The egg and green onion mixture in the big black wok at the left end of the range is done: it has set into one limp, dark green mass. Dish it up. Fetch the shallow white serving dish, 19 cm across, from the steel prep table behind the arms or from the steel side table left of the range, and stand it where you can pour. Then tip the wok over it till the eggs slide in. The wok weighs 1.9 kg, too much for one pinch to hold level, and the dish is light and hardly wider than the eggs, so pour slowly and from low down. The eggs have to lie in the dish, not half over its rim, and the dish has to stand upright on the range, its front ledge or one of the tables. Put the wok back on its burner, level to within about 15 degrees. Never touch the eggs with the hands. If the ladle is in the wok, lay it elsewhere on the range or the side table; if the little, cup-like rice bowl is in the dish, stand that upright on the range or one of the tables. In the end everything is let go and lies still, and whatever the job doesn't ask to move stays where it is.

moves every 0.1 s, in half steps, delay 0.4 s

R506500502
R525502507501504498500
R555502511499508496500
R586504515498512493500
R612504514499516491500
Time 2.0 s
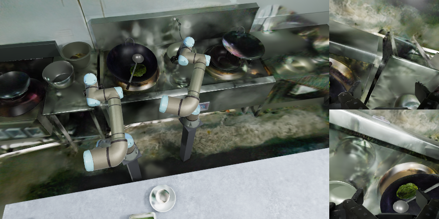C554 R527818610476590538413498451088 L370817521479589540412501452087

R635504509498518489500
R654504497498522487500
R667506484496524488500
R674506468494526487500
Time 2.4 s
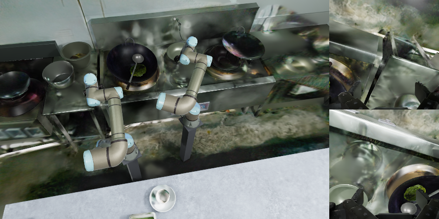C554 R538819612481590538410500456088 L370817521479589540412501452087

R676508451491524488500
R674506434491524488500
R664506418491526490500
R650504404490526492500
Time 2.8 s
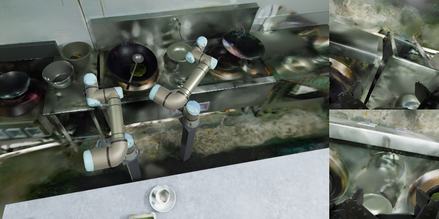C554 R566820611494592538405506469088 L370817521479589540412501452087

R634502395489524494500
R617502390491522495500
R600504391491522497500
R581502397492520497500
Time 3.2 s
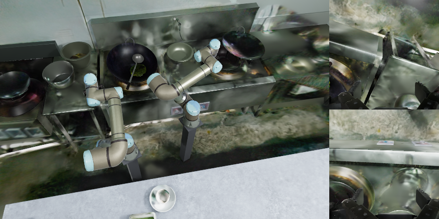C554 R597822598505594533402511484088 L370817521479589540412501452087

R562502407492516497500
R547500421494512498500
R531500441496510499500
R519500464497506501500
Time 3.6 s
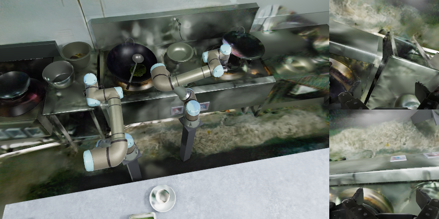C554 R618823578512596526401513498088 L370817521479589540412501452087

R507498486
R501498496
hold
hold
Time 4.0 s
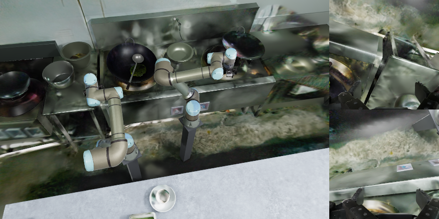C554 R626823565515597521401514506088 L370817521479589540412501452087

hold
R508498494
R525502477498504499500
R551506450496510499500
R575512418494516500500
R591516386493518502500
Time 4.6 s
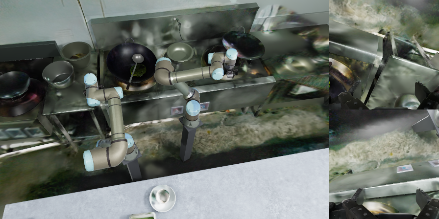C554 R627823564514597521401513506088 L370817521479589540412501452087

R598522352490522505500
R600526319490526505500
R589534288489528507500
R570540258491530507500
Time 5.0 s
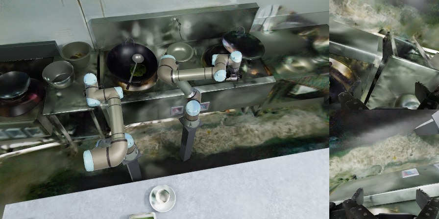C554 R637825553516597517402514512088 L370817521479589540412501452087

R542548235490530509500
R510554217492532512500
R474560211492532512500
R438564211495532513500
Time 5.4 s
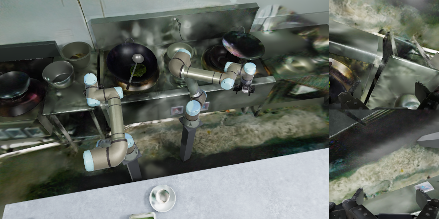C554 R654830519514599508405511528088 L370817521479589540412501452087

R402568224496532511500
R372570243500530513500
R350570269500528513500
R339568300502526511500
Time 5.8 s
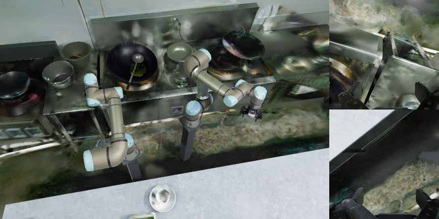C554 R654840468508600501411507546088 L370817521479589540412501452087

R337564335503522510500
R345556367504520508500
R366546400502516507500
R397536430501512504500
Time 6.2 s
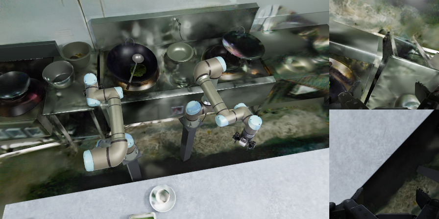C554 R631853422500600500421500562088 L370817521479589540412501452087

R435524460501506503500
R472510484
R493502495
hold
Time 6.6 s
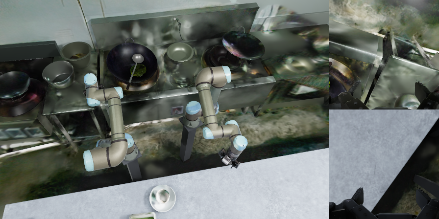C554 R604863398495600502430495571088 L370817521479589540412501452087

hold
hold
R486502480499502502500
R445504434501506503500
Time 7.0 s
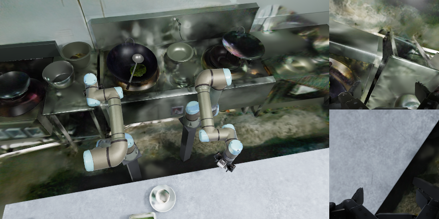C554 R598865395494600502431494572088 L370817521479589540412501452087

R382512372505512504500
R313528326507518505500
R255548310509522505500
R328538380506514502500
R307550397508514501500
R276564407508514501500
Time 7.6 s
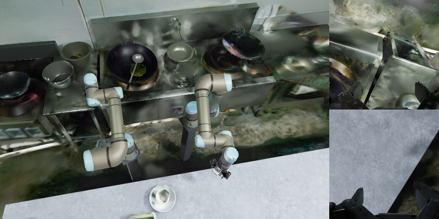C554 R584866380493600504435492575088 L370817521479589540412501452087

R301556420506514502500
R324558451506512502500
R340554467506510500500
R337556470506510500500
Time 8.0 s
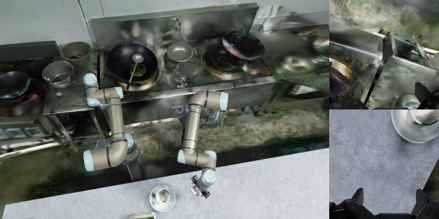C554 R547874355492599509443488581088 L370817521479589540412501452087

R429528490
R484508498
hold
hold
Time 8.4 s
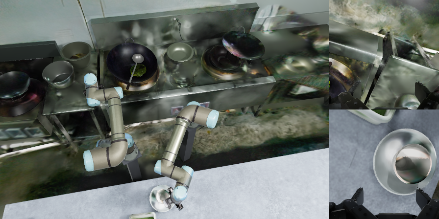C554 R512885344492599514450484585088 L370817521479589540412501452087

hold
R496512501500500500460
R493524502500500500460
R490530503500500500460
R490528505500500500477
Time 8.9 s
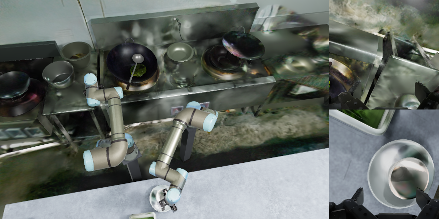C554 R506887343492599515451483586088 L370817521479589540412501452087

R490524503500500500493
R492524504
R495520502
R495518502
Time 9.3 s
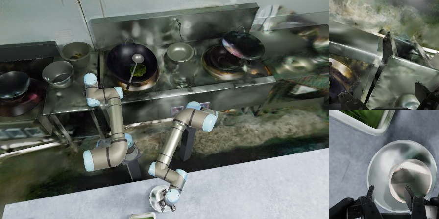C554 R505890344492599514451483586050 L370817521479589540412501452087

R495516502
R495516502
R495516502
R495514502
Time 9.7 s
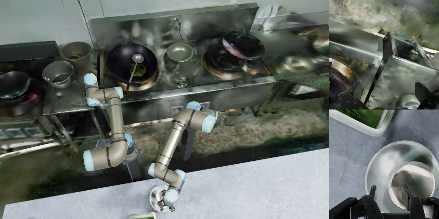C554 R504894344492599514451484586046 L370817521479589540412501452087

R495514502
R495512502
R497512503
R497510503
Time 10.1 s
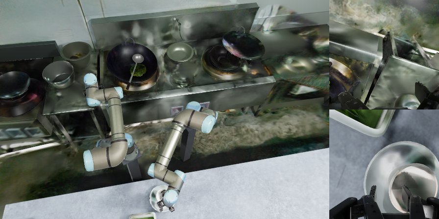C554 R503896344492599514451484586046 L370817521479589540412501452087

R497510501
R497508501
R497508501
R497508501
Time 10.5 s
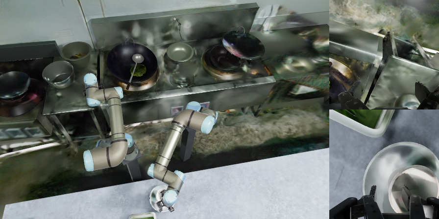C554 R502898344492599514451484586046 L370817521479589540412501452087

R497508501
R497508503
R497508503
R497508503
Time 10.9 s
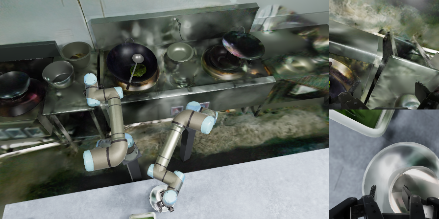C554 R502899344492599514451484586046 L370817521479589540412501452087

R499508502
R499508502
R497508501
R497508501
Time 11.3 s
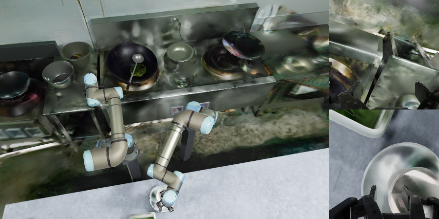C554 R502900344492599514451484586046 L370817521479589540412501452087

R497506501
hold
hold
hold
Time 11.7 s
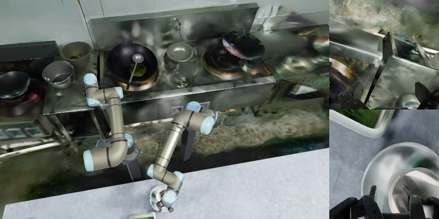C554 R501900344492599514451484586046 L370817521479589540412501452087

R499502502500500500460
R499502502500500500460
R500500500500500500460
R500498500500500500472
R500498500500500500488
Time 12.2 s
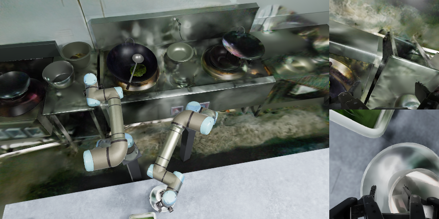C554 R501901344492599514451483586046 L370817521479589540412501452087

R501498498500500500493
R501498498500500500493
R501498498500500500493
R502500501
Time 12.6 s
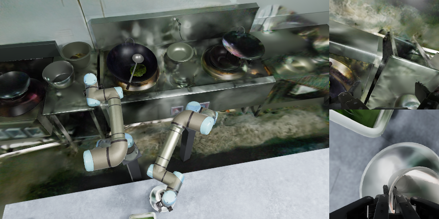C554 R501901345492599515451483586008 L370817521479589540412501452087

hold
hold
hold
R500488500
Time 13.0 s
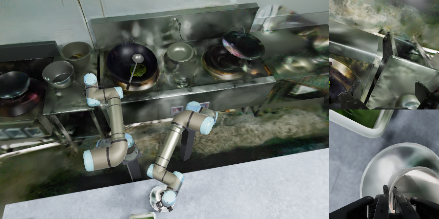C554 R501901345492599515451483586008 L370817521479589540412501452087

R500476500
R500466500
R499460497
R499462497
R499460497
R500462500
R500466500
R500466500
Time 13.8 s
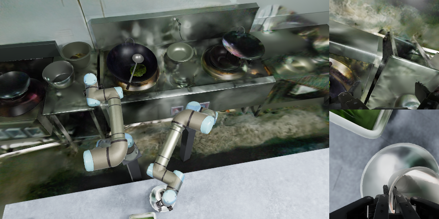C554 R501896345492599515451483586008 L370817521479589540412501452087

R499464497
R499460497
R499462497
R500462500
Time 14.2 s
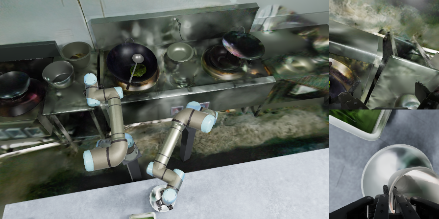C554 R501891345492599515451483586008 L370817521479589540412501452087

R500462500
R500460500
R499464497
R499478497
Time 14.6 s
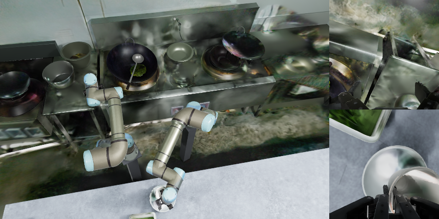C554 R501885345492599515451483586008 L370817521479589540412501452087

R499490497
R500496500
R500496500
R500496500
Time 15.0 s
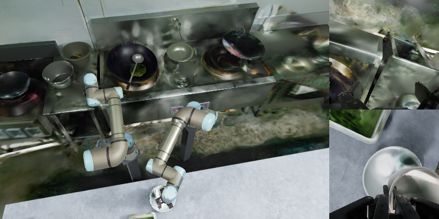C554 R501879345492599515451483586008 L370817521479589540412501452087

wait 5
R555496500500496500493
R676490506500484500493
R782484525500474500493
R706488523500482500493
R633494525500488500493
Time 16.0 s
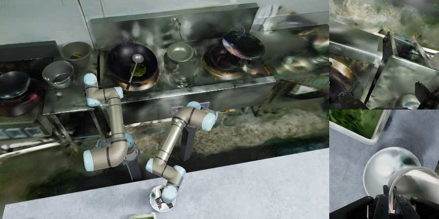C554 R502878344492599515451483586008 L370817521479589540412501452087

R547500510
R539500509
hold
hold
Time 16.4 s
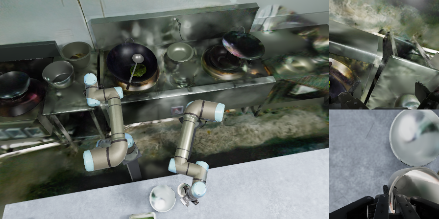C554 R539876348490599513441483579008 L370817521479589540412501452087

hold
R520532505
R561592519500494500493
R579616528500492500493
R554576521500494500493
R516524508
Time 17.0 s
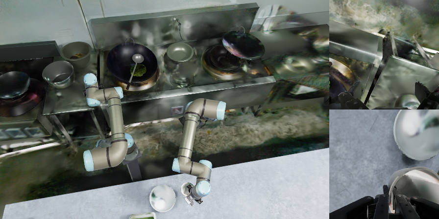C554 R545876349490599513440483578008 L370817521479589540412501452087

R501504503
R501504503
hold
hold
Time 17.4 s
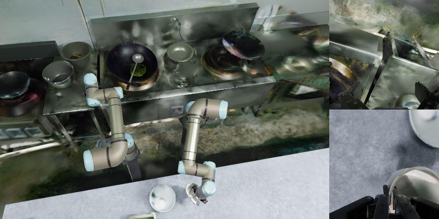C554 R555890352489599512437484576008 L370817521479589540412501452087

R500510500
R500518500
R500522500
R500522500
R500518500
R500518500
R501516503
R500514500
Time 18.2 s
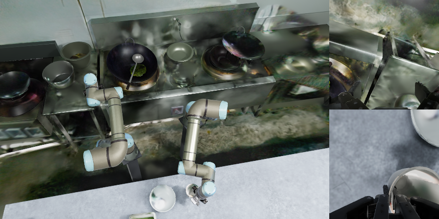C554 R555893352489599512437484576008 L370817521479589540412501452087

R500512500
R500512500
R500510500
R501512503
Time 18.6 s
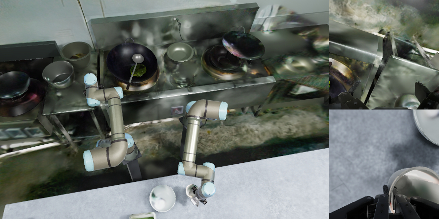C554 R555896353489599512437484576008 L370817521479589540412501452087

R500510500
R500510500
R500508500
R500508500
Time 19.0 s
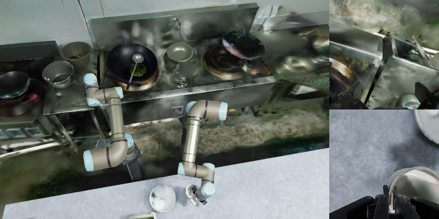C554 R555897352489599512437484576008 L370817521479589540412501452087

R501508503
R500510500
R500508500
R500508500
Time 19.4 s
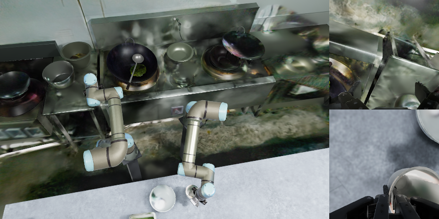C554 R555898352489599512437484576008 L370817521479589540412501452087

R500506500
R500508500
R500510500
R501508503
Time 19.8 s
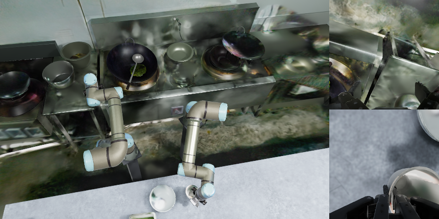C554 R555900353489599512437484576008 L370817521479589540412501452087

R501506503
hold
hold
hold
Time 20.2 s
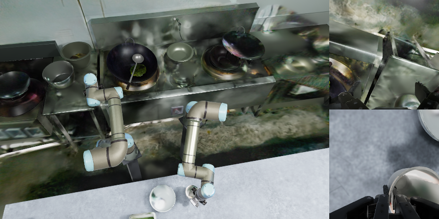C554 R555900352489599512437484576008 L370817521479589540412501452087

R500500500502500501539
R500500500502500501539
R500500500500500500539
R500500500500500500526
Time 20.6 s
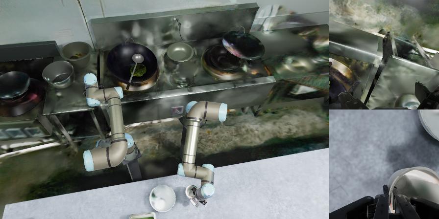C554 R555901353489599512437484576008 L370817521479589540412501452087

R500500500501500498512
hold
hold
hold
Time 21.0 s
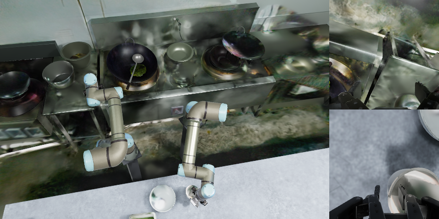C554 R555901353489599513437483576040 L370817521479589540412501452087

hold
hold
hold
hold
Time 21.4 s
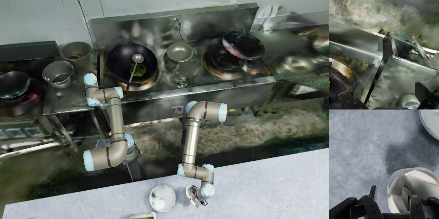C554 R555901353490599513437483576046 L370817521479589540412501452087

R501490498
R503478497
R504468495
R506462496
R506462496
R506462496
R506464496
R506462496
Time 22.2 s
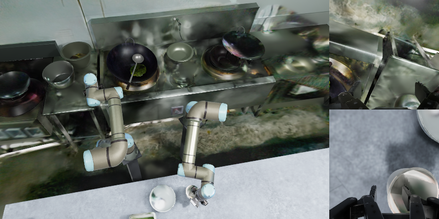C554 R555898352490599514437483576046 L370817521479589540412501452087

R505472498
R503484497
R503494499
R503496499
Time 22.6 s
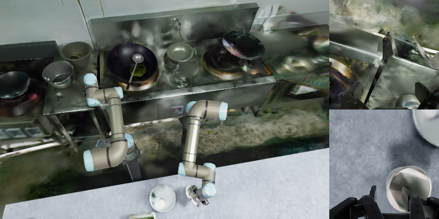C554 R555892351490599514437483576046 L370817521479589540412501452087

hold
hold
hold
hold
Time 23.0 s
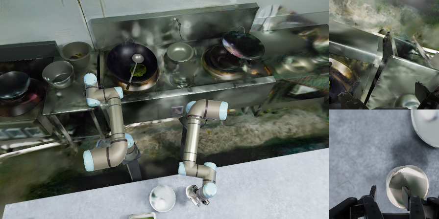C554 R556889351490599513437483576046 L370817521479589540412501452087

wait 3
R482504492502498505500
R437510469508492513500
R378520442519484524500
R336530430528480529500
R326534435532478528500
R346532450529482525500
R392524471522486516500
R449514488510494508500
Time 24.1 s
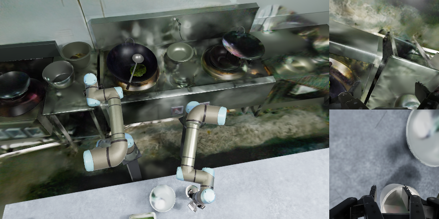C554 R542891344479596519435472570046 L370817521479589540412501452087

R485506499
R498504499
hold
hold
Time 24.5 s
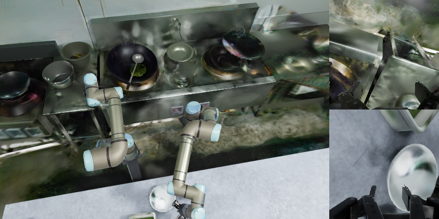C554 R518895336464588531433452557046 L370817521479589540412501452087

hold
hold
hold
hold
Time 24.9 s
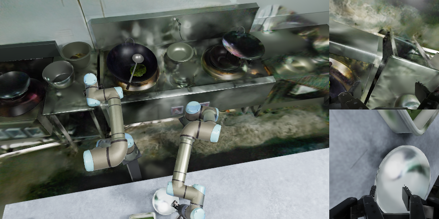C554 R517895336463588531433452557046 L370817521479589540412501452087

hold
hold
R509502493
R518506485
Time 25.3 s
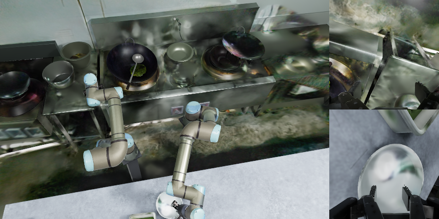C554 R517895336463588531433452557046 L370817521479589540412501452087

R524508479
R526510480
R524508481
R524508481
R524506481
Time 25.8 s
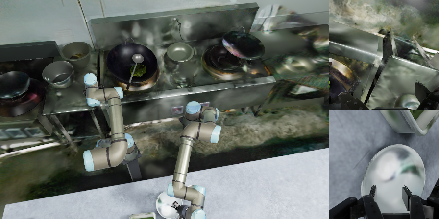C554 R518896334463588531433452557046 L370817521479589540412501452087

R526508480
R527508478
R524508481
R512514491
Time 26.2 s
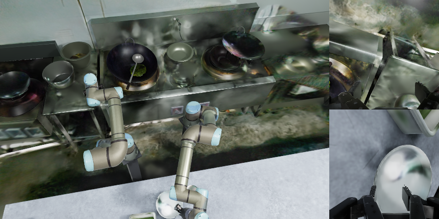C554 R522897330463588531433452557046 L370817521479589540412501452087

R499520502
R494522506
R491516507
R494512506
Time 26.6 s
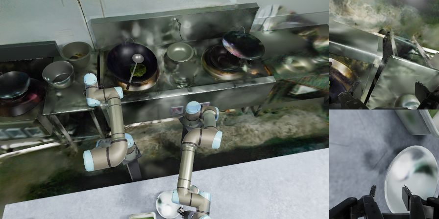C554 R526899327463588531433452557046 L370817521479589540412501452087

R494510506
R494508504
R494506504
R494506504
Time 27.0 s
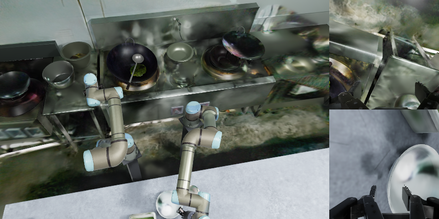C554 R525903328463588532433452557046 L370817521479589540412501452087

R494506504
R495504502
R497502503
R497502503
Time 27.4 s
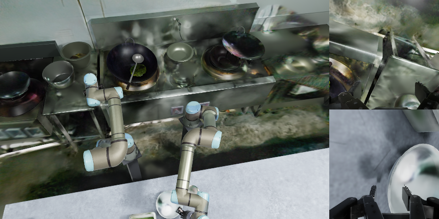C554 R524906329463588532433452557046 L370817521479589540412501452087

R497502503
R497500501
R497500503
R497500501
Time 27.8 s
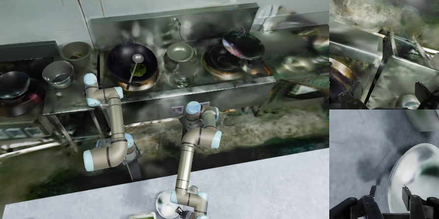C554 R524907329463588532433452557046 L370817521479589540412501452087

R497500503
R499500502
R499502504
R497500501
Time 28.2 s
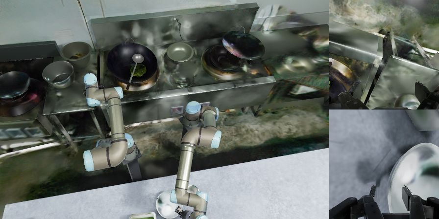C554 R523908330463588532433452557046 L370817521479589540412501452087

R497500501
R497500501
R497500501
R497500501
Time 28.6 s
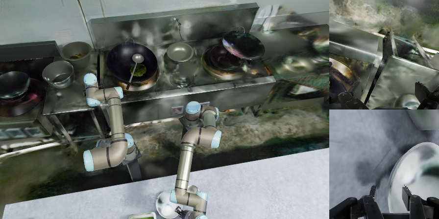C554 R523909330463588532433452557046 L370817521479589540412501452087

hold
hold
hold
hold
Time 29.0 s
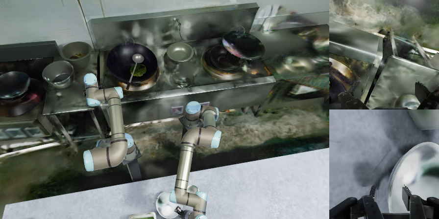C554 R522910330463588532433452557046 L370817521479589540412501452087

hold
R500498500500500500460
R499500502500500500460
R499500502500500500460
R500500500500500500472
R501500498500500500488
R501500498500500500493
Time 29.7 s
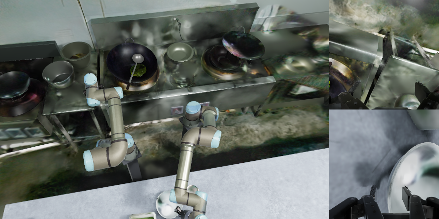C554 R522910330463588531433452557037 L370817521479589540412501452087

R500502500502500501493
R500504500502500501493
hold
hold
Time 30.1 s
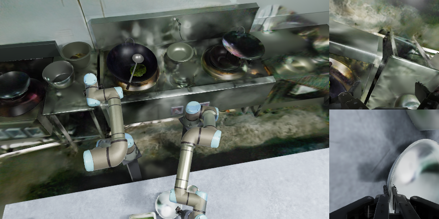C554 R522909330463588531433452557007 L370817521479589540412501452087

hold
hold
R501490503
R501476503
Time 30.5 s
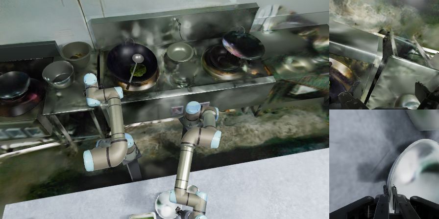C554 R522910330463587532434451556007 L370817521479589540412501452087

R500464500
R499456496
R499458496
R499458497
R499456497
R499456497
R499466497
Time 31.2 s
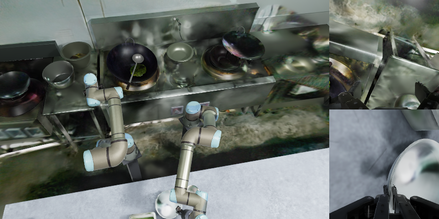C554 R522905331463587533433451556007 L370817521479589540412501452087

R499480497
R499488497
R499490497
R499490497
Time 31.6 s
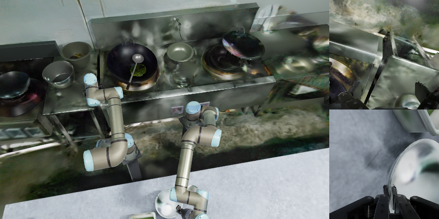C554 R522899331463587533433451556007 L370817521479589540412501452087

R498494499
R498496499
hold
hold
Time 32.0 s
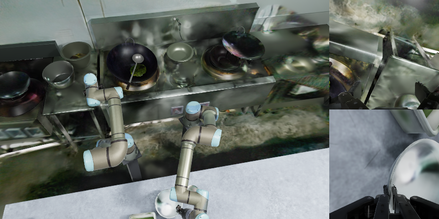C554 R522898331463587532433451556007 L370817521479589540412501452087

hold
R507488505
R529452519498498499493
R561406545
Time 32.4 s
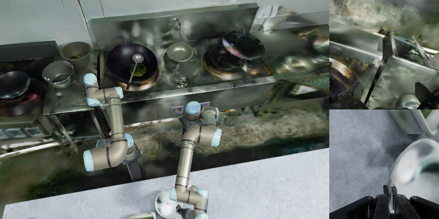C554 R522898330463587532433451556007 L370817521479589540412501452087

R591364572496494499493
R610336602496494499493
R623324632496492499493
R627326659496492499493
R621340676497492497493
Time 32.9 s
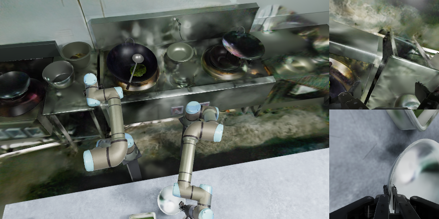C554 R529886335463588531433452556007 L370817521479589540412501452087

R607360684497492497493
R592388680499494497493
R572418663498494499493
R552444630
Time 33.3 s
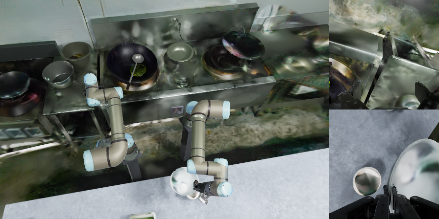C554 R551855360462589527430454554007 L370817521479589540412501452087

R530470583498496499493
R515490537
R506502508
hold
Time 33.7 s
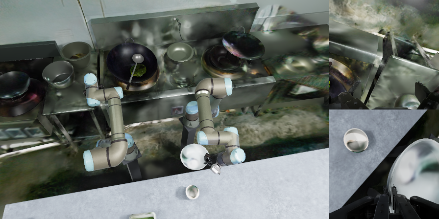C554 R566834391462589523427455552007 L370817521479589540412501452087

hold
hold
R508502501
R534504499500496500493
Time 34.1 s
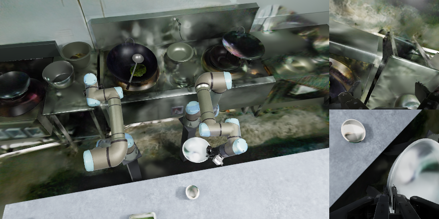C554 R569831399462590522426456551007 L370817521479589540412501452087

R571504502499494497493
R611504505497488497493
R645506515497486497493
R677508528497482497493
R704510546498480495493
R723510570498478495493
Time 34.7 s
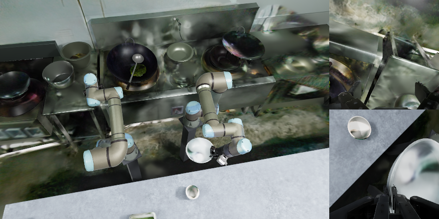C554 R578832399462590521424457549007 L370817521479589540412501452087

R734512599498476495493
R740512631498474493493
R738512662498474493493
R730512691500474494493
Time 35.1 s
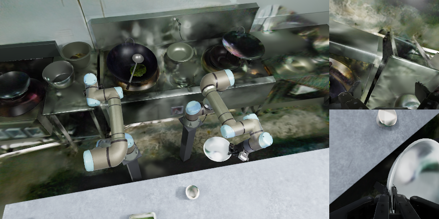C554 R611834405462591515418460541007 L370817521479589540412501452087

R710514718501474496493
R689514742501472496493
R659514759501474496493
R631512768503474497493
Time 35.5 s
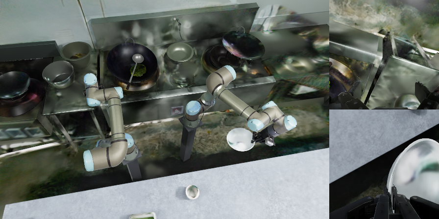C554 R655837431464593508411463527007 L370817521479589540412501452087

R599510768503476497493
R572510760503478499493
R546510745502480501493
R524508722504482501493
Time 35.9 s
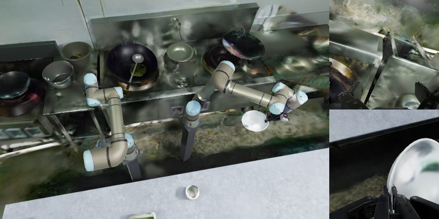C554 R688839475466594503407466511007 L370817521479589540412501452087

R507506693502484501493
R496504656502488501493
R494504614500490500493
R495502568
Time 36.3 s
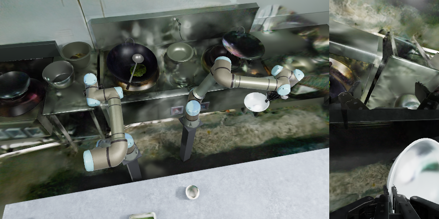C554 R701841522466594500406466497007 L370817521479589540412501452087

R498500531
R500500506
hold
hold
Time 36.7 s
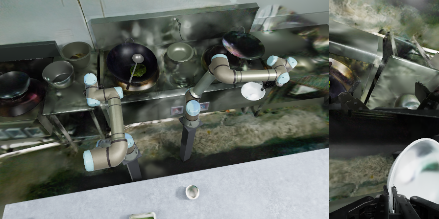C554 R700842549466594498407466489007 L370817521479589540412501452087

hold
R500502511
R494514542502496501493
R485532590501492503493
R469552637501488503493
R451568678501486503493
R422582710501484503493
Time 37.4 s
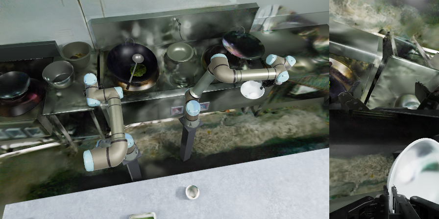C554 R700843553466594497407466489007 L370817521479589540412501452087

R391592733501480504493
R355602744501478504493
R317606743500476506493
R372570652499486504493
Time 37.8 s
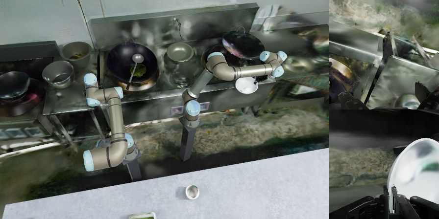C554 R694852579465594496408465481007 L370817521479589540412501452087

R350570644499484504493
R307582651499482504493
R325572631498484506493
R319570606496484505493
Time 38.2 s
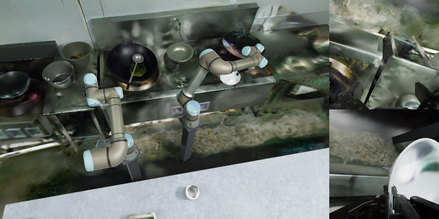C554 R667870622463593491413462469007 L370817521479589540412501452087

R283578600496482505493
R305568586496484505493
R308562558496486505493
R287568544494484504493
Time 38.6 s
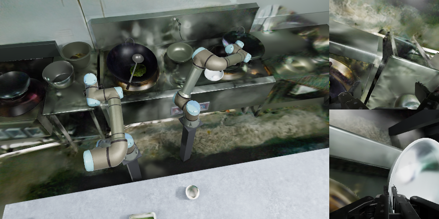C554 R637883646462592486417460461007 L370817521479589540412501452087

R311558538497484503493
R329552516495486502493
R321552503495486502493
R272564492494484504493
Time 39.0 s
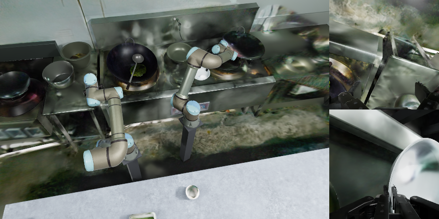C554 R601895660461590480423456454007 L370817521479589540412501452087

R320552481495486502493
R367538479495490502493
R421524485496494501493
R467510491
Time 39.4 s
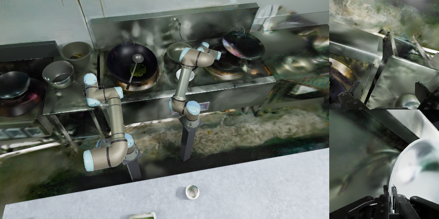C554 R564906664462589473429454447007 L370817521479589540412501452087

R491504497
hold
hold
hold
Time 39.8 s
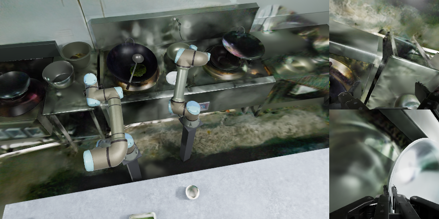C554 R542912661463587469432451445007 L370817521479589540412501452087

R500508500
R499516502
R497520501
R497518501
R497516501
R499514502
R497514501
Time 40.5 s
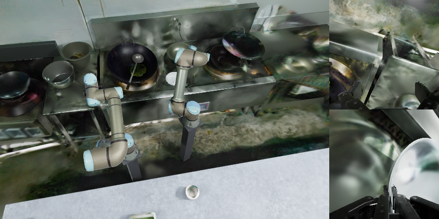C554 R541914661463587469432451445007 L370817521479589540412501452087

R497512501
R497512501
R499510502
R499508502
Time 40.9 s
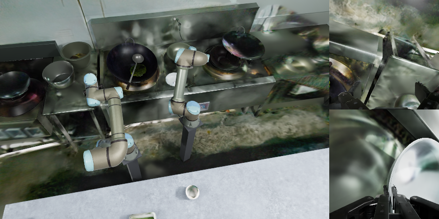C554 R541917661463587469432451445007 L370817521479589540412501452087

R500508500
R499506502
R499506502
R497506501
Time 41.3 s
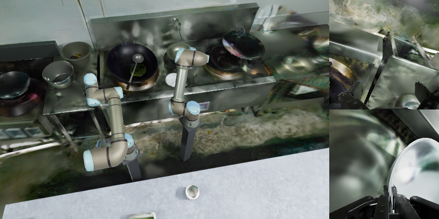C554 R541919661463587469432451445007 L370817521479589540412501452087

R499506502
R499506502
R500506500
R500506500
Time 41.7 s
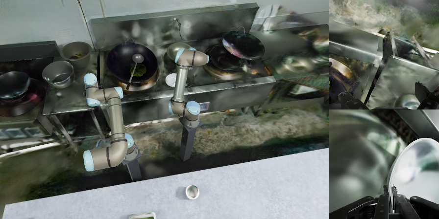C554 R541920661463587469432451445007 L370817521479589540412501452087

R500506500
R500506500
R500506500
R499506502
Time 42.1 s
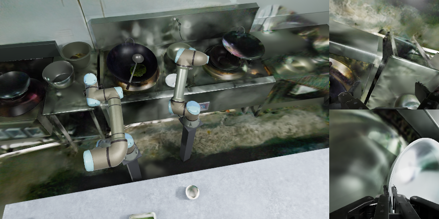C554 R541921662463587469432451445007 L370817521479589540412501452087

R498504499
R500502500
hold
hold
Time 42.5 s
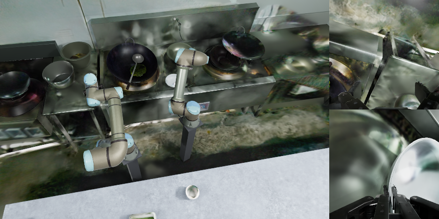C554 R541922662463587469432451445007 L370817521479589540412501452087

hold
R499500502502500501540
R499500502502500501540
R500500500500500500540
R501498498500500500531
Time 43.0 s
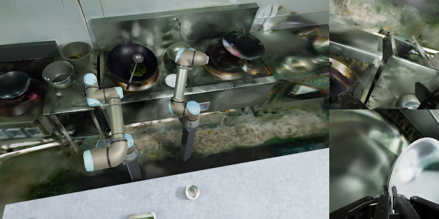C554 R540922661463587469432451445007 L370817521479589540412501452087

R502498501500500500517
hold
hold
hold
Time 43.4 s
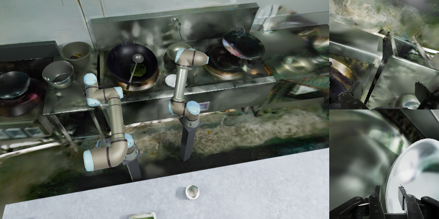C554 R540923661462587469433451445040 L370817521479589540412501452087

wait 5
R503490503
R508480507
R511472510
R513470511
R513468511
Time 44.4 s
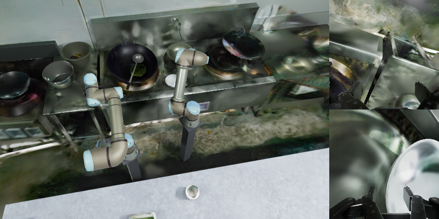C554 R541922662462587469433451445051 L370817521479589540412501452087

R513468511
R513468511
R513470511
R510478508
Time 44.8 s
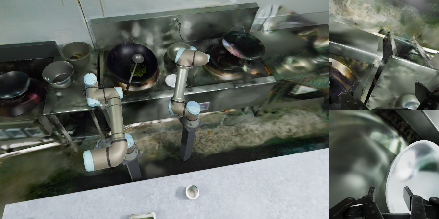C554 R542918663462587469433451445051 L370817521479589540412501452087

R505488504
R502496501
hold
hold
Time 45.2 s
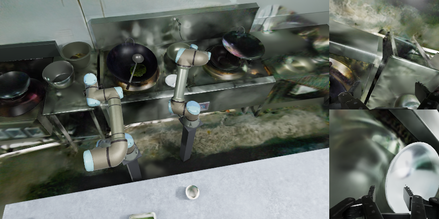C554 R545913665462587469433451445051 L370817521479589540412501452087

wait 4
L500498506
L502494526498504499500
L505486559498508499500
L509482594496512499500
L514480624496514499500
L521486651494518500500
L527494677492520499500
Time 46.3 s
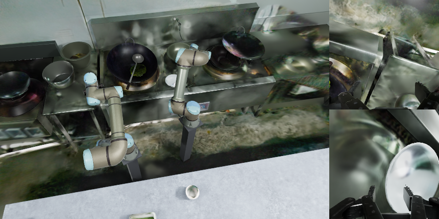C554 R545912665462587469433451445051 L370816523479589540412501453087

L536510699492522499500
L547526718492524497500
L560548729492526499500
L570568734490526499500
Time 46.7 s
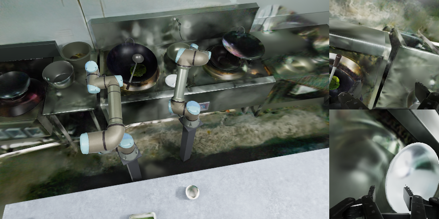C554 R545912665462587469433451445051 L373813547483591539408500462087

L579592733490526499500
L590614727491526497500
L597634712492526499500
L603648695492526499500
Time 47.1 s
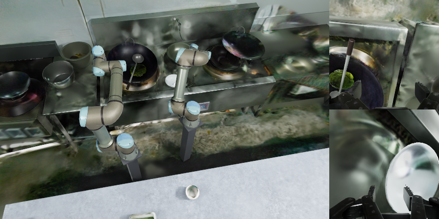C554 R545912665462587469433451445051 L382818587490593536403499476087

L602656674492524499500
L600658650492522497500
L594652624494520498500
L584640599496518501500
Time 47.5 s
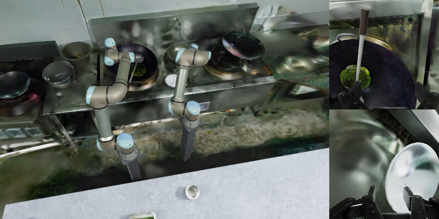C554 R545912665462587469433451445051 L398839627497595532400499493087

L571618576496514501500
L554592553496510501500
L534556531498506499500
L514526513
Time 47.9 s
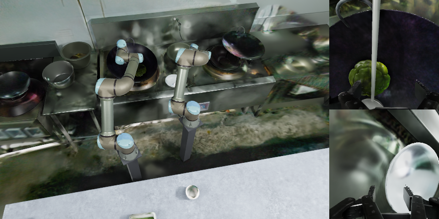C554 R545912665462587469433451445051 L416867654502596528400500507087

L505506504
hold
hold
hold
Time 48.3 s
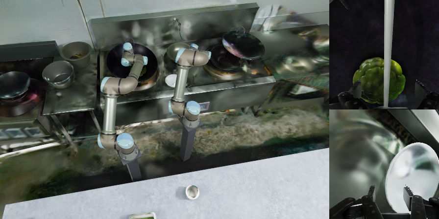C554 R545912665462587469433451445051 L425882663503597526401500512087

L501514503500500500460
L500524506500500500460
L500534506500500500460
L500534506498500499473
L498530506500500500487
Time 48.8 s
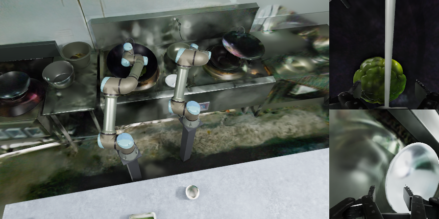C554 R545912665462587469433451445051 L425883663503597526401500513087

L498526506
L497522503
L497522503
L497520503
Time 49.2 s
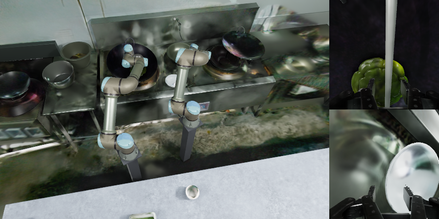C554 R545912665462587469433451445051 L425888664503597526401500513045

L497518503
L497516503
L497514503
L497516501
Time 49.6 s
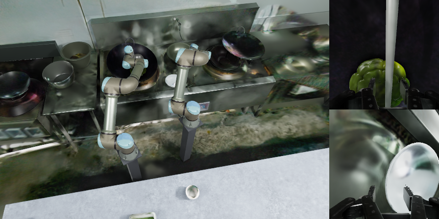C554 R545912665462587469433451445051 L425892665503597526401500513044

L497514501
L497512501
L497510501
L497510501
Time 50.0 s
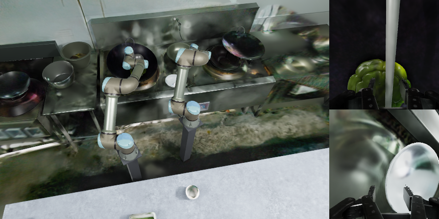C554 R545912665462587469433451445051 L426895666503596526401500513044

L496510501
L497508501
L496508501
L497508501
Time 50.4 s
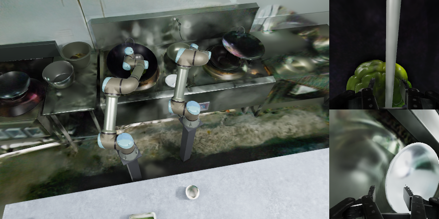C554 R545912665462587469433451445051 L426897666503597526401500513044

L497506501
L497506501
L497506501
L497506501
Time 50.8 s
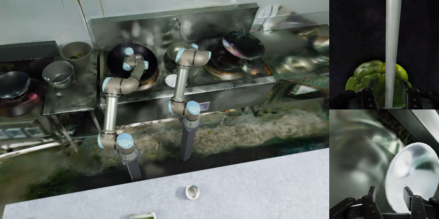C554 R545912665462587469433451445051 L425898666503597526401500513044

L497506501
L497506501
L497506501
L497506501
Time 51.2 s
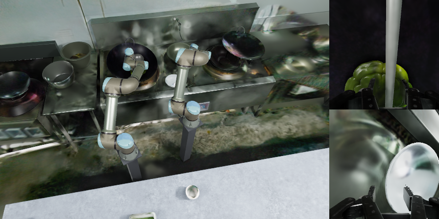C554 R545912665462587469433451445051 L426899667503596526401500513044

L496504501
L496502499
L496502499
hold
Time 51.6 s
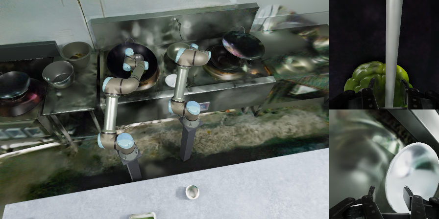C554 R545912665462587469433451445051 L426900667503597526401500513044

hold
hold
hold
hold
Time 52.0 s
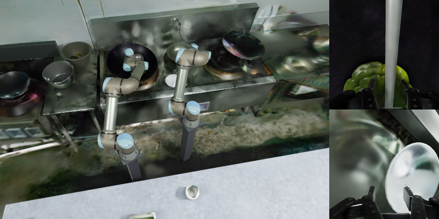C554 R545912665462587469433451445051 L425900667503597526401500513044

L500500500500500500460
L500500500500500500460
L500500500500500500460
L500500500500500500472
L500500500498500499485
L500500500498500499485
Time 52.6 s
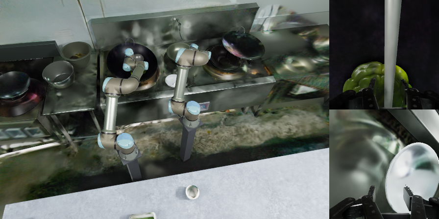C554 R545912665462587469433451445051 L425900667503597526401500513035

L500500500500500500485
hold
hold
hold
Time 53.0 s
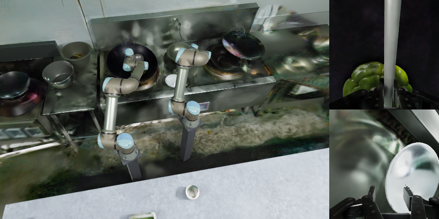C554 R545912665462587469433451445051 L425900667503597526401500513015

hold
L500488500
L500476500
L502464501
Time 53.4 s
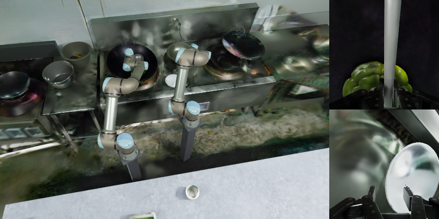C554 R545912665462587469433451445051 L425900667503597526401500513015

L501458503
L502458501
L502458501
L502458501
L501458503
L501468503
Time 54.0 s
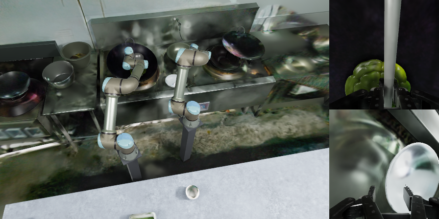C554 R545912665462587469433451445051 L425896667503597525401500513015

L501480503
L502490501
L502492501
L502492501
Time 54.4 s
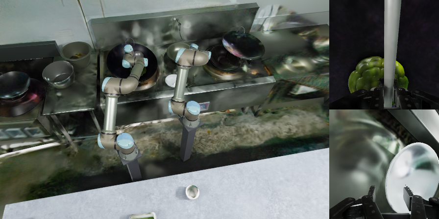C554 R545912665462587469433451445051 L425890667503597525401500513015

L502496501
L502496501
hold
hold
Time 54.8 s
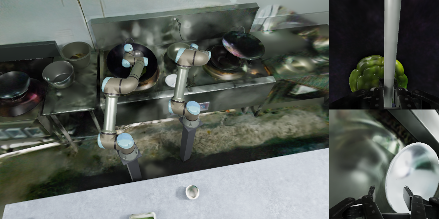C554 R545912665462587469433451445051 L425889667503597526401500513015

hold
hold
L482488496
L434458483498506499490
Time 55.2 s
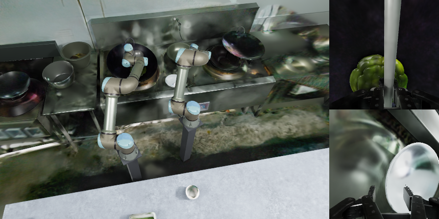C554 R545912665462587469433451445051 L425888667503597526401500513015

L365414461497514497490
L307376434497522497490
L279348406498524495490
L272338382500526494490
L286340366503524492490
L316356366505524493490
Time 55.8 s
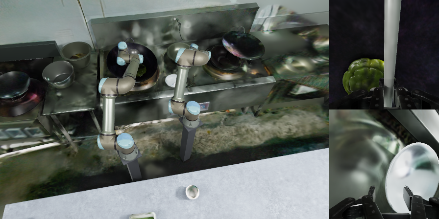C554 R545912665462587469433451445051 L410878662505597524402501518015

L363384382506518496490
L415426422503512497490
L465468462
L490496492
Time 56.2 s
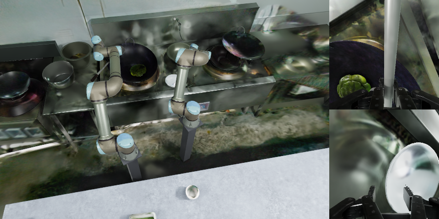C554 R545912665462587469433451445051 L370849641513596523406505534015

L498504499
L498504499
L498504499
L498504499
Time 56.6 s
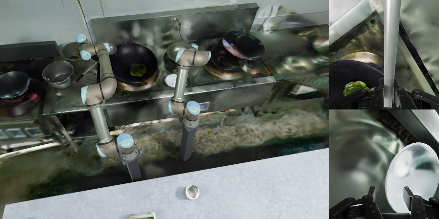C554 R545912665462587469433451445051 L356836628516596524409505541015

L498504499
L498504499
L500504500
hold
L485516501500502500490
L442548501503506499490
L381596496505510498490
L328640484510516495490
L292674465512518496490
L278690444514520496490
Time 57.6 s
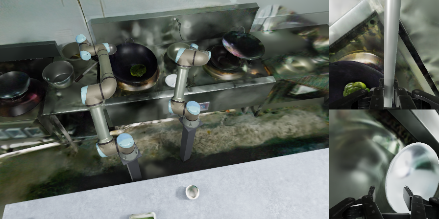C554 R545912665462587469433451445051 L354838628517596524409506541015

L285690423516518497490
L310672414517516500490
L351638418515514499490
L408592442508508501490
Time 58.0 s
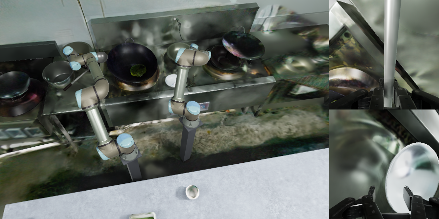C554 R545912665462587469433451445051 L322864624522594528414505550015

L461538473
L491506495
hold
hold
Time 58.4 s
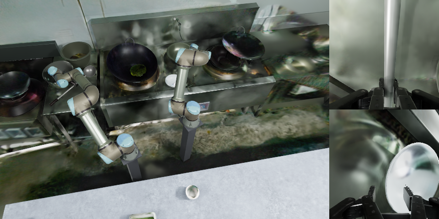C554 R545912665462587469433451445051 L290894609526591534419501559015

hold
L500508500
L499518502
L499522502
L500522500
L500518500
L500518500
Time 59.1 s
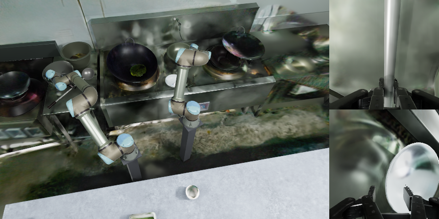C554 R545912665462587469433451445051 L287898607525590535420500559015

L500516500
L500514500
L500512500
L500510500
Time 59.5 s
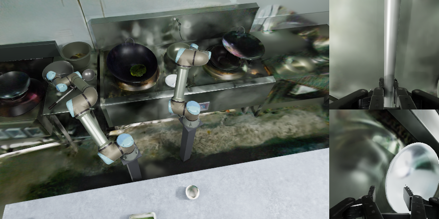C554 R545912665462587469433451445051 L287901607525590535420500559015

L500510500
L500510500
L500510500
L500508500
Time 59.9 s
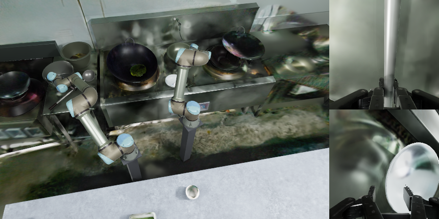C554 R545912665462587469433451445051 L287904607525590535420500559015

L500508500
L500506500
L500506500
L500506500
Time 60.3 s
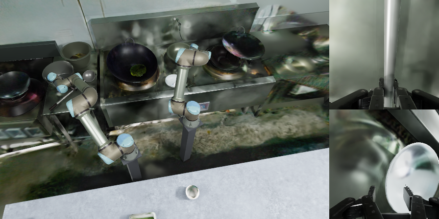C554 R545912665462587469433451445051 L287905607525590535420500559015

L500508500
L500508500
L500506500
L500506500
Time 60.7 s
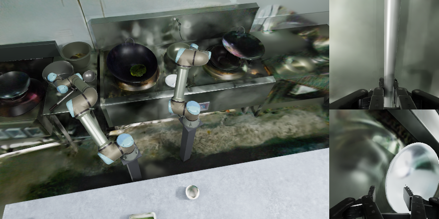C554 R545912665462587469433451445051 L287906607525590535420500559015

L500506500
L500508500
L500506500
hold
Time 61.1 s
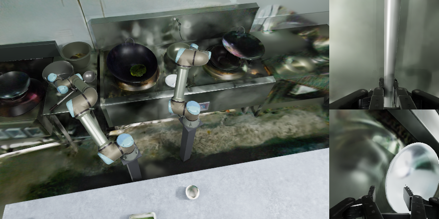C554 R545912665462587469433451445051 L287907607525590535420500559015

hold
hold
hold
L500500500500500500531
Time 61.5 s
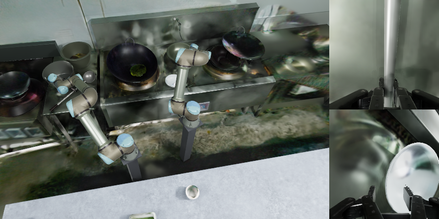C554 R545912665462587469433451445051 L287908607525590535420500559015

L500500500500500500531
L500500500500500500531
L500500500500500500522
L500500500500500500510
hold
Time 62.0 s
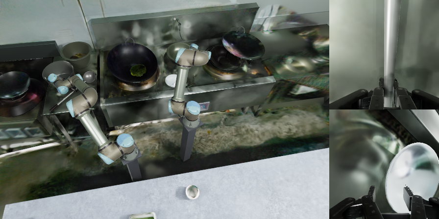C554 R545912665462587469433451445051 L287908607525590535420500559019

hold
hold
hold
hold
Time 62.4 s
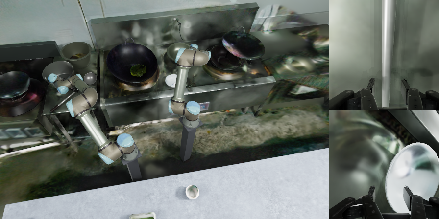C554 R545912665462587469433451445051 L287908607525590535420500559046

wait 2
L500488500
L500476500
L500464500
L499458502
L499458502
L499458502
L499458502
L499460502
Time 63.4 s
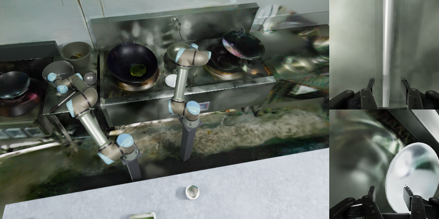C554 R545912665462587469433451445051 L287905607526590534420500559046

L499470502
L499480502
L500490500
L500490500
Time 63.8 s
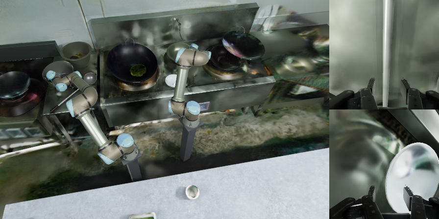C554 R545912665462587469433451445051 L287899607526590534420500559046

L500492500
L499494502
L499496502
L499496502
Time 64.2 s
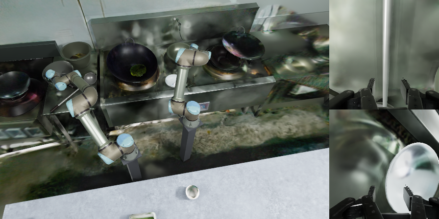C554 R545912665462587469433451445051 L287897607526590534420500559046

hold
hold
L501498503
L509496512501496498500
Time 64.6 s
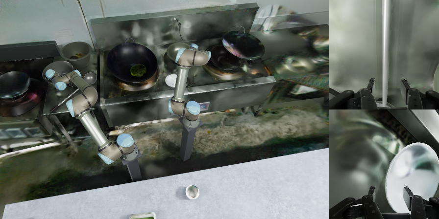C554 R545912665462587469433451445051 L287896607525590535420500559046

L519494524501490498500
L530492540501484496500
L540490550501480496500
L549486560502476494500
L560482565503474492500
L566480572503470491500
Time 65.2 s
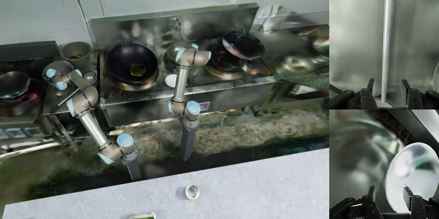C554 R545912665462587469433451445051 L289895610525590536417500556046

L575478575504468489500
L583476578505466487500
L589474578505466485500
L594470577507464481500
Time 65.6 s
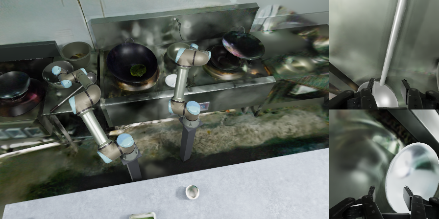C554 R545912665462587469433451445051 L298892621522589541410503543046

L599468575507464479500
L603466570508466477500
L605468564508468477500
L604468560508470477500
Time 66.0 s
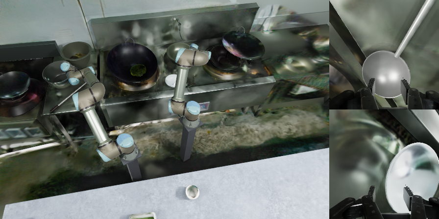C554 R545912665462587469433451445051 L313888635520585548403510522046

L602468553506470477500
L596468546506474477500
L589470537506476477500
L580474532505480479500
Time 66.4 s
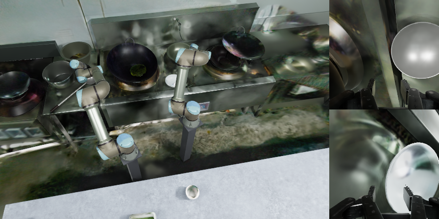C554 R545912665462587469433451445051 L331881648520580557403523502046

L571478527505482480500
L557482520503486484500
L542486513502490488500
L527492507503494492500
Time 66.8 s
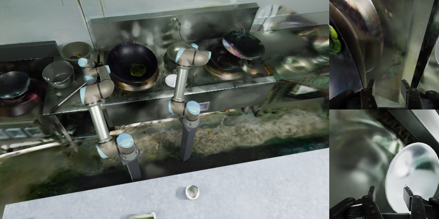C554 R545912665462587469433451445051 L348875656521574564408538487046

L513498505
L504502501
hold
hold
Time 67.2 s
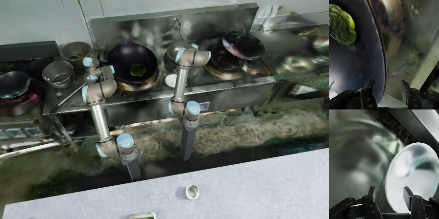C554 R545912665462587469433451445051 L358872660523571567414547480046

hold
R493498508
R477490530499502502500
R451478561498506506500
R422468589497510509500
R397458606494512511500
R374452611493512513500
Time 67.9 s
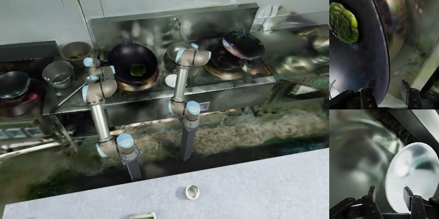C554 R544911666462587469432451445051 L359872660523570568414548480046

R359448605491512514500
R351446594489512513500
R349448581489512513500
R357452564490510511500
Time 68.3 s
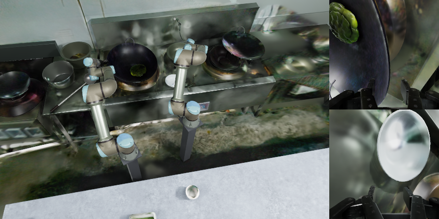C554 R530905683456584470432446450051 L359872660523570568414548480046

R374460545490508511500
R401468529491506507500
R436482514494504504500
R470494507
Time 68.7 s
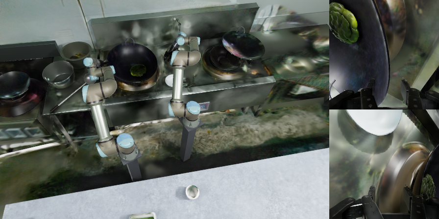C554 R503894700446578469433438459051 L359872660523570568414548480046

R493500502
hold
hold
hold
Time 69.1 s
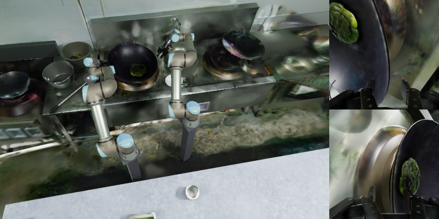C554 R487889705442574467435433464051 L359872660523570568414548480046

hold
R490510499 L505508504500502500508
R482518498 L508518507500502500508
R474522495 L512522508500500500508
R477520494 L511518510
R479518495 L510518508
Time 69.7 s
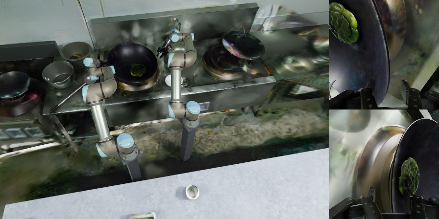C554 R486889705442574467435433464051 L359872660523570568414548480046

R482516496 L508518507
R486514497 L506512506
R486514497 L506514506
R486514497 L507512505
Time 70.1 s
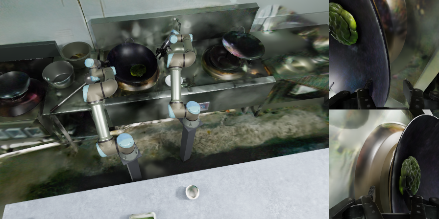C554 R482892705442574467435433464051 L361876661523570568414548480054

R486514497 L506510506
R489512496 L505508504
R489510496 L505510504
R491510497 L505506504
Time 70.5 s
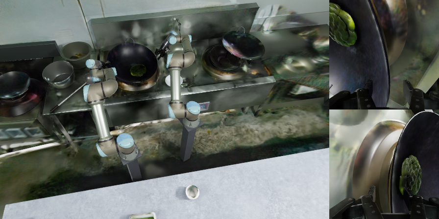C554 R480894704442574467435433464051 L362879662523570568414548480054

R491508497 L505508504
R492508497 L503508503
R492508497 L503506503
R494506498 L503504503
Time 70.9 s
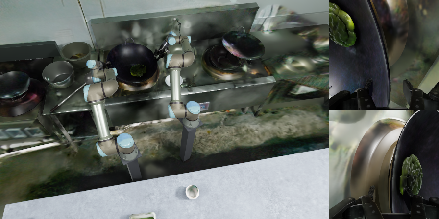C554 R478895704442574467435433464051 L363880663523570568414548480054

R494506500 L503504503
R494506498 L503504503
R494506498 L503504503
R494504498 L503502503
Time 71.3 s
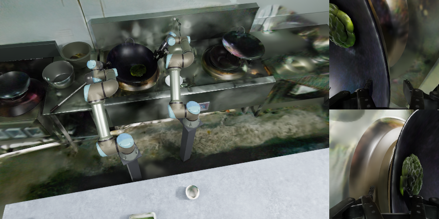C554 R477896704442574467435433464051 L363882664523570568414548480054

R494504498 L503502503
R494504498 L503502503
R494506498 L503502503
R494506498 L501502503
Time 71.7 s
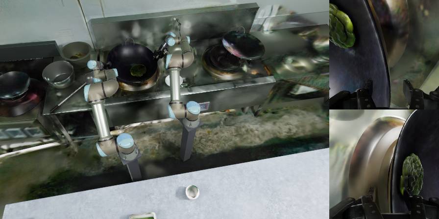C554 R476897704442574467435433464051 L364883664523570568414548480054

R494508498 L501502503
R494506498 L503502503
R494506498 L503502503
R494504498 L503500503
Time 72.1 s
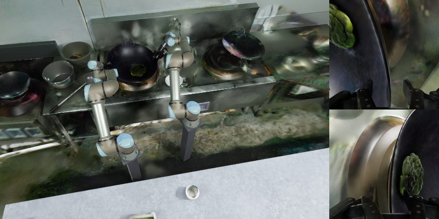C554 R475898704442574467435433464051 L364883664523570567414548480054

R497504497
R499504497
hold
hold
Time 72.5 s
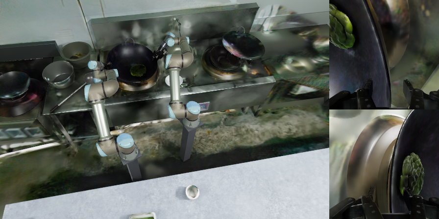C554 R474898703442574467435433464051 L364884664523570567414548480054

hold
hold
R500500500500500500460 L500500500500500500460
R500500500500500500460 L500500500500500500460
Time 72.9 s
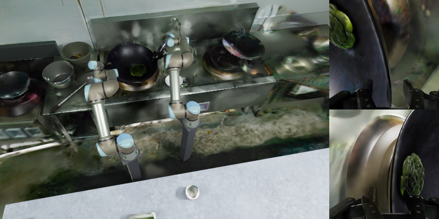C554 R474899703442574467435433464051 L365884665523570568414548480054

R500500500500500500460 L500500500500500500460
R500500500500500500468 L500500500500500500462
R500500500500500500484 L500500500500500500477
R500500500500500500490 L500500500500500500488
R502500501500500500493 L500500500500500500492
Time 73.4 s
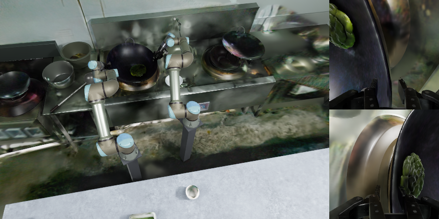C554 R474899703442574467435433464024 L365884665523570568414548480030

R502498501500500500493 L500500500500500500492
R502498501500500500493 L500500500500500500492
hold
hold
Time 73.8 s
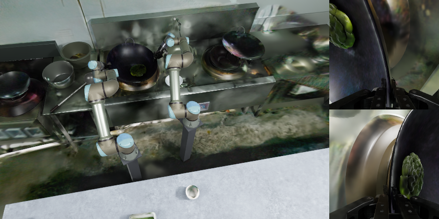C554 R474899703442574467435433464008 L365884665523570567414548480008

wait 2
R500488500 L500488500
R500476500 L500476500
R500466500 L500464500
R499458502 L497452501
R499460502 L497452501
R499460502 L497454501
R499460502 L497454501
R497466501 L497460501
R497478501 L497470501
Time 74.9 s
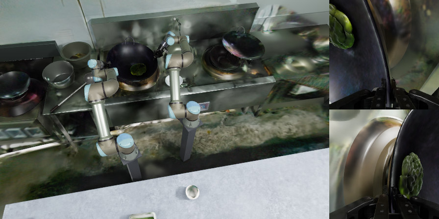C554 R474894703442574466435433465008 L365880664523571567414548479008

R498488499 L497482501
R498492499 L497486501
R498492499 L497486501
R498494499 L497488501
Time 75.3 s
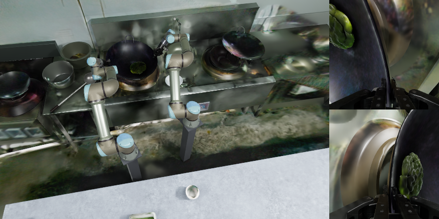C554 R474889703442574466435433465008 L365875665523571567414548480008

R498494499 L497490501
L497492501
L498496499
hold
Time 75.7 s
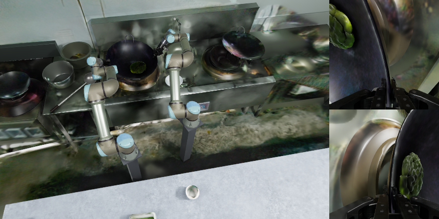C554 R474888703442574467435433464008 L365874665523570567414548480008

hold
hold
hold
R506494502 L506490502
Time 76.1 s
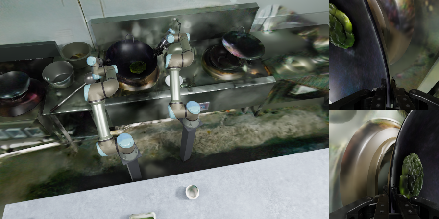C554 R474887703442574467435433464008 L365873665523570568414548480008

R512488502501500503493 L511480504501502503492
R518482504505502504493 L518472504503502503492
R518480504506502506493 L520470505504502506492
R517482506505502504493 L518470504505502504492
R517482506505500504493 L517472506505502504492
R518482504505502504493 L519472507505502504492
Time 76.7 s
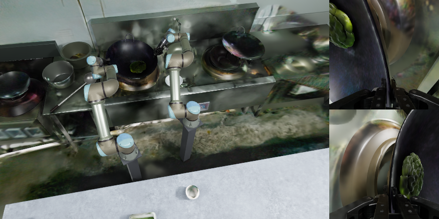C554 R475886703441574467436432464008 L365871665523570568414547480008

R516486503 L515476505
R518490504503502503493 L518478504502500505492
R519492507505500504493 L521482505502500505492
R525490507506502506493 L528478505504502506492
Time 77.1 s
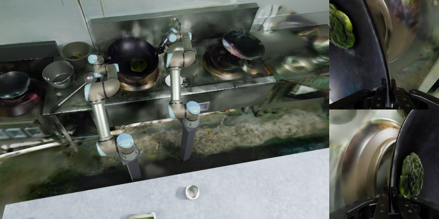C554 R478883703439573470437432463008 L368866666522568570412545483008

R525490507506502506493 L527478507505502504492
R525492507504502506493 L528478505507502505492
R525492507505500504493 L527478507506502506492
R523492506504502506493 L525478507504502506492
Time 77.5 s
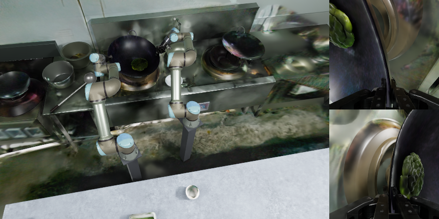C554 R481881704437572472439431461008 L371861667520568571411543484008

R520492505505502504493 L521482505503502503492
R521494507506502506493 L523484506505502504492
R523498506507500505493 L528484505505502504492
R530498506506502506493 L532482507506502506492
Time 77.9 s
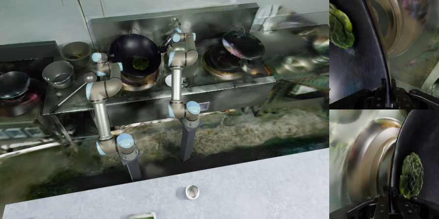C554 R485879705434571475441430460008 L376858668518565573410540487008

R527498507505502504493 L530482506504502506492
R527496507506502506493 L532482507506502506492
R527498507506502506493 L530482506504502506492
R527498507506502506493 L532482507506502506492
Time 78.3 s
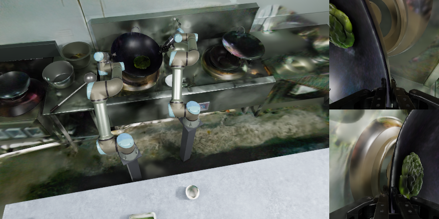C554 R488878705431569478443430458008 L380855669517564575408538489008

R521498507505502504493 L525484507505502504492
R523498508505500504493 L526486505505502504492
R525500507505502504493 L528486505505502504492
R529502508506502506493 L534486506506502506492
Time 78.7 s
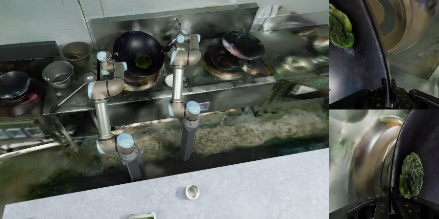C554 R493878706429567481445429457008 L385851670516562577407535491008

R529502508506502506493 L533486507506502506492
R527500507506502506493 L532486507506502506492
R527500507506502506493 L532486507504502506492
R527500507506502506493 L532486505506502506492
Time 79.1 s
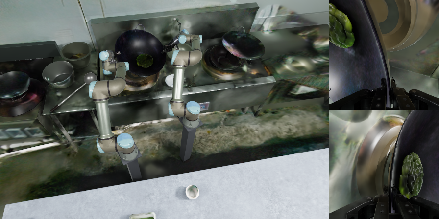C554 R497877707427566483446429455008 L390849671515560579406533493008

R523500508507500505493 L528486505505500504492
R523502508505502504493 L528488505505502504492
R525504509505502504493 L530488506505502504492
R529504508506502506493 L534488506506502506492
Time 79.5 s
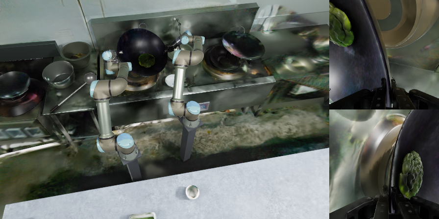C554 R502878708424563486449428453008 L395847672513558581404529495008

R529504508506502506493 L534488506506502506492
R527504507506502506493 L534488506506502506492
R526504509506502506493 L534488506506502506492
R528504510508502507493 L534488506506502506492
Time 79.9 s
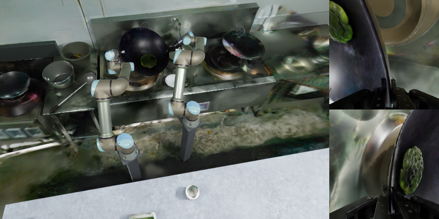C554 R506878709422562489450428451008 L400845673512556582404527496008

R523504508507502505493 L528490505504502506492
R523506508505502504493 L528492505505502504492
R525506509507502505493 L530492504507502505492
R528508510506502506493 L536490506506502506492
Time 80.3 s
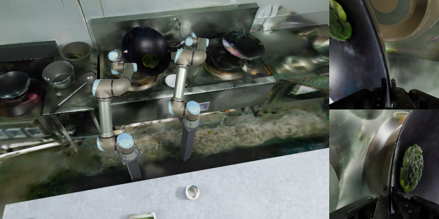C554 R510879710419559492453428449008 L405843674511553584403523498008

R526512509506502508493 L536492506506502506492
R526512511506502508493 L536492506506502506492
R526512511506502506493 L536492506506502506492
R525514509506502506493 L532496505506502506492
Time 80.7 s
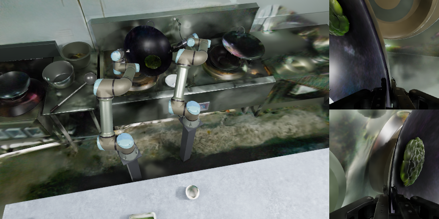C554 R515879712418557495454429447008 L410841675510550586402520500008

R523512508504500506493 L530496506504502506492
R513510505 L520500503
R513512507503500503493 L518504504503502503492
R514514509505502504493 L518506504503502503492
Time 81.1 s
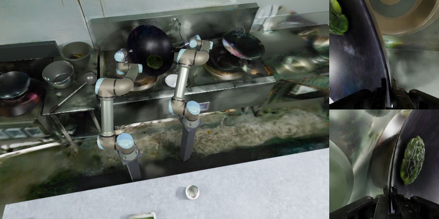C554 R519880713415553498457429444008 L416840676509547588401515501008

R516518510505502504493 L523506506504502506492
R516518508504502506493 L521508505502502505492
R514516507504502506493 L520508505504502506492
R513516507502502505492 L518508504
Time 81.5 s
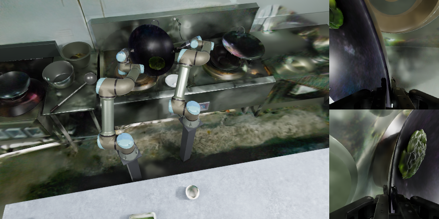C554 R521881714414551500459429443008 L419839676508545589401513503008

R511516506503502503492 L516508503503500503492
R511514506 L514508503
R511512506 L514506503503500503492
R508512507501500503492 L513506505
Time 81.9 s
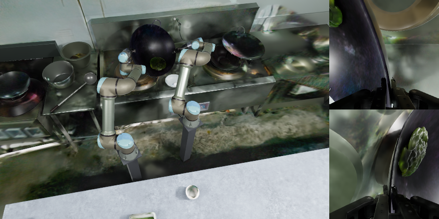C554 R524883715412548502460430441008 L423839677508543590401510504008

R508510507 L511506504503502503492
R508508507503502503492 L511506504
R509508505 L512504502
R508510503 L510506501
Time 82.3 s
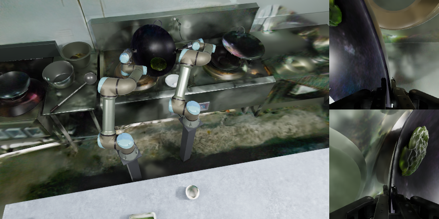C554 R525885716412547503461430440008 L424839677507542591400508504008

R507506505501500503492 L508506503501500503491
R507506505 L508506503
R507508505503500503492 L509506503
R507508505 L509508503
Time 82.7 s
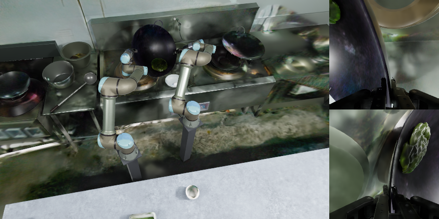C554 R526886716411546504461430440008 L426839678507540591400507505009

R507508505 L509508503501502503492
R507508505 L509506503
R507508505501502503492 L510504501
R507508505 L510506501
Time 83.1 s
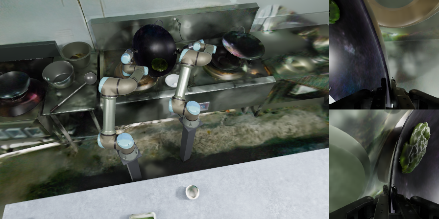C554 R527886717411545504462430439008 L427839678507540591400506505008

R507508505 L510506501
R505508504 L508504503502500501491
R503506503 L506504502
R503504503 L504504501
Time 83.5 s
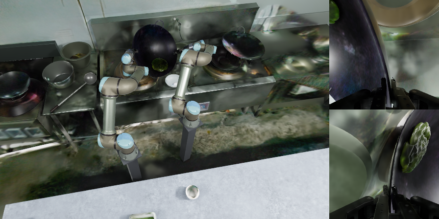C554 R527887717410544505462431439008 L428839678507539592400505505009

R503504503 L504506501
R503504503 L504506501
R501504503 L504506501
R503502503 L504506501
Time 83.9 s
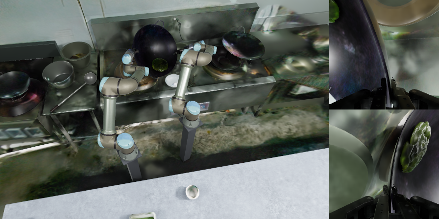C554 R528888717410544505463430439008 L428839678507538592400505505009

L504506501
L504506501
R502504501 L502506501
R502504501 L502506501
R502504501 L502506501
L504506501
L504506501
R503502499505500504492 L508500494503502503491
R504502495508502507492 L513494486506502506491
R505502493512502508492 L518488479509502510491
R505498493512502508492 L521482478511502510491
R505498493512502508492 L521482478511502510491
R505498491511502510492 L521484478510502508491
R505496491509502510492 L521482478510502508491
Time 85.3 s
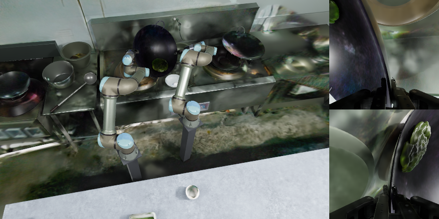C554 R528888717409541507464431437008 L430839677506536593400502506009

R506496494510500508492 L521482478510502508491
R506496496507500505492 L516486484506500506491
R506494496507500505492 L516486484507500505491
R506492496506502506492 L518484485506500506491
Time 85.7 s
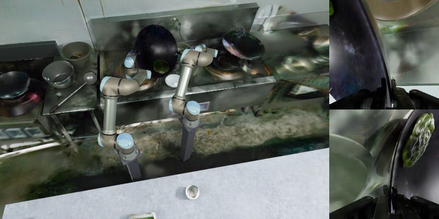C554 R529888715407535511467434432008 L433836673505531595400496507009

R506492496508502507492 L519484483508502507491
R505494498506502506492 L517486487506502506491
R505494498505500504492 L515488488505500504491
R505494498505500504492 L517486489505500504491
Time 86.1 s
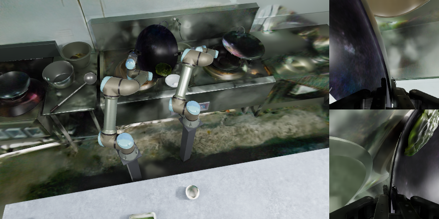C554 R529888714406531512470436429008 L435834669504526596401491507009

R505494498505500504492 L517488489505500504491
R504492499506502506492 L517488487505502504491
R505494498506502506492 L517488487505502504491
R505494498506502506492 L517488487505502504491
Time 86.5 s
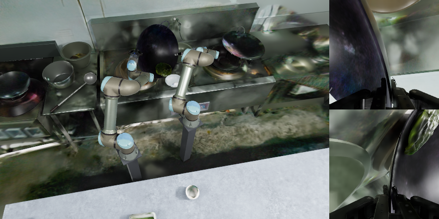C554 R530887713405527514471437427008 L438831667504523597401488507009

R507494498505500504492 L517488487506500506491
R505494498505500504492 L515488486504500506491
R505494498505500504492 L517490487504502506491
R505496498505502504492 L517492487505502504491
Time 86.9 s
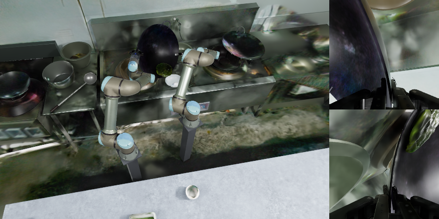C554 R531886713404524515473439425008 L440829665504520598401485507009

R505498498504502506492 L517490487507502505491
R505498498506502506492 L517490487505500504491
R505496498506500506492 L517490487505502504491
R504500499 L513496492
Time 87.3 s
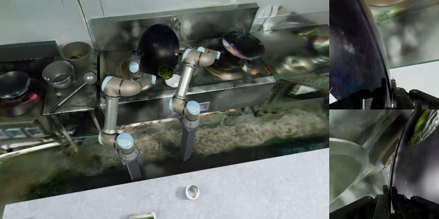C554 R531885712403521516475441423008 L442827662503517599402481506009

R504500499 L513496492503502503491
R504500499503502503492 L513496492
R504500499 L514494490503500503491
R503498499 L512494491
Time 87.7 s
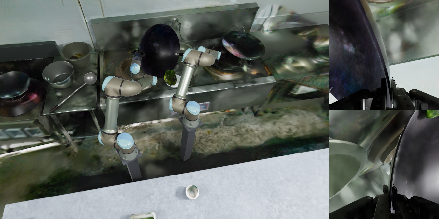C554 R532884711403517517476443422008 L444825660503514599402479506009

R503502499501500503492 L513496494503500503491
R503500497 L513496494503502503491
R504500499503500503492 L513498494
L511500493501502503491
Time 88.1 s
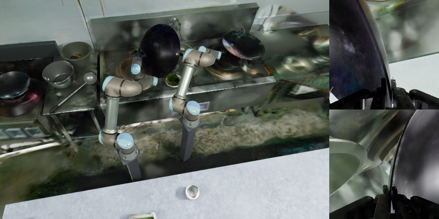C554 R533883711403515518477444421008 L446825659503512599403477506009

R502500501504500501492 L510500495
R502500501 L510498495501500503491
R502500501503502503492 L510498495
L510498495501500503491
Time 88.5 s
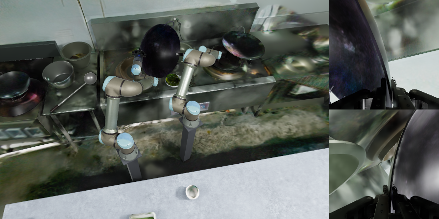C554 R533883710403514518478444420008 L447824658503510599403476506009

R502500501 L508500496
L508500496
L508500496502502501491
R503500499502500501492 L508498496
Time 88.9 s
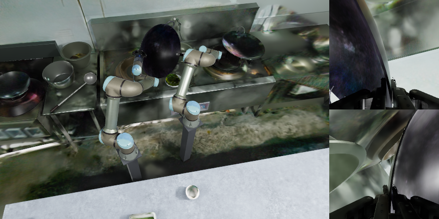C554 R533883710402512518478445419008 L448823657503510599403474505009

R503498499 L508498496
R503498499503500503492 L508500496501500503490
L508500496
R503500499 L508498494
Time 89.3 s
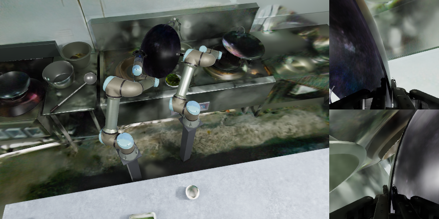C554 R533883710402512518478445419008 L448823656503509600404474505009

L508500496
L506498496502500501490
L505498498
hold
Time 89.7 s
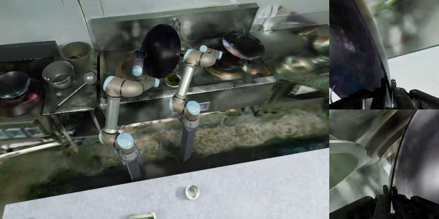C554 R534883710402511518479446419008 L449822656503508600404473505009

hold
hold
hold
hold
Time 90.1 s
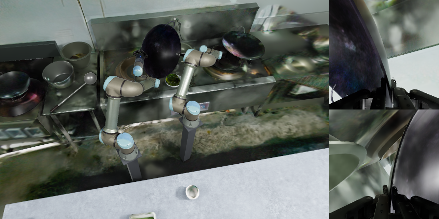C554 R534883710402511519479446419008 L450822655503507600404472505010

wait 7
R496488501 L495490502
R489476502 L489480507
R483468505 L484472509
R483466507 L485470507
R485466507 L485472507
R485466507 L485470507
R485466507 L485470507
R485470505 L487474506
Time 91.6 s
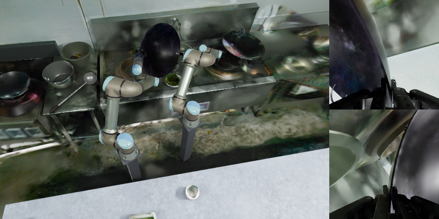C554 R532880711402511519479446419008 L448819656503507600404472505009

R485478501499500497492 L481486506497500497490
R484486497496500494492 L475496506494500494490
R481490493494498492492 L468502506493500491490
R481490493494498492492 L470502507493498491490
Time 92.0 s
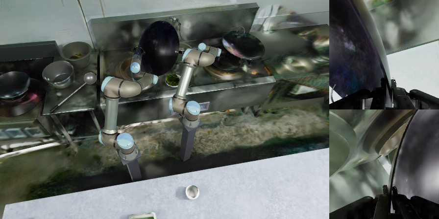C554 R529875712402511518479446419008 L445814657503507600404472505009

R481490493494498494492 L470502507493498491490
R480490491492498493492 L470500507493498491490
R479490493492498493492 L468500506494500492490
R484492492494498494492 L475500506494500494490
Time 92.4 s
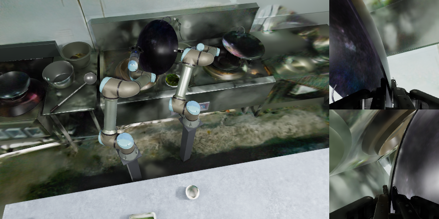C554 R527872712403515518477444420008 L440814658503511599403476506010

R483494494496498494492 L475502506494500494490
R481496493494498494492 L475504506494498494490
R479496493494498494492 L469508504494498494490
R479496493494498494492 L471508505494498494490
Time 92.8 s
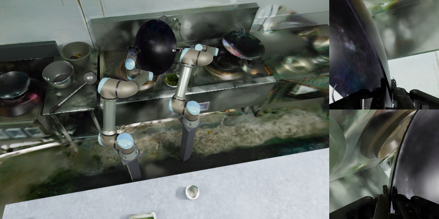C554 R523871711403520516475442423008 L434814659503515599402482506010

R479496493494498494492 L471508505494500492490
R479496493494498492492 L471506505494500492490
R480496491494498492492 L469508504494500492490
R482498492494498494492 L473508505494498494490
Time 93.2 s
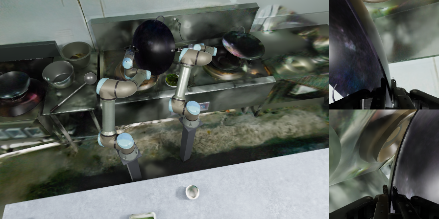C554 R520871710404525515473440425008 L429816660503519598401486506010

R481498493494498494492 L473510505494498494490
R481500493494498494492 L473512505494498494490
R479498493494498494492 L469514504494498494490
R479498493494498494492 L470514507492498493490
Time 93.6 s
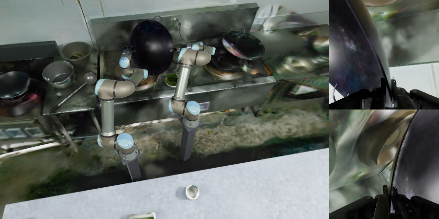C554 R517870709406530513470438427009 L424817661504523597401491506010

R479498493494498494492 L470514507492498493490
R479498493494496494492 L470516507492500493490
R481500493494496494492 L471518505494500494490
R483498494494498494492 L473516505494500494490
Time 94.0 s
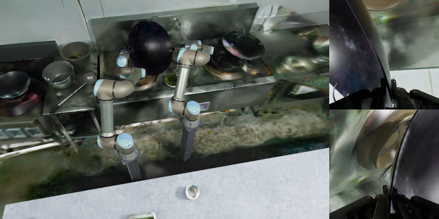C554 R513870709407535511468436430009 L419819661503527596400495505010

R483502494496498494492 L475518506494498494490
R481500493496498494492 L473518505494498494490
R479502493494496492492 L471520505494498494490
R480500495494498492492 L471520505492500493490
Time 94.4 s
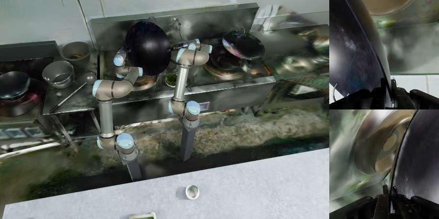C554 R510870708408539508466435432009 L413821662504531595400500505010

R480498495494498492492 L473520505492500493490
R480498495494498494492 L471520505492498493490
R481500493494496494492 L471520505494498494490
R483498494496496494492 L475518504494498494490
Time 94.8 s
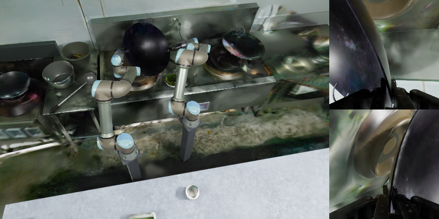C554 R506871707410543506464433435009 L408824663505534594400504504010

R483504494494498494492 L475522504494500494490
R481506493494498494492 L475522504494498494490
R480504495494498494492 L473524503494500494490
R480504495494496494492 L475524504494498494490
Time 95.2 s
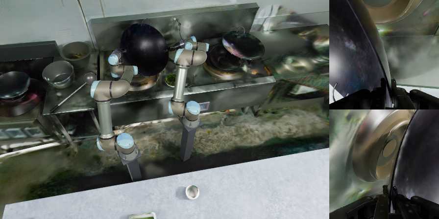C554 R503871706412547504461433437009 L403827663506538592400508503010

R480506495494498494492 L475524504493500491490
R481506493494498494492 L475524504493498491490
R479506493494498494492 L473524503492500493490
R481504493494496494492 L475524504493498495490
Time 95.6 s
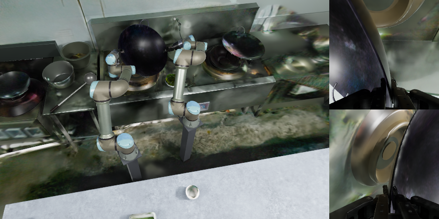C554 R500871706414551501459432439009 L398830663507541591401512502010

R481506493494496494492 L477524505494500494490
R483508494494496494492 L480526503494498494490
R481508493494498494492 L478528503494500494490
R481508493494498494492 L478528503494500494490
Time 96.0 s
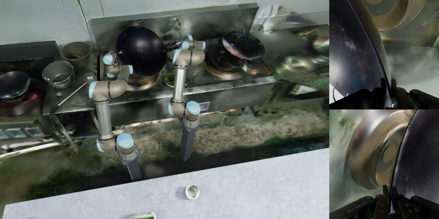C554 R496872705416555499456432442009 L393833664508544589401517500010

R481510493494498494492 L476528502492500493490
R481510493494496494492 L478528503492498493490
R480510495494496494492 L478528503492498493490
R483508494493496495492 L480526503494500494490
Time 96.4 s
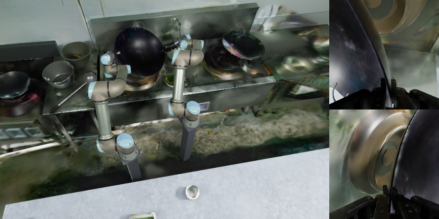C554 R493873705419558496453431444009 L389837664509547588402521499010

R483508494493496495492 L480526502494500494490
R485510495493496495492 L482528502494500494490
R483512494494498494492 L480532502494498494490
R483512494494498494492 L480532502494498494490
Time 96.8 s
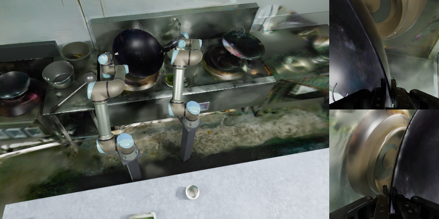C554 R490874704421561494451431446009 L385841664510550586403525497010

R483512494494498494492 L480532502494498494490
R483512494494496494492 L480532502494500494490
R484514492494496494492 L480532502494500494490
R484512492494496494492 L482528502494500494490
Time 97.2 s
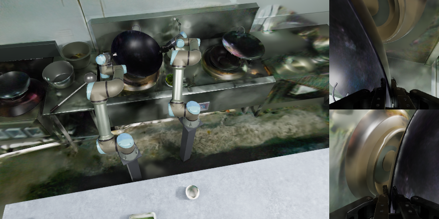C554 R487876704423563491449431449008 L381845664512553584404528496010

R486514493493496495492 L485530501494500494490
R487514495493496495492 L485532501494500494490
R487516495493498495492 L485536501494500494490
R487516495496498494492 L485534501494498494490
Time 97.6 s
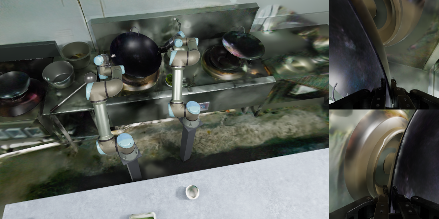C554 R484878704426566488446431451008 L377850664513555582405532494010

R486516493496498494492 L485534501494498494490
R486516493496496494492 L485534501494500494490
R485516495493496495492 L485536501494500494490
R487516493493496495492 L487534500493500495490
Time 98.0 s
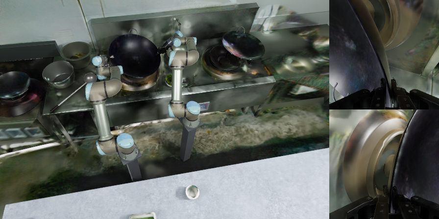C554 R482880703428568485445431453008 L374854664515557581407535493010

R489516494493496495492 L489534500493500495490
R492518493495498496492 L491534501495500496490
R491520495495498496492 L491538501496500494490
R491522495495498496492 L492538499496498494490
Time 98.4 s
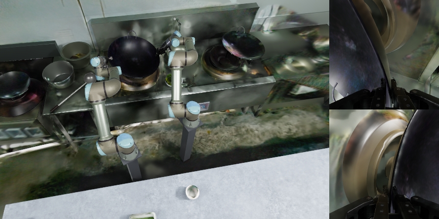C554 R479883703431570483442432455008 L371859664517559579408538491010

R489524494494496494492 L490540499494500494490
R489522494496496494492 L492536499495500496490
R490520492495496496492 L491538501495500496490
R492518493495496496492 L493534502495500496490
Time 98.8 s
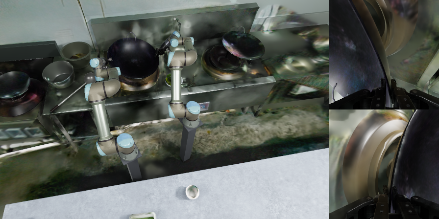C554 R478885703433571481441432457008 L369865664518561577409540489010

R494518494495496496492 L494534500496500494490
R496520494 L498532499
R498520493 L500530500497500497490
R498516495496498499492 L500528500
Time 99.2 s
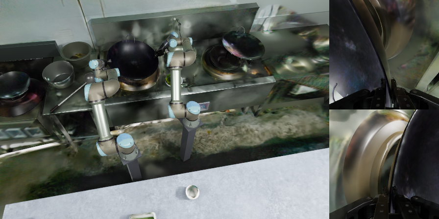C554 R476889703435573478439433458008 L367870664519563576410542488010

R496516492 L498528499497500497490
R496514492 L500524500
R498514493 L500522500497500497490
R498514493496496499492 L502520501
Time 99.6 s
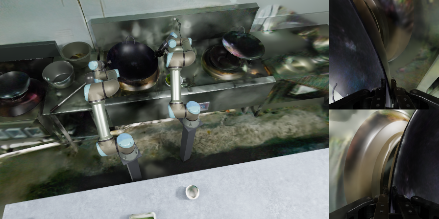C554 R476892703437574477438434458008 L366874664520563575411544487010

R498514493 L500520500
R498510493 L500518500
R498508493 L500518500498500499490
R498510493 L502518501
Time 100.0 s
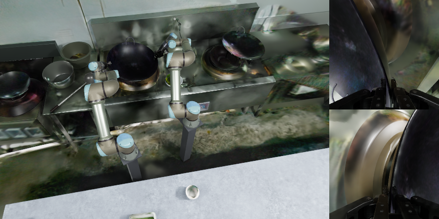C554 R475894703437574476437434459008 L365877663521564574412545486010

R498510493498498499492 L500518500497500497490
R498510493 L503516499
R498508493 L503514499
R500508494 L503514499
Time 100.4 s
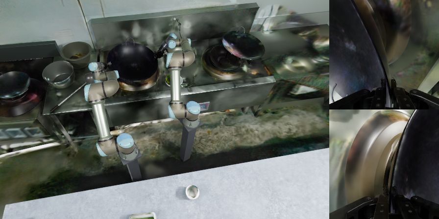C554 R475895703438574475437434459008 L365879664521564574412545486010

R500508494496498499492 L502514501
R499508491 L502514501
R498508493 L502514501
R498506493 L502512501
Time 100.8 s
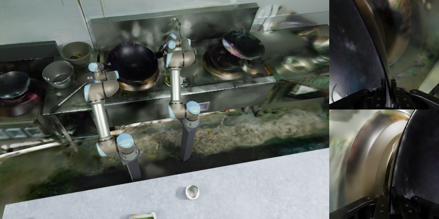C554 R475896703438574475437434460008 L365881663522564573412546486009

R498506493 L502514501
R498506493 L502514501496500499490
R498506493 L501514498
R498508493498496499492 L501514498
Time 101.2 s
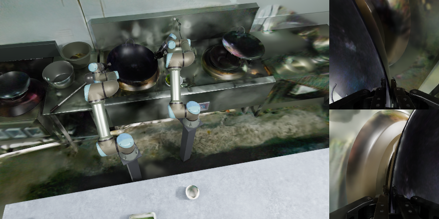C554 R475897703438574475436434461008 L365882663522565573412546485009

R498506493 L502512501
R500506494 L502512501
R500502494 L502510501
R500502494 L502508501
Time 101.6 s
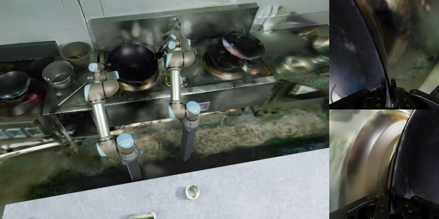C554 R475898703438575475436434461008 L365883663522565573413546485009

R500502494 L504508501
R499504496 L504506499
R499504497 L504506499
R499502497 L504506499
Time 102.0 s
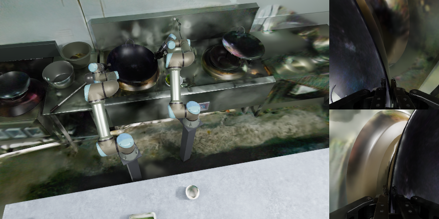C554 R475898702439575474436434460008 L365883663522565573413546485009

R499502497 L504506499
R499502497 L504506499
R499502497 L504506499
R499502497 L504506499
R499502497 L504506499
R499502497 L504506499
R499502497 L504506499
R499502497498500499540 L504506499498500499540
R499502497498500499540 L504506499498500499540
R499502497500500500540 L504506499500500500540
R500500500500500500530 L501506498500500500531
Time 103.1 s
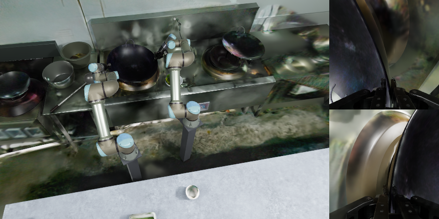C554 R475898702439575474437434460008 L364883663522565573413546485009

R501500498500500500516 L500504500500500500519
R500496500 L500502500498500499507
hold
hold
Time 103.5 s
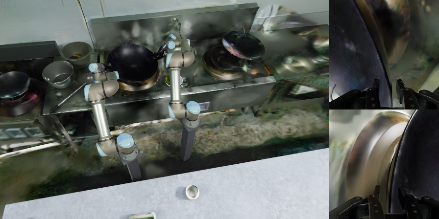C554 R475899702439575473437434460041 L365884663522565573413546485037

hold
hold
hold
hold
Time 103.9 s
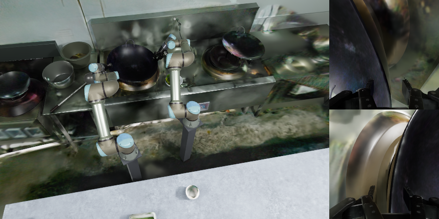C554 R475899702439574473437434460051 L365884663522566572413546484050

hold
R508490501 L495488496
R517482500 L491478490
R525476502 L486470487
R527476503 L484472486
R525478502 L486472487
R525476502 L486472487
R525476502 L486472487
R527476503 L484472486
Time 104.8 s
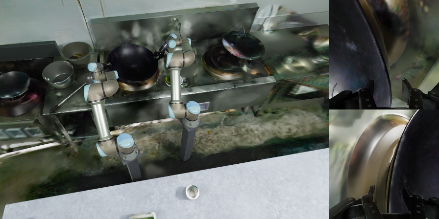C554 R477896702439575473437434460051 L364881662522566572413546485050

R518482502 L489480490
R516484497500500500537 L493480485500500500537
R516482491500500500537 L496480482500500500537
R519478488500500500537 L493474476500500500536
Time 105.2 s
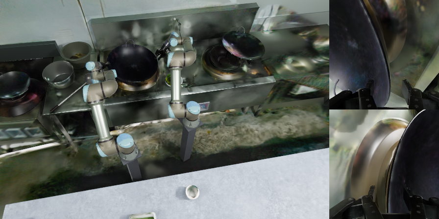C554 R481892702439575473437434460051 L361876660522566572413546485050

R518480485500500500523 L493476476500500500524
R518480485500500500509 L492476476500500500512
R518480485 L493476476
R517480487 L493476476
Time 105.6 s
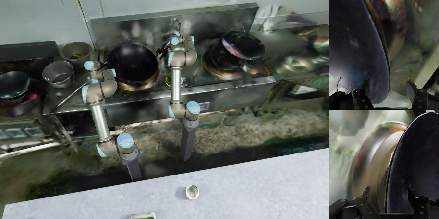C554 R484888701439575473437434460072 L360872657522566572413547485069

R514486490 L496482482
R508494494 L496490488
R503500497 L497496497
hold
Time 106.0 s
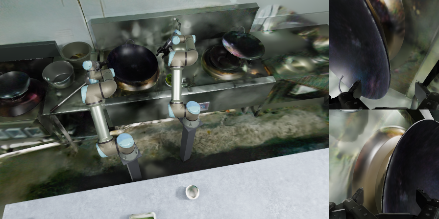C554 R487884699439575473437434460088 L359868653522565572413547485087

hold
hold
hold
hold
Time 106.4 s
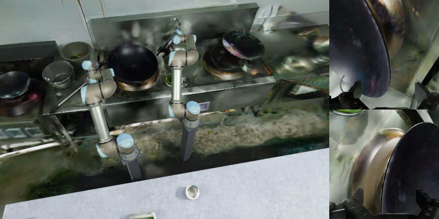C554 R488883697439575473437434460088 L359866652522565572413547485087

hold
hold
hold
hold
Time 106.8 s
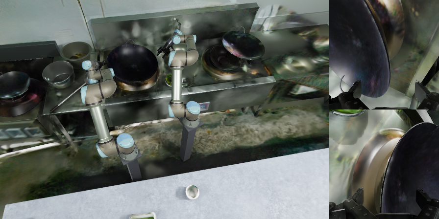C554 R488883697439575473437434460088 L359866652522566572413547485087

hold
hold
hold
hold
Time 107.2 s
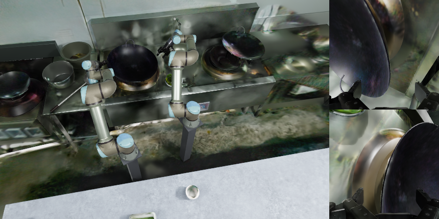C554 R489883697439575473437434460088 L359866652522566572413547485087

hold
hold
hold
hold
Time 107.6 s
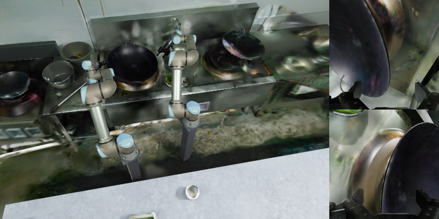C554 R489883697439575473437434460088 L359866652522566572413547485087

done
